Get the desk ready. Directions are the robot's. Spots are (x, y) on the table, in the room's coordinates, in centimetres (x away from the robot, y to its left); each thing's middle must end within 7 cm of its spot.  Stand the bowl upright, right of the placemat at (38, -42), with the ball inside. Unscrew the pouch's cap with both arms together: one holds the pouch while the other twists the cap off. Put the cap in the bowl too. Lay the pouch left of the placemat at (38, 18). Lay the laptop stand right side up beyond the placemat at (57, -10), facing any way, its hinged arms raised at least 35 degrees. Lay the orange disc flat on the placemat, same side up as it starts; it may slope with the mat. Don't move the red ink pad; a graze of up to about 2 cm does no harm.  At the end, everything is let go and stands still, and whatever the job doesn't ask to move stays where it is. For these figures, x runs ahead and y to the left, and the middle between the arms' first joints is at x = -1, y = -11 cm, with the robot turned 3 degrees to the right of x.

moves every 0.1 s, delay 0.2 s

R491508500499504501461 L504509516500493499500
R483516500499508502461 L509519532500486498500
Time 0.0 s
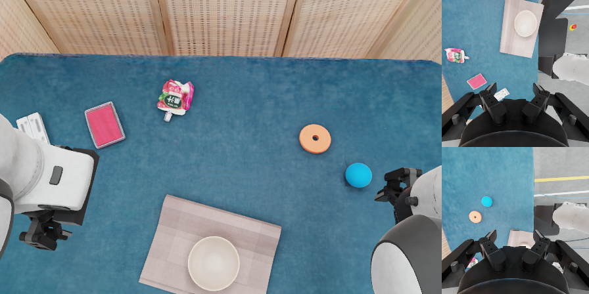C568 R567635267500600500491500400085e556551150 L442637276499600500490500401085e432549163

R474524501498511503464 L513530549499481498500
R472526501498513503472 L515532554498479498500
R469527501497514503481 L515529555498479498500
R468528501497515503489 L514529554498479497500
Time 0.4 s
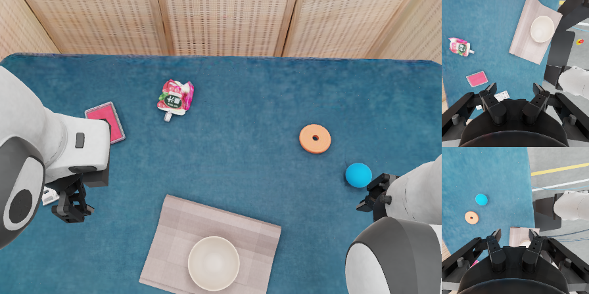C568 R558643267496600497476496403056e555549153 L446647293502600499516499401085e434545180

R467529501497515503500 L514530554499478497500
R468528501497514503500 L514530554499478498500
R467529501496514503500 L515530554498479498500
R467529501496515503500 L516530555497479498500
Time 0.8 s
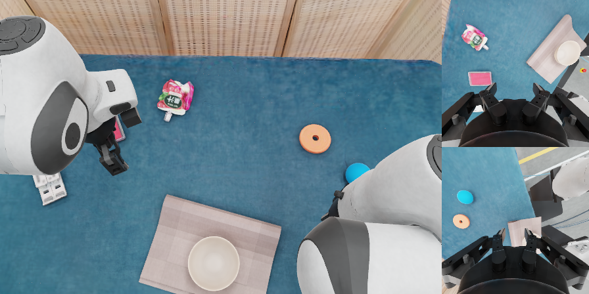C568 R545655267491599494456490411046e554547160 L452659314506600498547496412085e436545209

R468529501496515502500 L515531555497478498500
R468529500496515502500 L515530554497478498500
R467529500495515503500 L515530554497479498500
R467529501495514503500 L514530554497479498500
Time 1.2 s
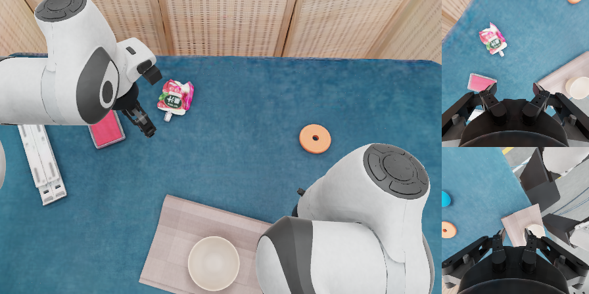C568 R532667266486598490438483424046e553544171 L458672336510599497572491431085e437555234

R469527502495513502500 L514531554496478498500
R469525502496513501500 L515530554495479498500
R474522501496512501500 L513527549496482498500
R477520501497510502500 L510524544496484499500
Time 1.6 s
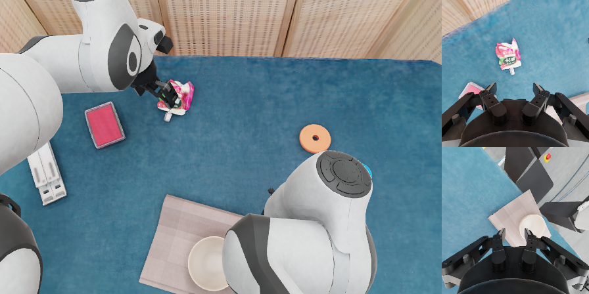C568 R519678266480597486424476439046e552543184 L464685358514599496590485458085e440570253

R487510501498505501500 L505512523498491499500
R495503501 L502502508
L500497498
L499499498
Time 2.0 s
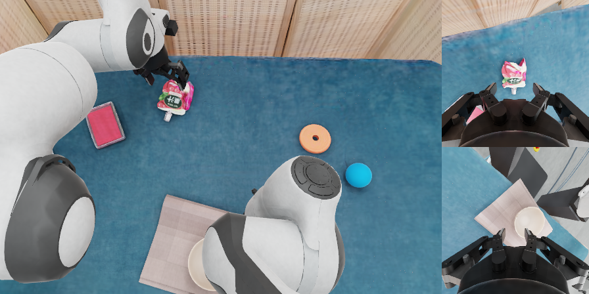C568 R513683266478596485420473447046e551544192 L467691369516599495594483472085e442583263

L499503499
hold
hold
hold
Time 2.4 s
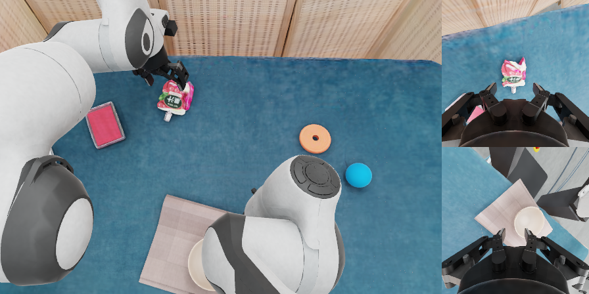C568 R513683266478596485420473447046e551544192 L467691369516599495594483472085e442582263

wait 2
R497513498 L501510502
R494525495 L503520504
R492535493 L504529507
R491533494 L505529507
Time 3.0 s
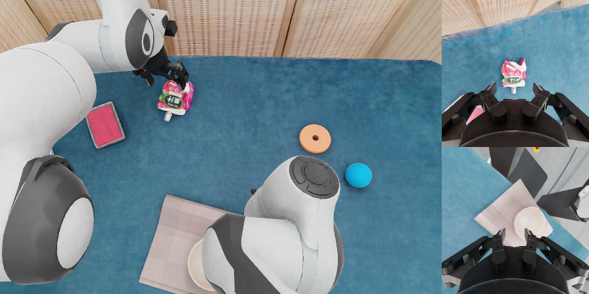C568 R513687265479596484419474447046e550545196 L467695369516599495594483472085e442584264

R492529496 L504524504
R492528496 L504521502
R494523498 L503516501
R495518499 L503512501
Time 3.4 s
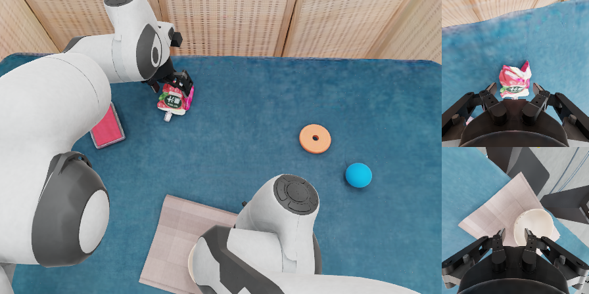C568 R510700263479596485419474447046e548547207 L469706371516599495594483472085e443591267

R497508500 L501505501
R498503499
R499499500501500501460 L500499501500499500460
R499499500501500501460 L500500500500499500460
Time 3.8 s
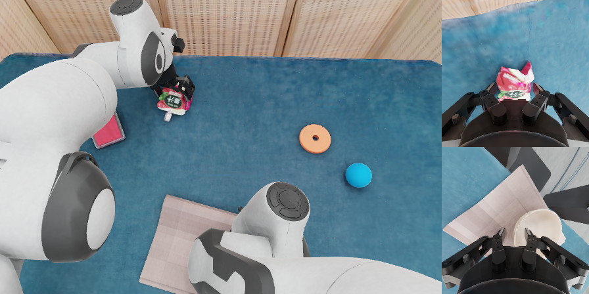C568 R509705262478596485419474447046e547550214 L469709371516599495594483472085e444593268

R500500500500500500460 L500500500500500501460
R500501499500500500466 L500501499500500501460
R500501500500500500474 L499502499500500501460
R500500500500500500483 L499502499499500500460
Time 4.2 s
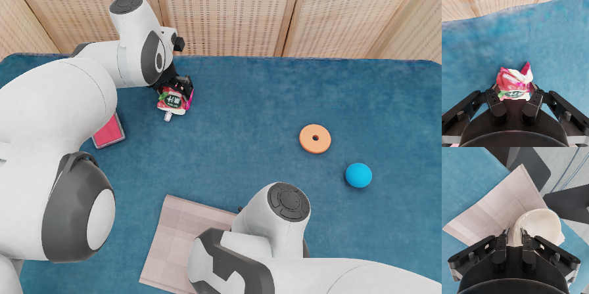C568 R509704262478596485420473447017e547550214 L469708371516599495595483472068e444593268

R500500500500500500491 L499502499500500500460
R500501500500500500492
R500501500500500500492
hold
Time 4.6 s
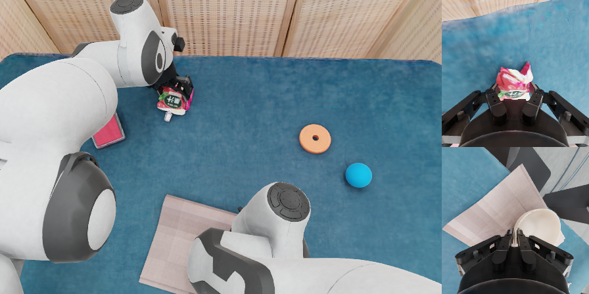C568 R509704263478596485420473447008e548549211 L469709371516599495595483472068e444592268

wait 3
R500489500 L500489499
R500476499 L500476499
R501466499 L500465500
R501466498 L500462500
R501483499 L499480499
R501495500 L500495499
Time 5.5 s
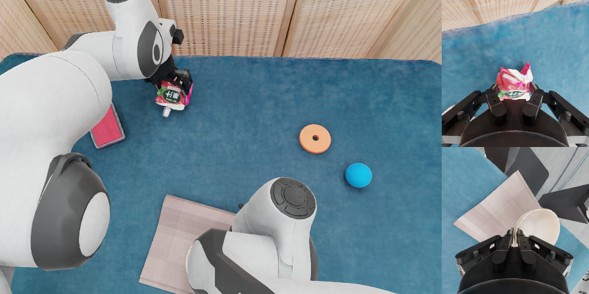C568 R508693262478596486420473447008e548546203 L469698371516599495595483472068e444588266

R501502500
L501498502
L501496502
L501496502
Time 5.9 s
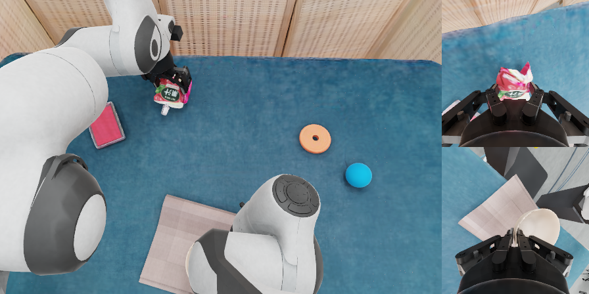C568 R509692262478596485420473447008e549545199 L469697370516599495595483472068e444587265

L500498500
L500499500
hold
hold
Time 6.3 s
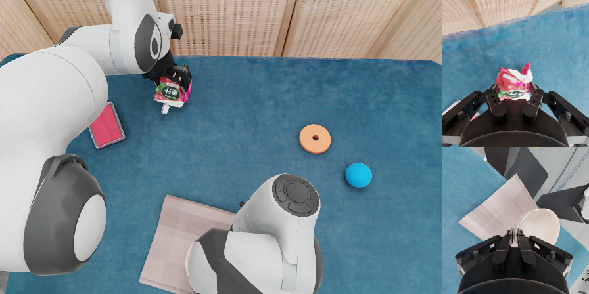C568 R509692262478596485420473447008e549545197 L469697371516599495595483472068e444587265

R507490502500502500493
R513480503500503500493
R533483508500506500493 L502497493498493498490
R548495510500510499493 L505494486497486497490
R558505513500511499493 L506492479497483495490
R555503514501510499493 L507492479498482495490
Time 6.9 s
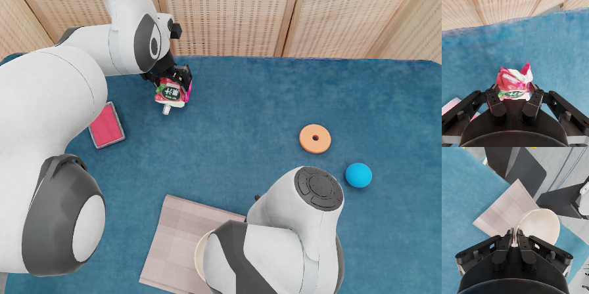C568 R520686265477596487414474455008e552544192 L470696368519598494597481483068e443584263

R551499514501510500493 L507493477496481494490
R553500513500511500493 L508492477495479494490
R554500513500511500493 L509491476495479494490
R553501514500510500493 L508491476495479494490
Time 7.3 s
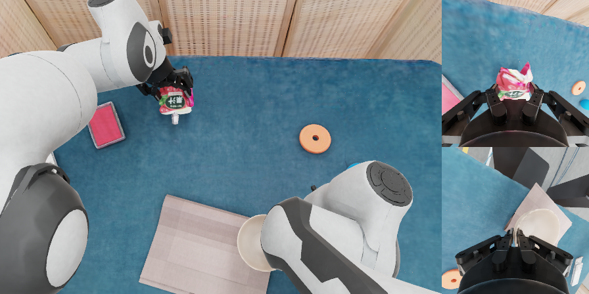C568 R543687271476597492408474470008e556544194 L473692359528596494595473513068e443575258

R551501515500510500493 L509492475494479494490
R553501514499510501493 L508491476493480493490
R553501515500510501493 L508491476493480493490
R553501515500510501493 L508491477493480494490
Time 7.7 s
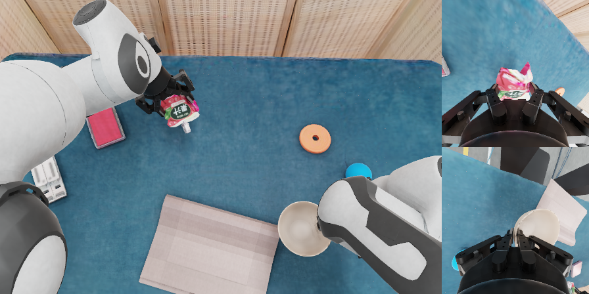C568 R566687277475597496404474486008e560544198 L476688349537593495584468544068e442568251

R549506513500510500493 L508492476492480494490
R545510512499509501493 L510491476491480494490
R526521508500505501493 L508491476491480493490
R510529505 L508491477490480494490
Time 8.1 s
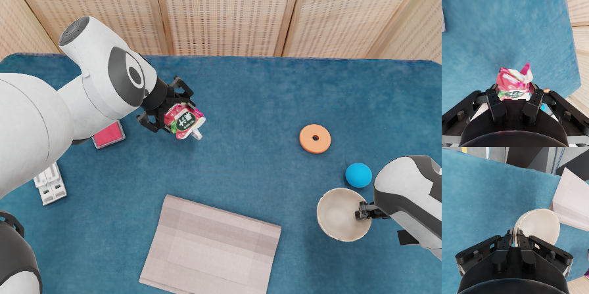C568 R587688282474596500404474501008e566547206 L479685339547588496564469571068e441561244

R497533502 L508491476490481493490
R498532502 L508491477489482494490
R500524502 L508490476489482493490
R500518502 L507490476488482493490
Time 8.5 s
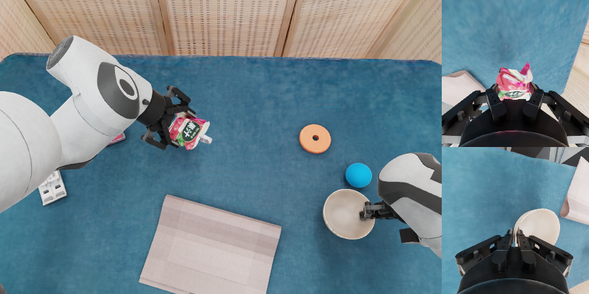C568 R589700282473596500404473502008e570551215 L483681329556583497538478590068e440556238

R499508502 L507491477489483494490
R499502501 L507492478489485495490
R499501501500500500533 L507492482490486495490
R500501501500500500533 L506493483490488494490
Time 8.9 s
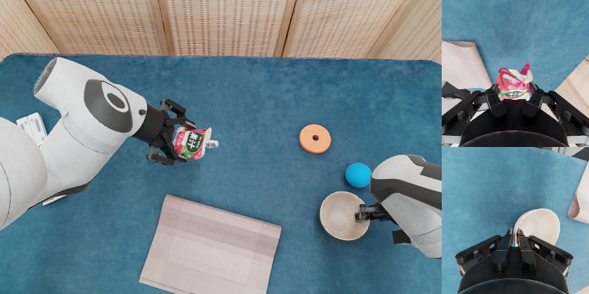C568 R589705283473596500404473502007e572553220 L485677320563578498513492599068e439553231

R500501500500500500531 L503496490495493497490
R499501500500500500523 L501498497
R499501500500500500515
R500500500500500500507
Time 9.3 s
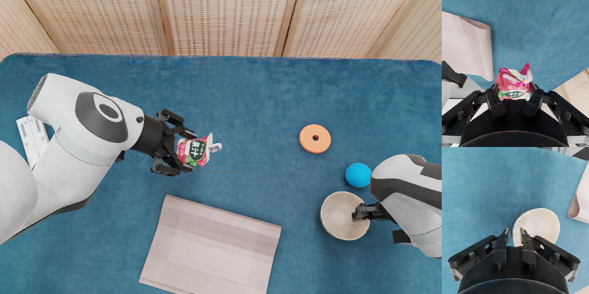C568 R589705283473596500404473502033e572553220 L487675315567574498502501600068e439551227

hold
hold
hold
hold
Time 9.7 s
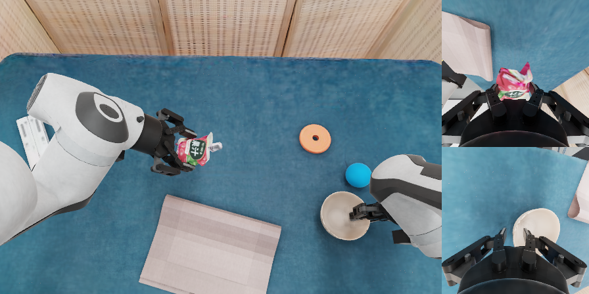C568 R589705283473596500404473502040e571552218 L487675315567574499502500600068e439551227

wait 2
R504487500
R508474500
R504457502499502501500
R497451503499504503500
R475461510497508506500
R458472515496512509500
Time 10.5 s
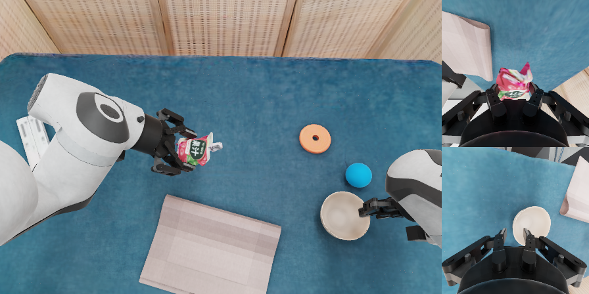C568 R590690284472596501404472504040e569549211 L487675315567574499502500600068e439551227

R445482520495513510500
R445482521495513510500
R448480519494513510500
R448481519494513510500
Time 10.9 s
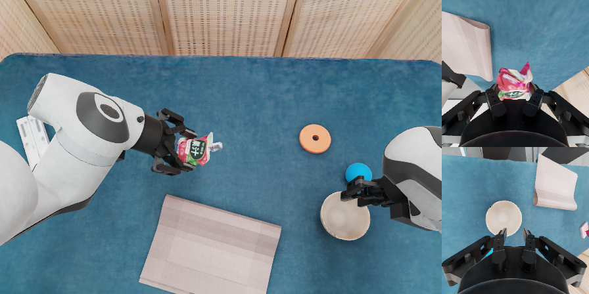C568 R571681291459591500411461524040e565547206 L487675315567574499502500600068e439551227

R447482519493513510500
R446482520493513510500
R448481521493512510500
R447482520492512510500
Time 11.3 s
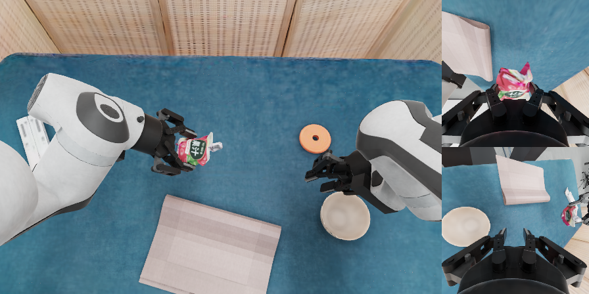C568 R549673299447585501424452544040e562547207 L487675315567574499502500600068e439551227

R447482519491512511500
R447482520492511511500
R448482521491511510500
R447482520490510510500
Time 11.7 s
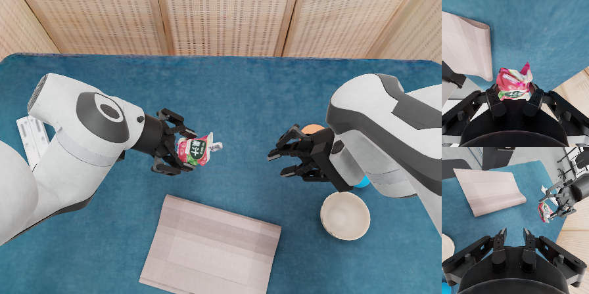C568 R527665307435576501441449562040e559548210 L487675315567574499502500600068e439551227

R454484518492509509500
R461486516493508508500
R481493508496504504500
R493497503
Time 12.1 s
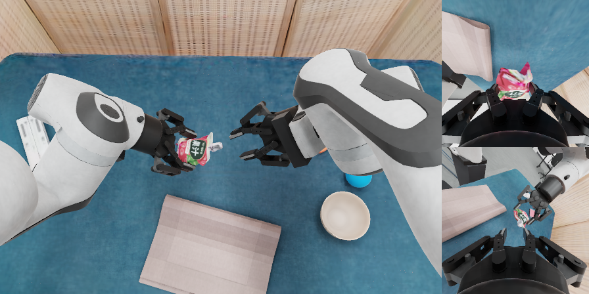C568 R508659314426568501457451575040e558549214 L487675315567574499502500600068e439551227

R502500500
hold
hold
hold
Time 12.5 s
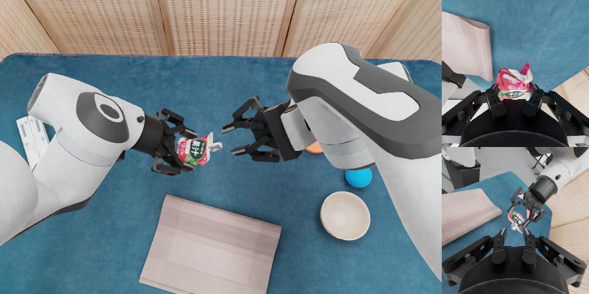C568 R507659315425567501457451576040e557550216 L487675315567574499502500600068e439551227

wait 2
R496504499496503500500
R491509499492507500500
R488512499494506500500
R489512501497504500500
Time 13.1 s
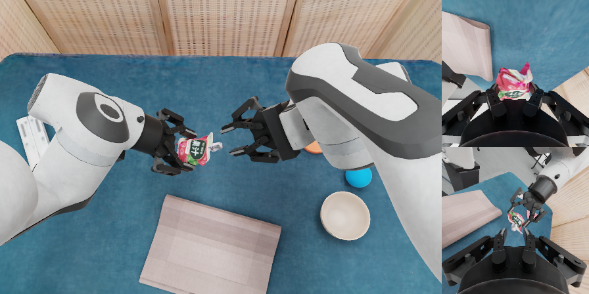C568 R505660314425567500461456581040e557550216 L487675315567574499502500600068e439551227

R490509501
R490509501
R493505501
R497502501
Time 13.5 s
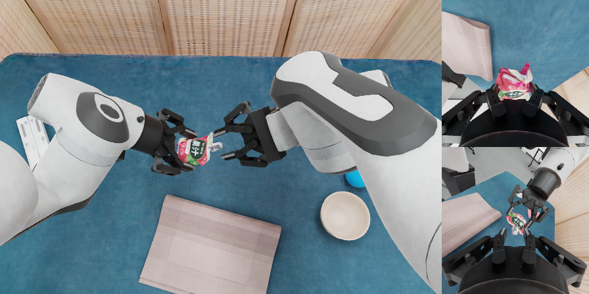C568 R501664314426567501463458583040e556551218 L487675315567574499502500600068e439551227

R501499502501500501460
R501500501501500501460
R500500500500500500463
R500501500500500500471
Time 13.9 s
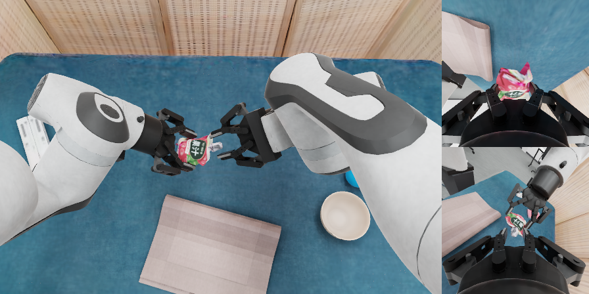C568 R500664314425566501464457583029e556551219 L487675315567574499502500600068e439551227

R499500500500500500480
R499500501500500500484
R499500501500500500484
R499500501500500500484
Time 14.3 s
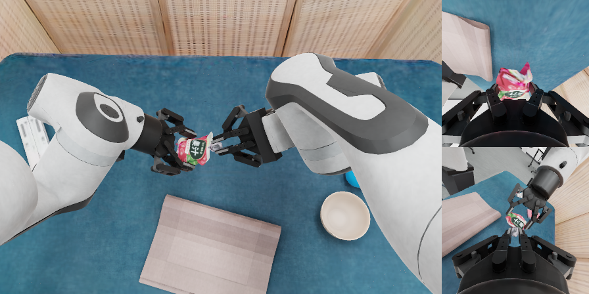C568 R500664314425567501463458583016e556551219 L487675315567574499501500600067e439551227

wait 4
R500500500510491500490
R500500500520482500490
R500500500528475500490
R501500500533471500490
R501500500536468500490
R501500500538467500490
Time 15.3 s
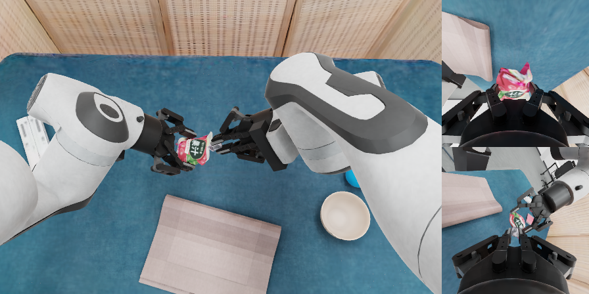C568 R500664314426567501440433543016e556551219 L487675316567574499501500600067e439551227

R501500500538466500490
R501499500539466500490
R501499500539466500490
R500500500539466500490
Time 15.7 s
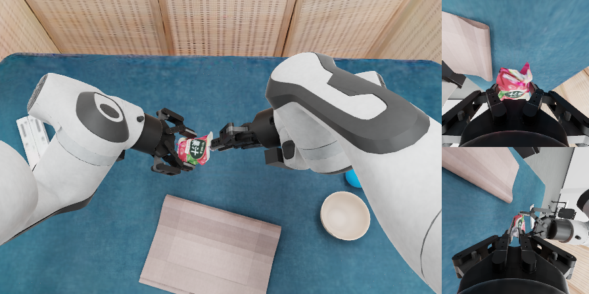C568 R501664314426567501436430468016e556551219 L487675316567575499501500600067e439551227

R500500499538466500490
R500500499538466499490
R500500499538466499490
R501500499539466500490
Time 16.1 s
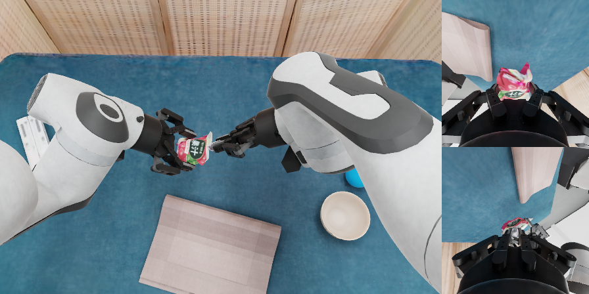C568 R501664315426567501469467411016e557551219 L487675315567575499501500600067e439551227

R501500499539466500490
R501500499539465500490
R501500500539466500490
R501500500538466500490
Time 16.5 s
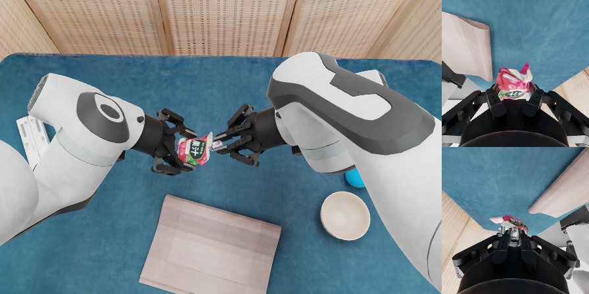C568 R501664315426567501520523405016e557551219 L487675315567575499502500600067e439551227

R501501500539466500490
R501501500539466500490
R502501500539466500490 L498501500
R502501500539466499490
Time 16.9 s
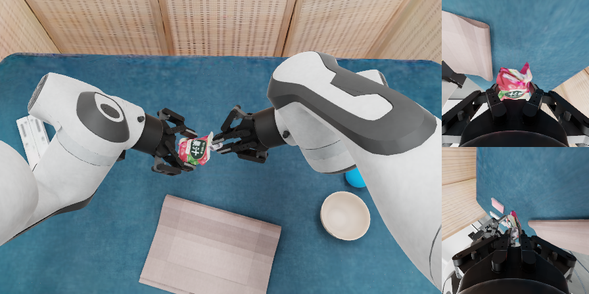C568 R501663315425567501559566454016e558551219 L487675315567574499502500600067e439551227

R502501500539466499490
R503501500538466499490
R503500500538466500490
R503500500538466500490
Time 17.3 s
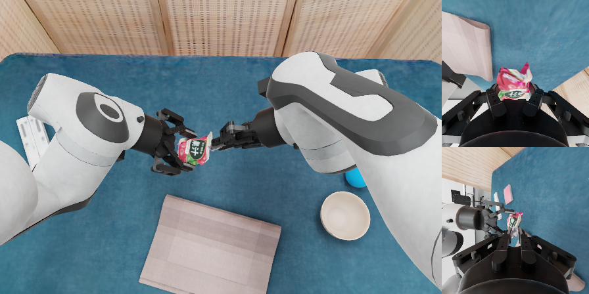C568 R501663315426567501564571530016e558551219 L487675315567574499502500600067e439551227

R503500500537468500490
R503500500535469500490
R503501500530474500490
R503500500525479500490
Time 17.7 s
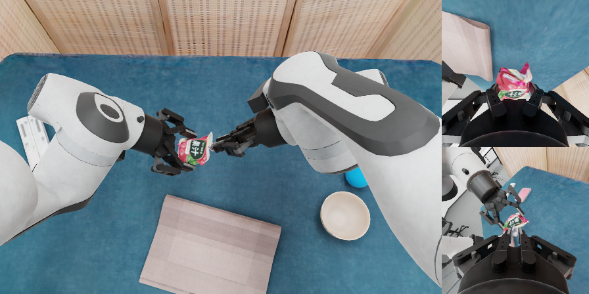C568 R501663314426567501534537587016e559551219 L487675315567574499502500600067e439551227

R507497500513489500490
R510494500503498500490
R510494500
R506497500
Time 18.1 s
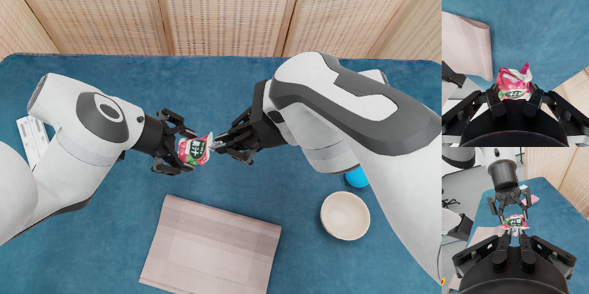C568 R502662314425566501516517597016e559551219 L487675315567574499502500600067e439551227

R503501499
R501501498
R501501498
R501501499
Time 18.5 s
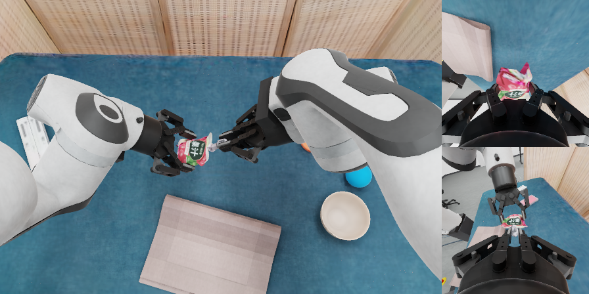C568 R503661315425566501517517597016e559550218 L487675315567574499502500600067e439551227

R502501499
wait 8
R505495500
R511491500
R516489498500500499490
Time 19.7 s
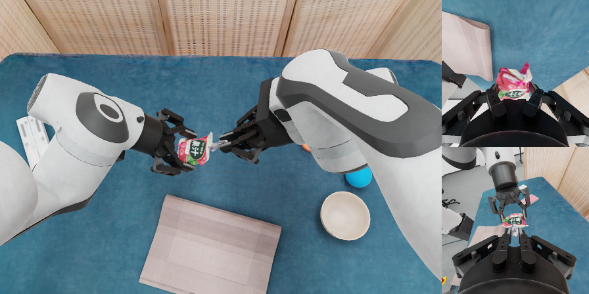C568 R504661315426567501517517597016e559550217 L487675315567574499502500600067e439551227

R518493495500500498490
R519498493499500496490 L487505494503503504490
R521501492499500495490 L474509488507506507490
R527506489500500492490 L458513480510509511490
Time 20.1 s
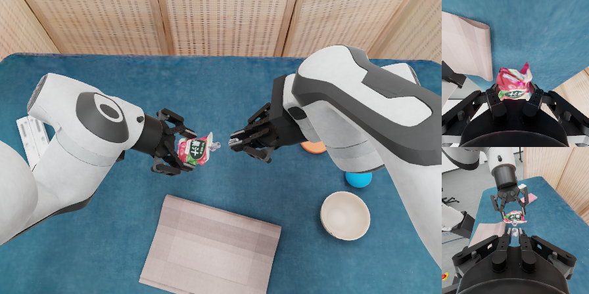C568 R511658313428569501517516597016e559549213 L486676315565576499504499600067e439550226

R531510485500500490490 L452513476512511513490
R534513483500500489490 L450514476512513515490
R534512485499500489490 L451515476511513515490
R535513485499500489490 L450515476510513515490
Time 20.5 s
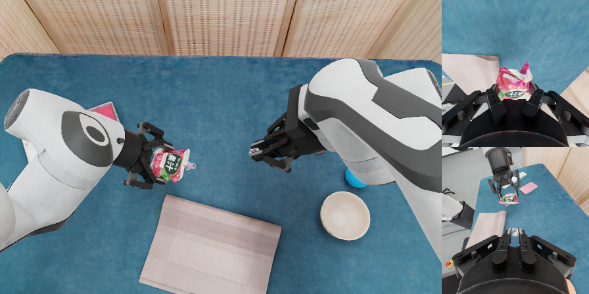C568 R523662308437578501519514597016e559547209 L467682307551586503521485597067e437548220

R534513485500500488490 L450515476510513514490
R534513484500500488490 L450514475509514515490
R534513484500500489490 L450515476508514515490
R534513485499500489490 L452515476507514515490
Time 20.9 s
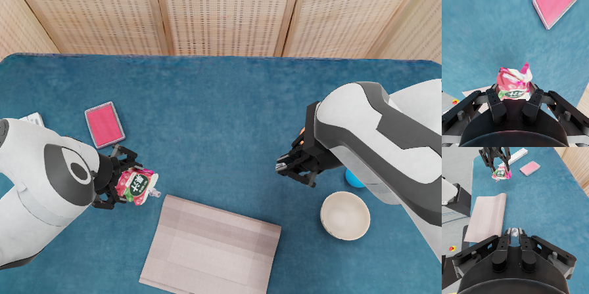C568 R538668302451587501521510597016e559546204 L446688298532594507544478587067e435546215

R535513485500500489490 L452515477506514515490
R534512485500500488490 L464519482504510512490
R534512484500500488490 L476522488503506508490
R535513484499500488490 L491527496501503503490
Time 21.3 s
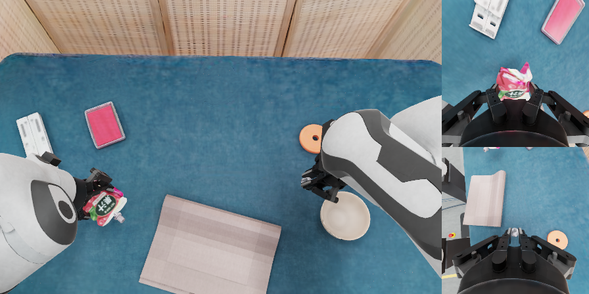C568 R552673295466594501522507597016e559545201 L428695289514598511563483576067e433546216

R535513485499500489490 L497528499
R536513485500500489490 L501521502
R535513485500501489490 L499515502
R532512485500501489490 L499506500
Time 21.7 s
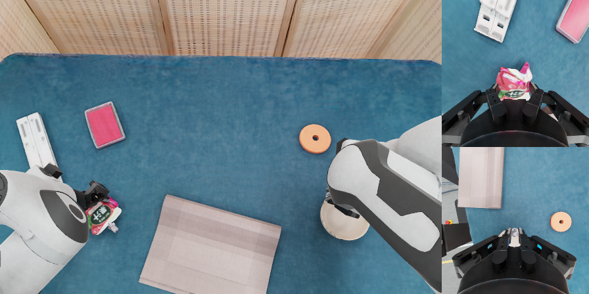C568 R567679289481598500522504597016e559544199 L425706288512599511566484574067e434549225

R530511487500500489490
R527509489500500491490 L500501499500500500518
R525509490500500492490 L499500499500500500518
R514505495500500495490 L499500499500500500518
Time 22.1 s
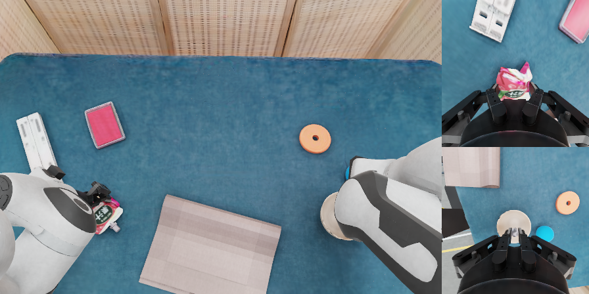C568 R579684283496600500523501597016e560544198 L425707288512599512565483574067e434551228

R505502499 L499500499500501500512
hold
hold
hold
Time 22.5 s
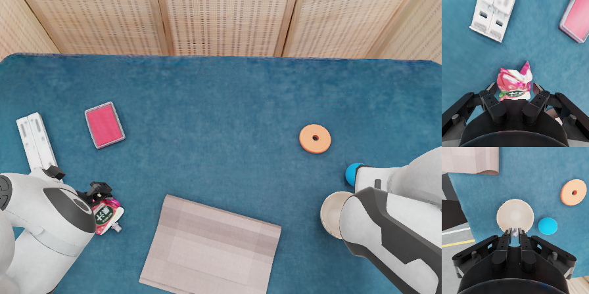C568 R583685282500600500522500597016e561545199 L425707288512599512566484573085e434551228

hold
R498511501
R495522501
R495533502
R496534502
R499530501
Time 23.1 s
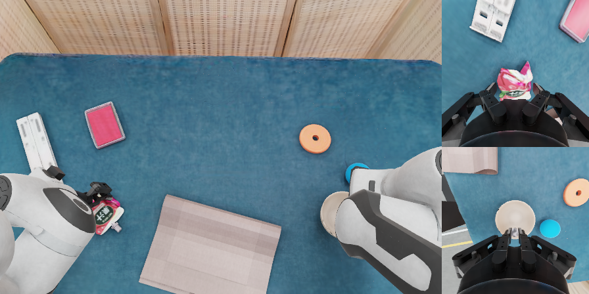C568 R581692282500600500523500597016e564546204 L425707288512599512566484573085e434551228

R501527501
R502520501
R500515502
R500506502500500500514
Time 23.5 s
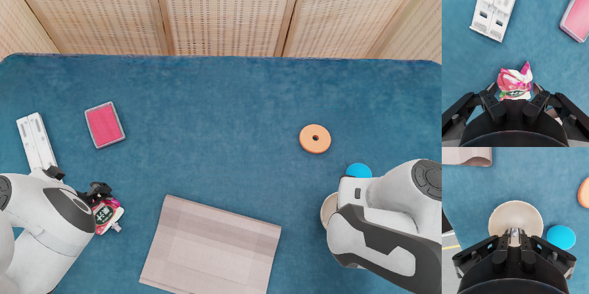C568 R581704282500600500523500597016e569550214 L425707288512599512566483573085e434551228

R500502501500500500512
R501500501500500500512
R501500499500500500506
hold
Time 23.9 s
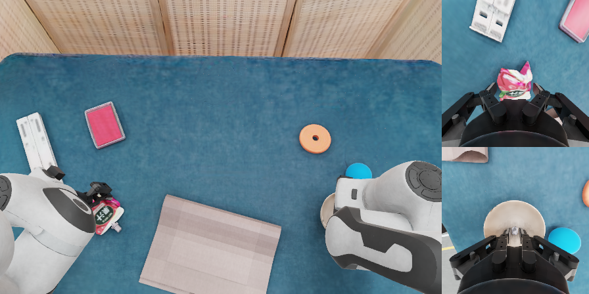C568 R580705282500600500523500597028e570551217 L425707288512599512566483573085e434551228

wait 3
L499485498
L497471497
L494463497501507501493
L490467498501513503493
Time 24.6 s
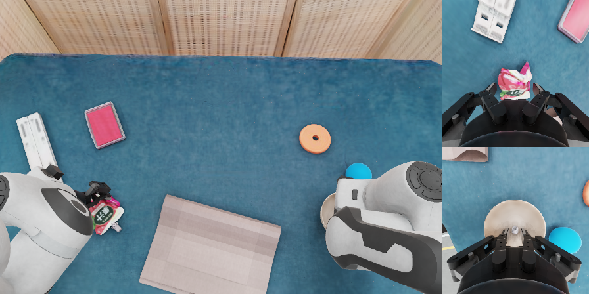C568 R581705282500600500523500597028e570551217 L425702288512599512566483573085e433549223

L486483505501522504500
L486492509501529505500
L485500512502532505500
L485502513502533505500
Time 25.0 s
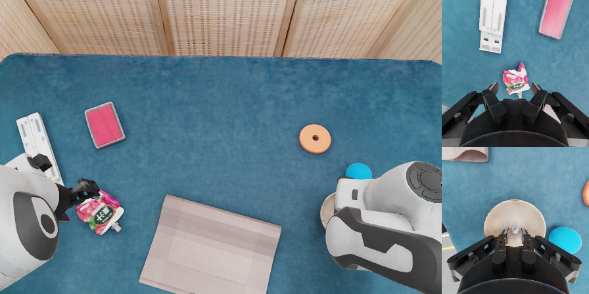C568 R581705282500600500523500597028e570551217 L420692289511599511587485548078e431545210

L485502513502533504500
L484502513501533504500
L485502513501533505500
L485502512501533505500
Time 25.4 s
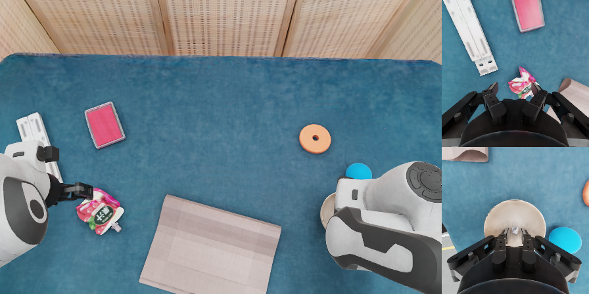C568 R581705282500600500523500597028e570551217 L414692294509599509600491499078e430546214

R500489500 L485502512501533504500
R500479500 L484502512501533503500
R499470503500500500540 L484501514501533503500
R497470505499500500540 L485502514501533504500
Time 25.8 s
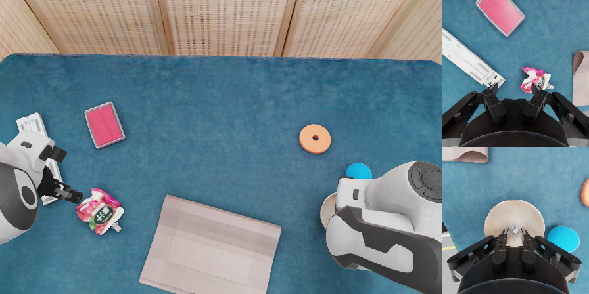C568 R581701283500600500523500597028e568550214 L408693298507599507587497451078e429547219

R497473511499500501540 L486502513501533504500
R498472515499500501540 L486502512501533503500
R497482528500500500539 L485502513500533503500
R495493538500500500530 L485502514500533503500
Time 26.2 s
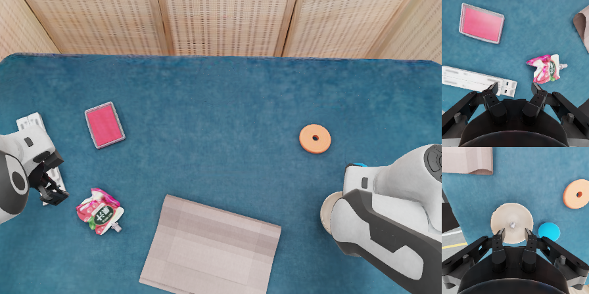C568 R581689287500600500523500597055e565547207 L403693303505600506552502415078e427549223

R493503545499500500522 L486503514500533503500
R495505544499500500514 L486502513500533502500
R496502544499501499506 L485502512500533502500
R495502543 L486502514500534502500
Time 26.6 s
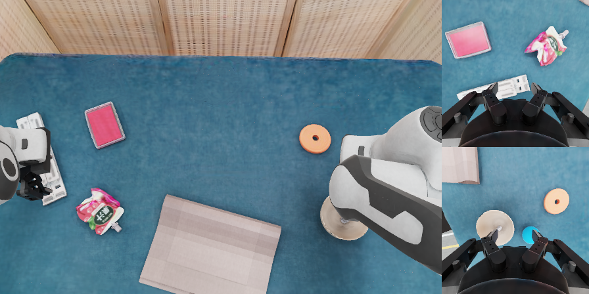C568 R578688303499600501522500597085e567550214 L397693308504600504505504400078e425551227

R496503544 L487503513500534502500
R497503544 L487502514499533502500
R497505543 L485502513499533502500
R496507542 L485502514499533502500
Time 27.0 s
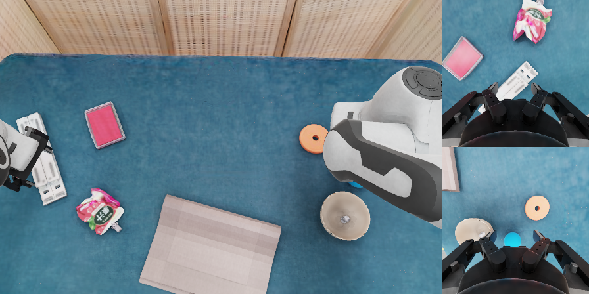C568 R577688321499600501523500597085e570556226 L391693313502600502455503411078e422553231

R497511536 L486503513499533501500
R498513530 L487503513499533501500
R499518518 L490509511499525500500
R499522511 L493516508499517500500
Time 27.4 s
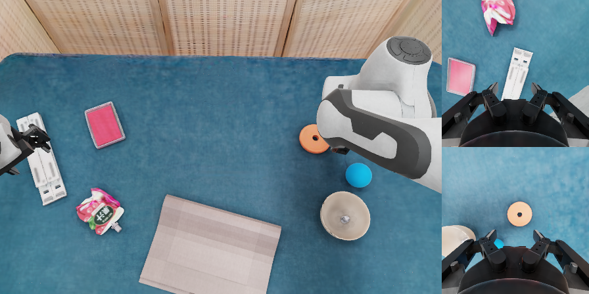C568 R575692335499600500523500597085e572564236 L385694317501600500417501444078e418556235

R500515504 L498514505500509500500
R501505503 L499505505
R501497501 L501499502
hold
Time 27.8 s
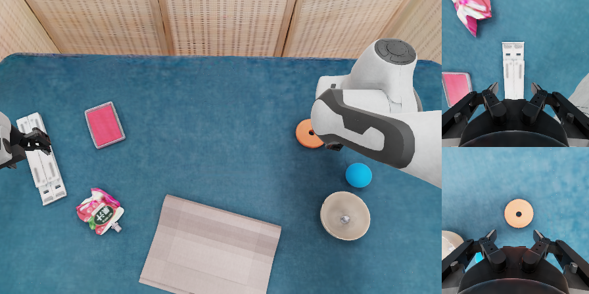C568 R575698338499600500523500597085e573568241 L383698319501600500410500457078e416559238

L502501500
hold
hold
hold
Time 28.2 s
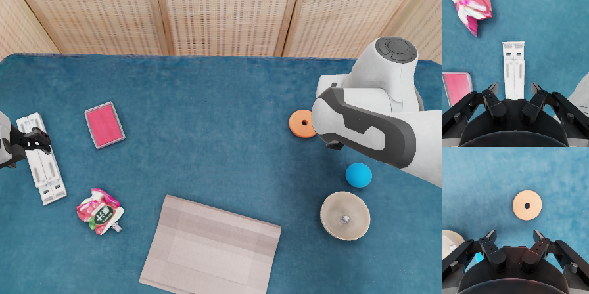C568 R575697338500600500523500597085e573568241 L383697319501600500410500457078e416559238

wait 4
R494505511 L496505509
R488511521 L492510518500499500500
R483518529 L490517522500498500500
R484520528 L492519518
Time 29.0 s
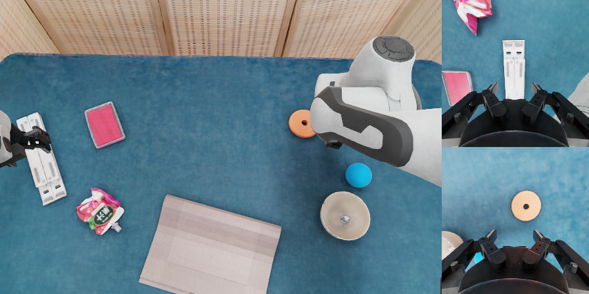C568 R572699342500600500523500597085e572571243 L382699323500600500410501456078e415561240

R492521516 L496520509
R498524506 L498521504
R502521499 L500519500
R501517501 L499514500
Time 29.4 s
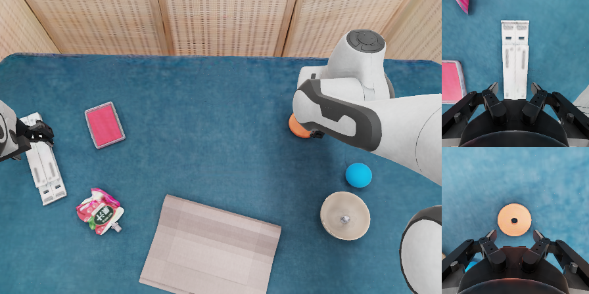C568 R568709349500600499523501597085e571580251 L380708327501600500410501455078e412567247

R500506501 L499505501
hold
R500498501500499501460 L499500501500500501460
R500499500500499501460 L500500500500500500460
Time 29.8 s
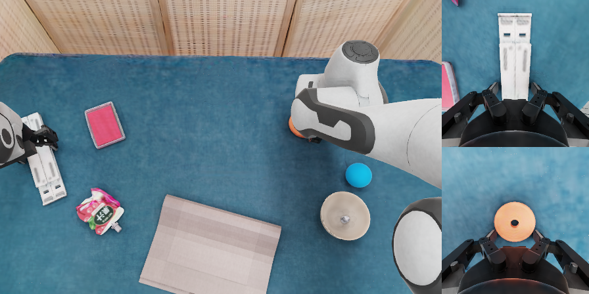C568 R568713349500600500523500597085e572583252 L380711327501600500411501455078e411569249

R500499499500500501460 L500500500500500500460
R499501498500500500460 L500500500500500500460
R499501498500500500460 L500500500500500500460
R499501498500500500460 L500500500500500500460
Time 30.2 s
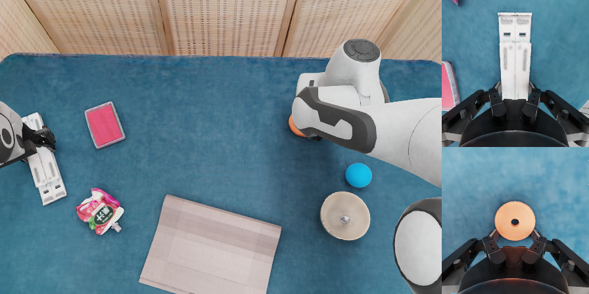C568 R568712349500600500523500597076e572583252 L380711327500600500411500455059e411569249

L500500500500500500460
hold
hold
hold
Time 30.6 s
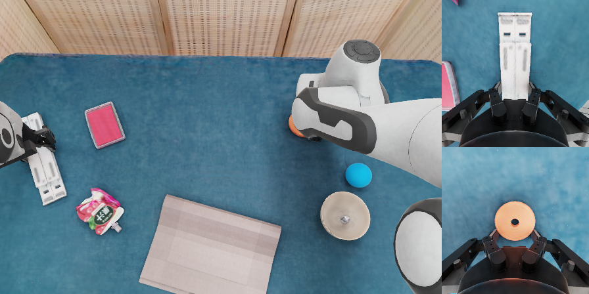C568 R568712349500600500523500597076e572581252 L380711327500600500411500455059e411568248

hold
R500488500 L500488500
R500476500 L500475500
R500464501 L500465499
R501463502 L501465498
R501480501 L501483498
R501494502 L501496499
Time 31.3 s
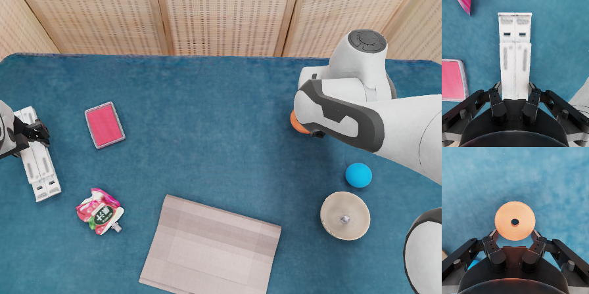C568 R568702348500600499523501597076e571578249 L379700327500600500411500455059e413564244

R501501503 L500502499
R501498505
R501496505 L500498500
R501498502
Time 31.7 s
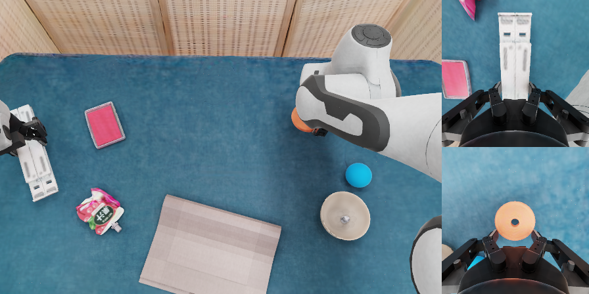C568 R568701348500600500523500597076e571576248 L380699327500600500411500455059e413563243

hold
hold
hold
hold
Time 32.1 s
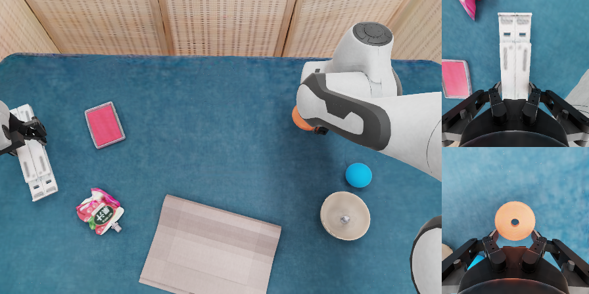C568 R568700349500600500523500597076e571575247 L380699327500600500411500455059e414562242

R492499488 L508492501
R483499476 L516484501
R475499463 L537486502499499500490
R474498460 L551495503
R474499459 L557504504500499501490
R474499459 L553502504
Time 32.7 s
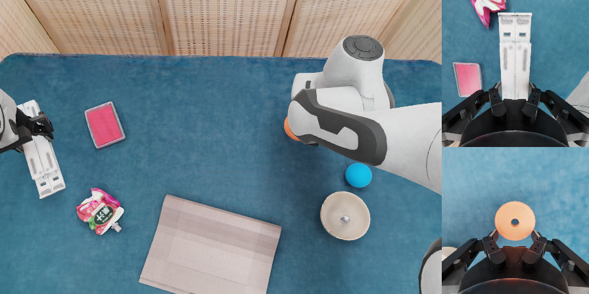C568 R559700336499600499523501597076e569569242 L393694328501600499411501455059e418559240

R473499458 L549499502500498501490
R473499458 L552499503
R474498458 L554501505
R474498459 L553501504500499501490
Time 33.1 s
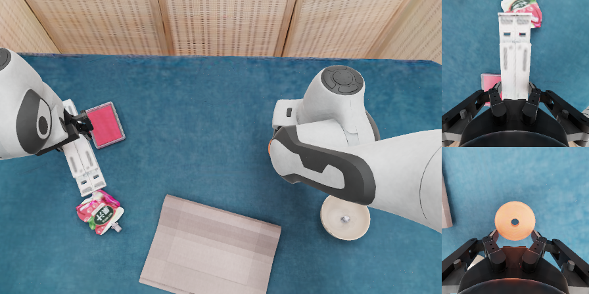C568 R548700319499600499523501597076e564561234 L416694329501600499411500454059e426558240

R473498459 L551500504
R472499459 L552500504501498501490
R472499458 L553500505
R473499458 L553501505
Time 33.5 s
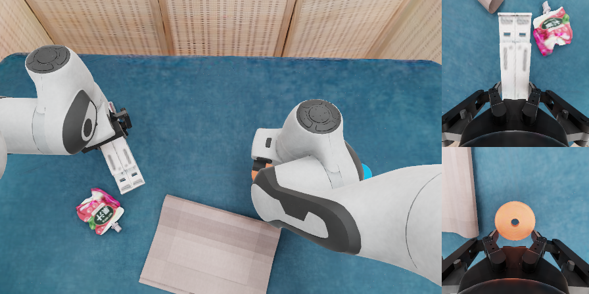C568 R536699303500600500522501597076e559554225 L439694330500600499412500452059e433558241

R473498459 L552502506
R473498459 L552502506500498500490
R473498459 L552501506
R473499459 L552501505
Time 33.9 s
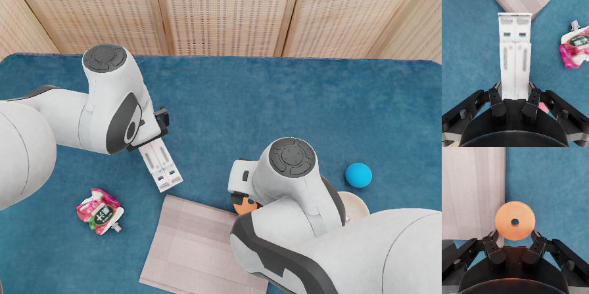C568 R525699285500600500522500597076e554550216 L461694332501600500413501451059e440560242

R472499459 L552502505
R472498459 L553502506499498501490
R473498459 L550504506
R474499460 L547505507
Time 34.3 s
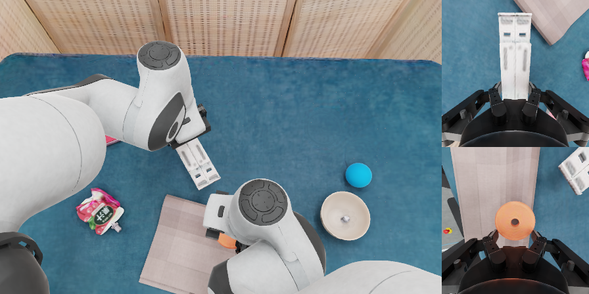C568 R513699268500600500522500597076e550547208 L484694333501600500413501450059e447563245

R478505467 L527516505
R482510473 L510526503
R490517486 L497533502
R494523493 L498532503
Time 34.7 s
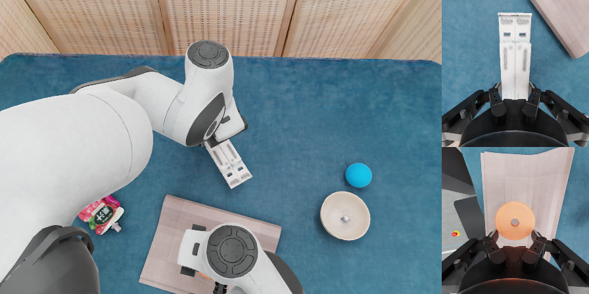C568 R504700254500600500523500597076e546547204 L497700334500600498414499450059e452569250

R499522500 L502523502
R500519501 L501517503
R499511502 L500508503
R498508500 L499503502
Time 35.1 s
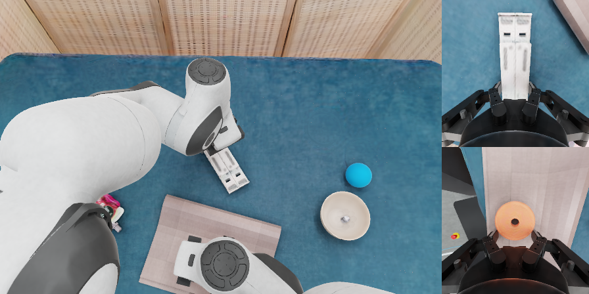C568 R503709252500600499523501597076e546550214 L497710334501600499414500449059e454573254

R499504501500500500514 L500500502501500501514
R500502501500500500509 L500500501501500501514
R500500501500500500509 L500497501501499501514
R500500500500500500505 L499493501501499500508
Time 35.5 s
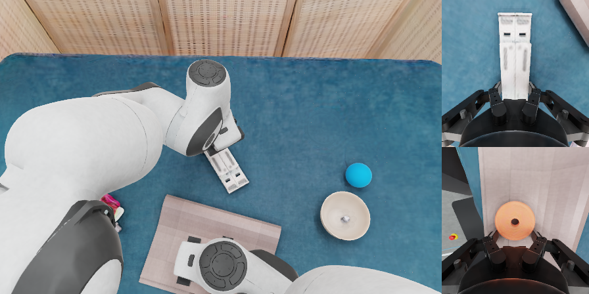C568 R502710252500600500523500597080e544552217 L497710334500600499414500450065e454574254

L499495500
L499499499
L500502499
hold
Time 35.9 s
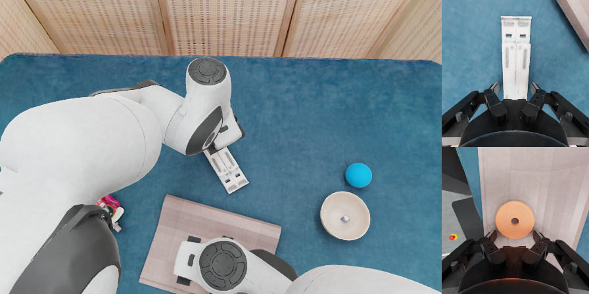C568 R502710252500600500523500597085e545552217 L496708334500600500414500449073e454573253

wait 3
R500485500 L500503500
R500471500 L500504500
R506455501 L500503500500500500460
R507451500500502499500 L500500500500500500460
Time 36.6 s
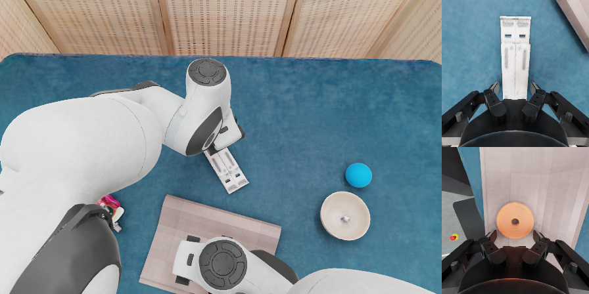C568 R502705253499600500523500597085e545549209 L496709334500600500414500449073e454573254

R521460511500508500500e497491432 L500499501500500500460
R536468522500513501500e503496455 L499499500500500500460
R550487530499515501500 L499500500500500500460
R551500532499516501500 L499500500500500500460
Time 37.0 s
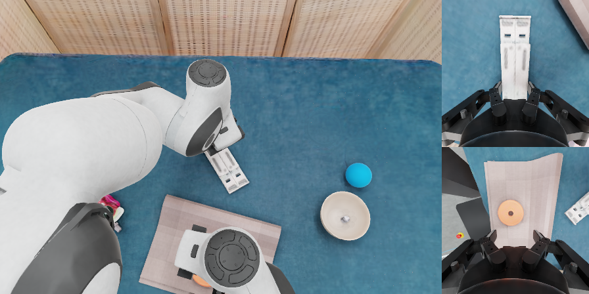C568 R510689258500600501534499594085e546544189 L497709334500600500414500449058e454574254

R549501533499516500500 L500500500500500500460
R548499533500516499500
R548499532500516499500 L500494499506500504490
R549499533500516500500 L501488498511500507490
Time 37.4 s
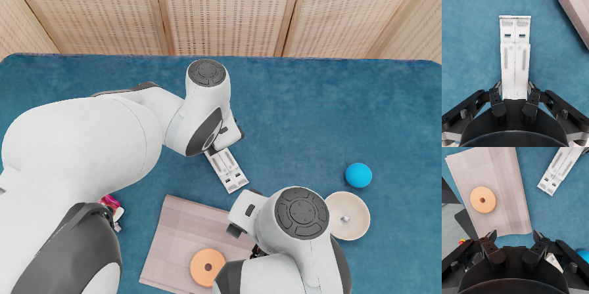C568 R531688271500600500556500583085e549544191 L496709334500600500414500449058e455573252

R549499533500517500500 L502484496515500510490
R549499533499517500500 L502485495515500509490
R548499533499516500500 L499486498516500509490
R548499533499516500500 L500487496516500509490
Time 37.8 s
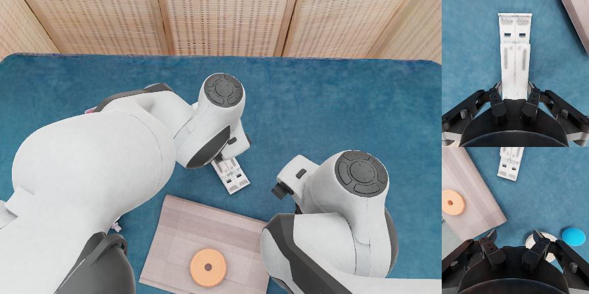C568 R552688284500600500575500566085e556545200 L498704333490598517414500449058e461569246

R549499533500517499500 L502486495516500509490
R549500532500517499500 L504486494515500509490
R549500533500516500500 L502487494515500509490
R550499533499516500500 L502487494515500508490
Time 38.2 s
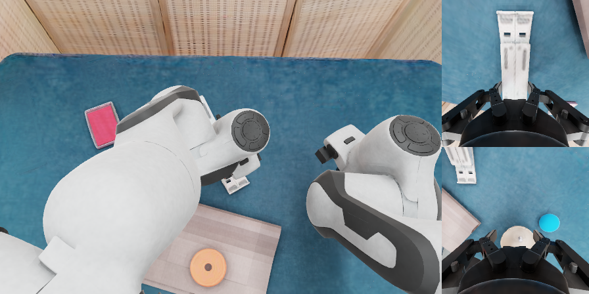C568 R572687298500600501589500545085e564548210 L499699331478590537414500450058e469565237

R544499530499514500500 L503488494515500508490
R536499525499512499500 L503489493514500508490
R518500513499507500500 L503490495513500507490
R505500504 L503492494512500506490
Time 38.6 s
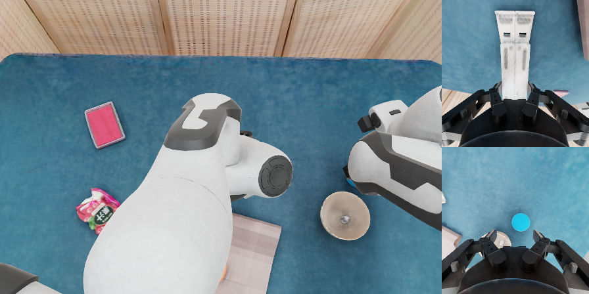C568 R591687310499600500597501525085e572552218 L500694329468578554414499450058e477565228

R498500499 L501495498507500504490
L500498500503500501490
L499499503501500499522
L499499502500500500522
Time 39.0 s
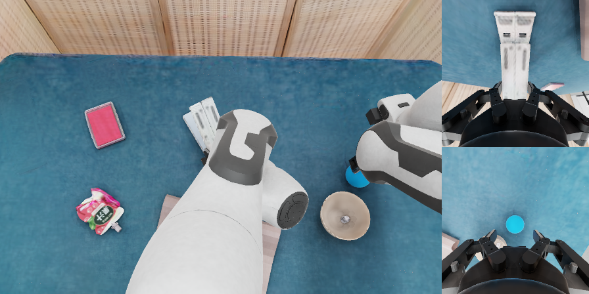C568 R592687311499600499597501524085e573553220 L501693327464570562414500450058e481565223

L501499500500500500522
L501499500500500500515
L500499500501500500507
hold
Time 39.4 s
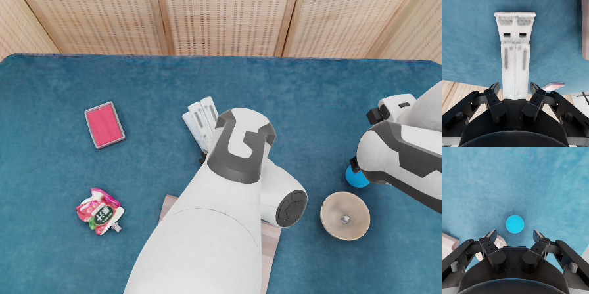C568 R592687311499600500597501524085e573553220 L501692327464570562414500450080e481565223

hold
hold
hold
hold
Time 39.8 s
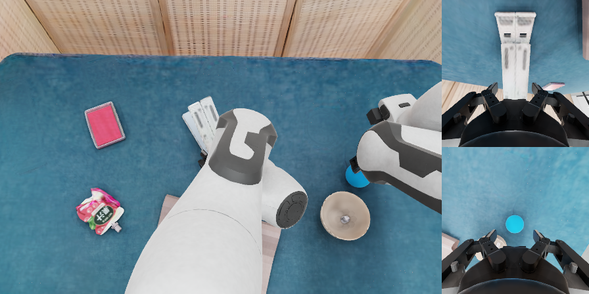C568 R592687311499600500597501524085e574554221 L501692327464569562414500450080e481565223

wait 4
R499511500
R499522500
R499531500
R501531501
R501525502
R500524502
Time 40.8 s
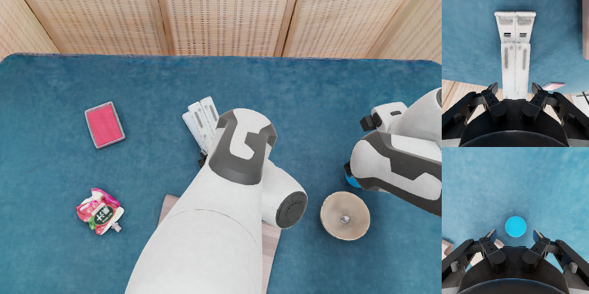C568 R592697310499600500597501524085e576557225 L501692327464569562414500450080e481565223

R501519502
R501515502
R501506502
R500502502
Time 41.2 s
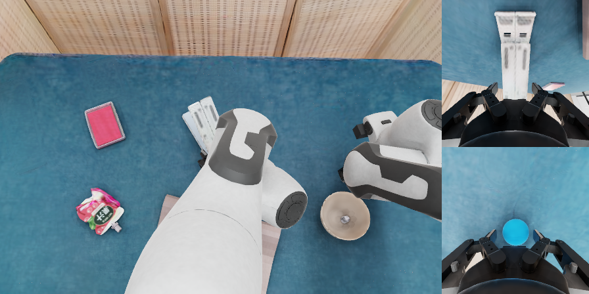C568 R592705310499600500597501524085e578560230 L501692327464569562414500450080e481565223

R500500501501500499460
R501500501500500499460
R500501500500500499460
R500500500500500500460
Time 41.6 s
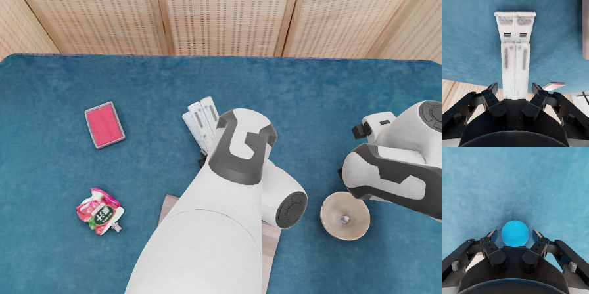C568 R592706311500600500597500524074e578561231 L501692327464569562414500450080e481565223

R500500500500500500460
R501500500500500500460
R500500500500500500460
R500500500500500500460
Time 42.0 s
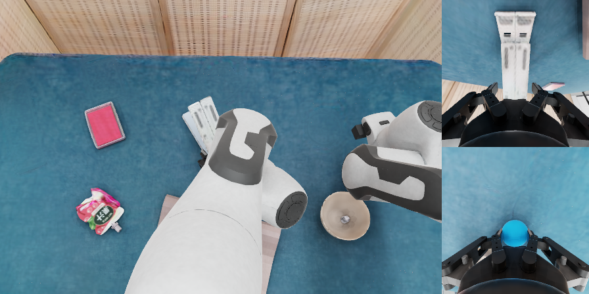C568 R592706311500600500597500524050e578561231 L501692327464569562414500450080e481565223

R500500500500500500460
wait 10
L503494495
L506488490
L509482484
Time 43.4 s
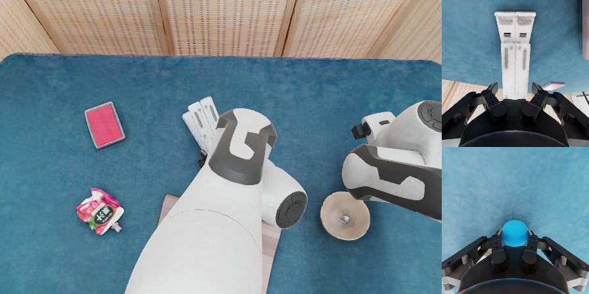C568 R592706311500600500597500524050e578561231 L501692327464570562414501450080e480564222

L509481482
R500488500 L509481481
R500475500 L509481482
R500466499 L508483484
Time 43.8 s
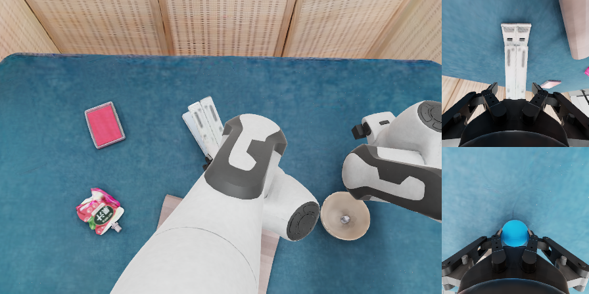C568 R592705311500600500597500524050e577560229 L505684320465569563413501450080e475559218

R498467498 L507485486
R498484498 L503493492
R499496499 L501498496
R499503499 L499502499
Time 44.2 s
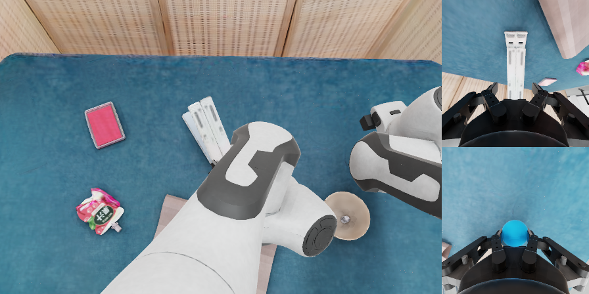C568 R592693311501600500597499524050e575556224 L508678315465569563413501450080e471555215

hold
hold
hold
hold
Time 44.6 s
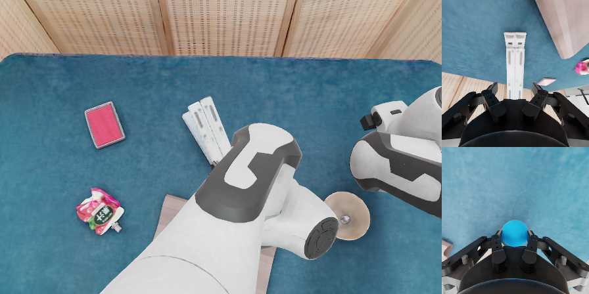C568 R592694311500600500597500524050e575555223 L508678315464569563414501450080e471555215

hold
hold
hold
hold
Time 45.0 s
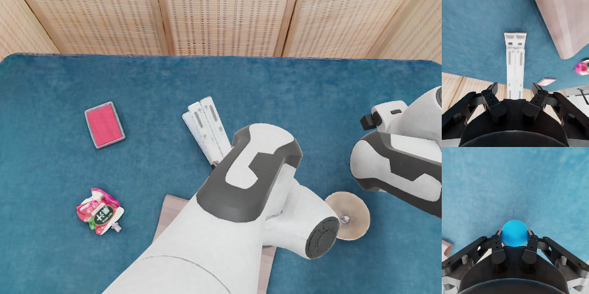C568 R592693311500600500597500524050e574554222 L508678315464569562414501450080e467554214

R499485498 L491491495494500497500
R498471497 L482481489489500494500
R486471477 L472469483484500490500
R475484458 L468466480483500489500
R468500445 L470469477481501489500
R470500448 L471470478482501490500
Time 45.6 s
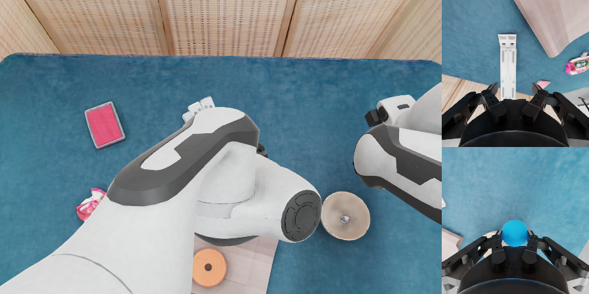C568 R586684302500600499597501524050e568549213 L498668309472584547414501449080e451548211

R476503460 L474473480484500491500
R481507470 L478476482486500492500
R492507488 L489488489492501496500
R499503498 L497497496
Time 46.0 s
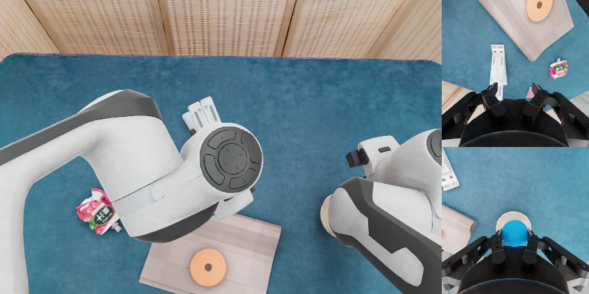C568 R576685284500600500597500524050e560545200 L488656302485595527414500449080e431544205

R502499503 L502504499
L502503500
hold
hold
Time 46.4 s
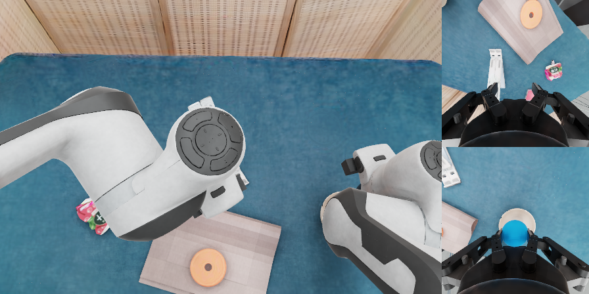C568 R575686284500600500597500524050e559545199 L487655301485596524414500450080e427544204

hold
hold
hold
hold
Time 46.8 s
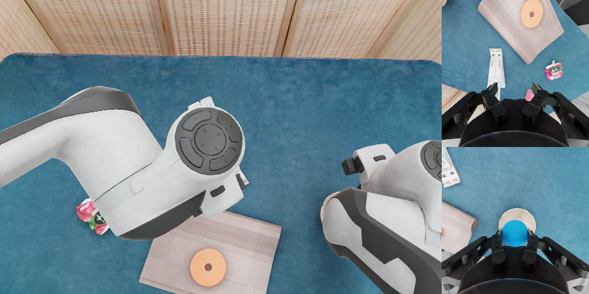C568 R575686284500600500597500524050e560545200 L487656301485596525414500450080e427544204

hold
R500509500
R500518501
R500525500
R501524500
R501520501
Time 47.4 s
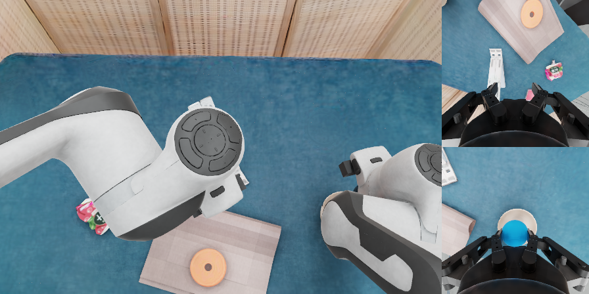C568 R575692284500600500597500524050e562546205 L487655301486596525414500450080e427544204

R500519501
R500511501500500500519
R500503500500500500519
R500497500500500500519
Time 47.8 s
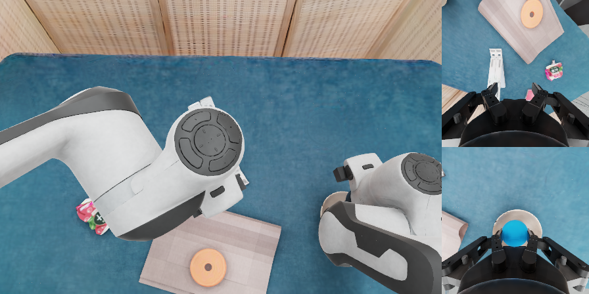C568 R576700284500600500597500524050e566548212 L487655301486596525414500450080e427544204

R499498499500500500514
R499499499500500500505
hold
hold
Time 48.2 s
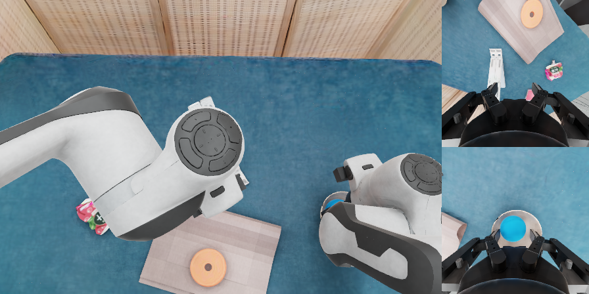C568 R576700284500600500597500524069e567549212 L487655301486596525414500450080e427544204

hold
hold
hold
hold
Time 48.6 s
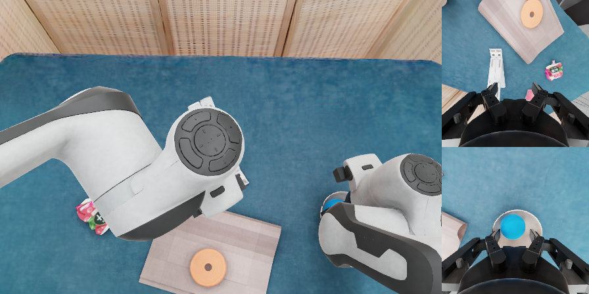C568 R576699284500600500597500524069e565548209 L487655301486596525414500450080e427544204

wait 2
R500485500
R500470500
R499454500
R499451499
R500458499
R500463500
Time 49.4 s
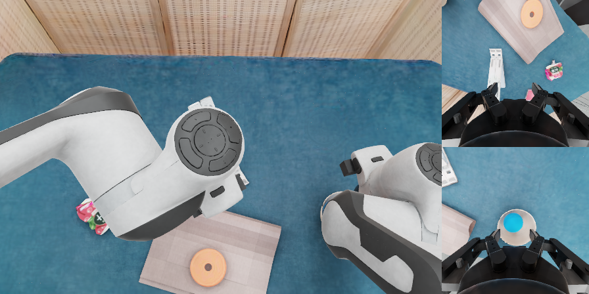C568 R575683284500600500597500524069e559545199 L487655301486596525414500450080e427544204

R500482500
R501495500
R501504500
R502502501
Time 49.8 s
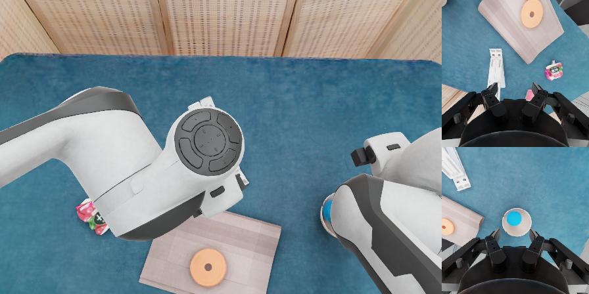C568 R575674284500600500597500524069e554543189 L487655301486596525414500450080e427544204

hold
hold
hold
hold
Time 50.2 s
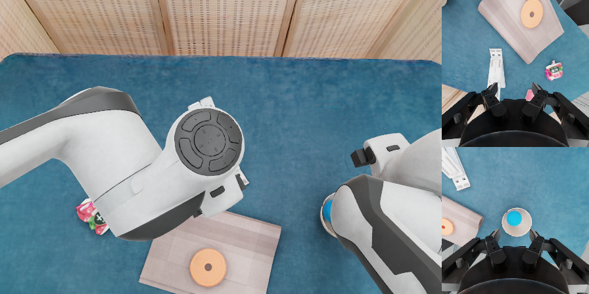C568 R575674284500600500597500524069e554543190 L487655301486596525414500450080e427544204

hold
hold
hold
hold
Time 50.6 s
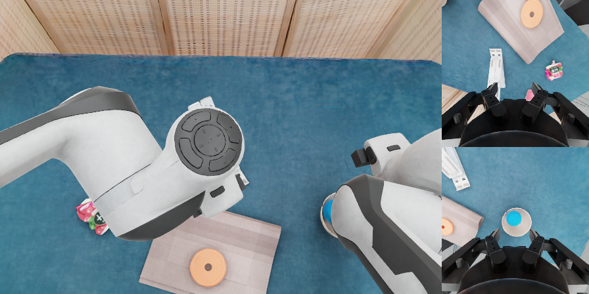C568 R576674284500600500597500524069e554543190 L487655301486596525414500450080e427544204

hold
hold
hold
hold
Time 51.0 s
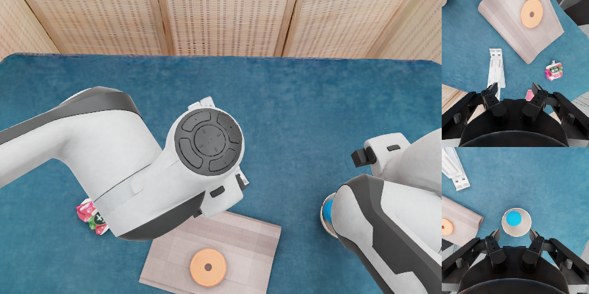C568 R576674284500600500597500524069e555543190 L487655301486596525414500450080e427544204

hold
hold
hold
hold
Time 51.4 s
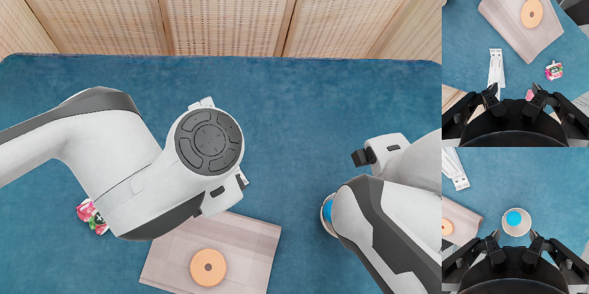C568 R576674284500600500597500524069e555543190 L487655301486596525414500450080e427544204

done
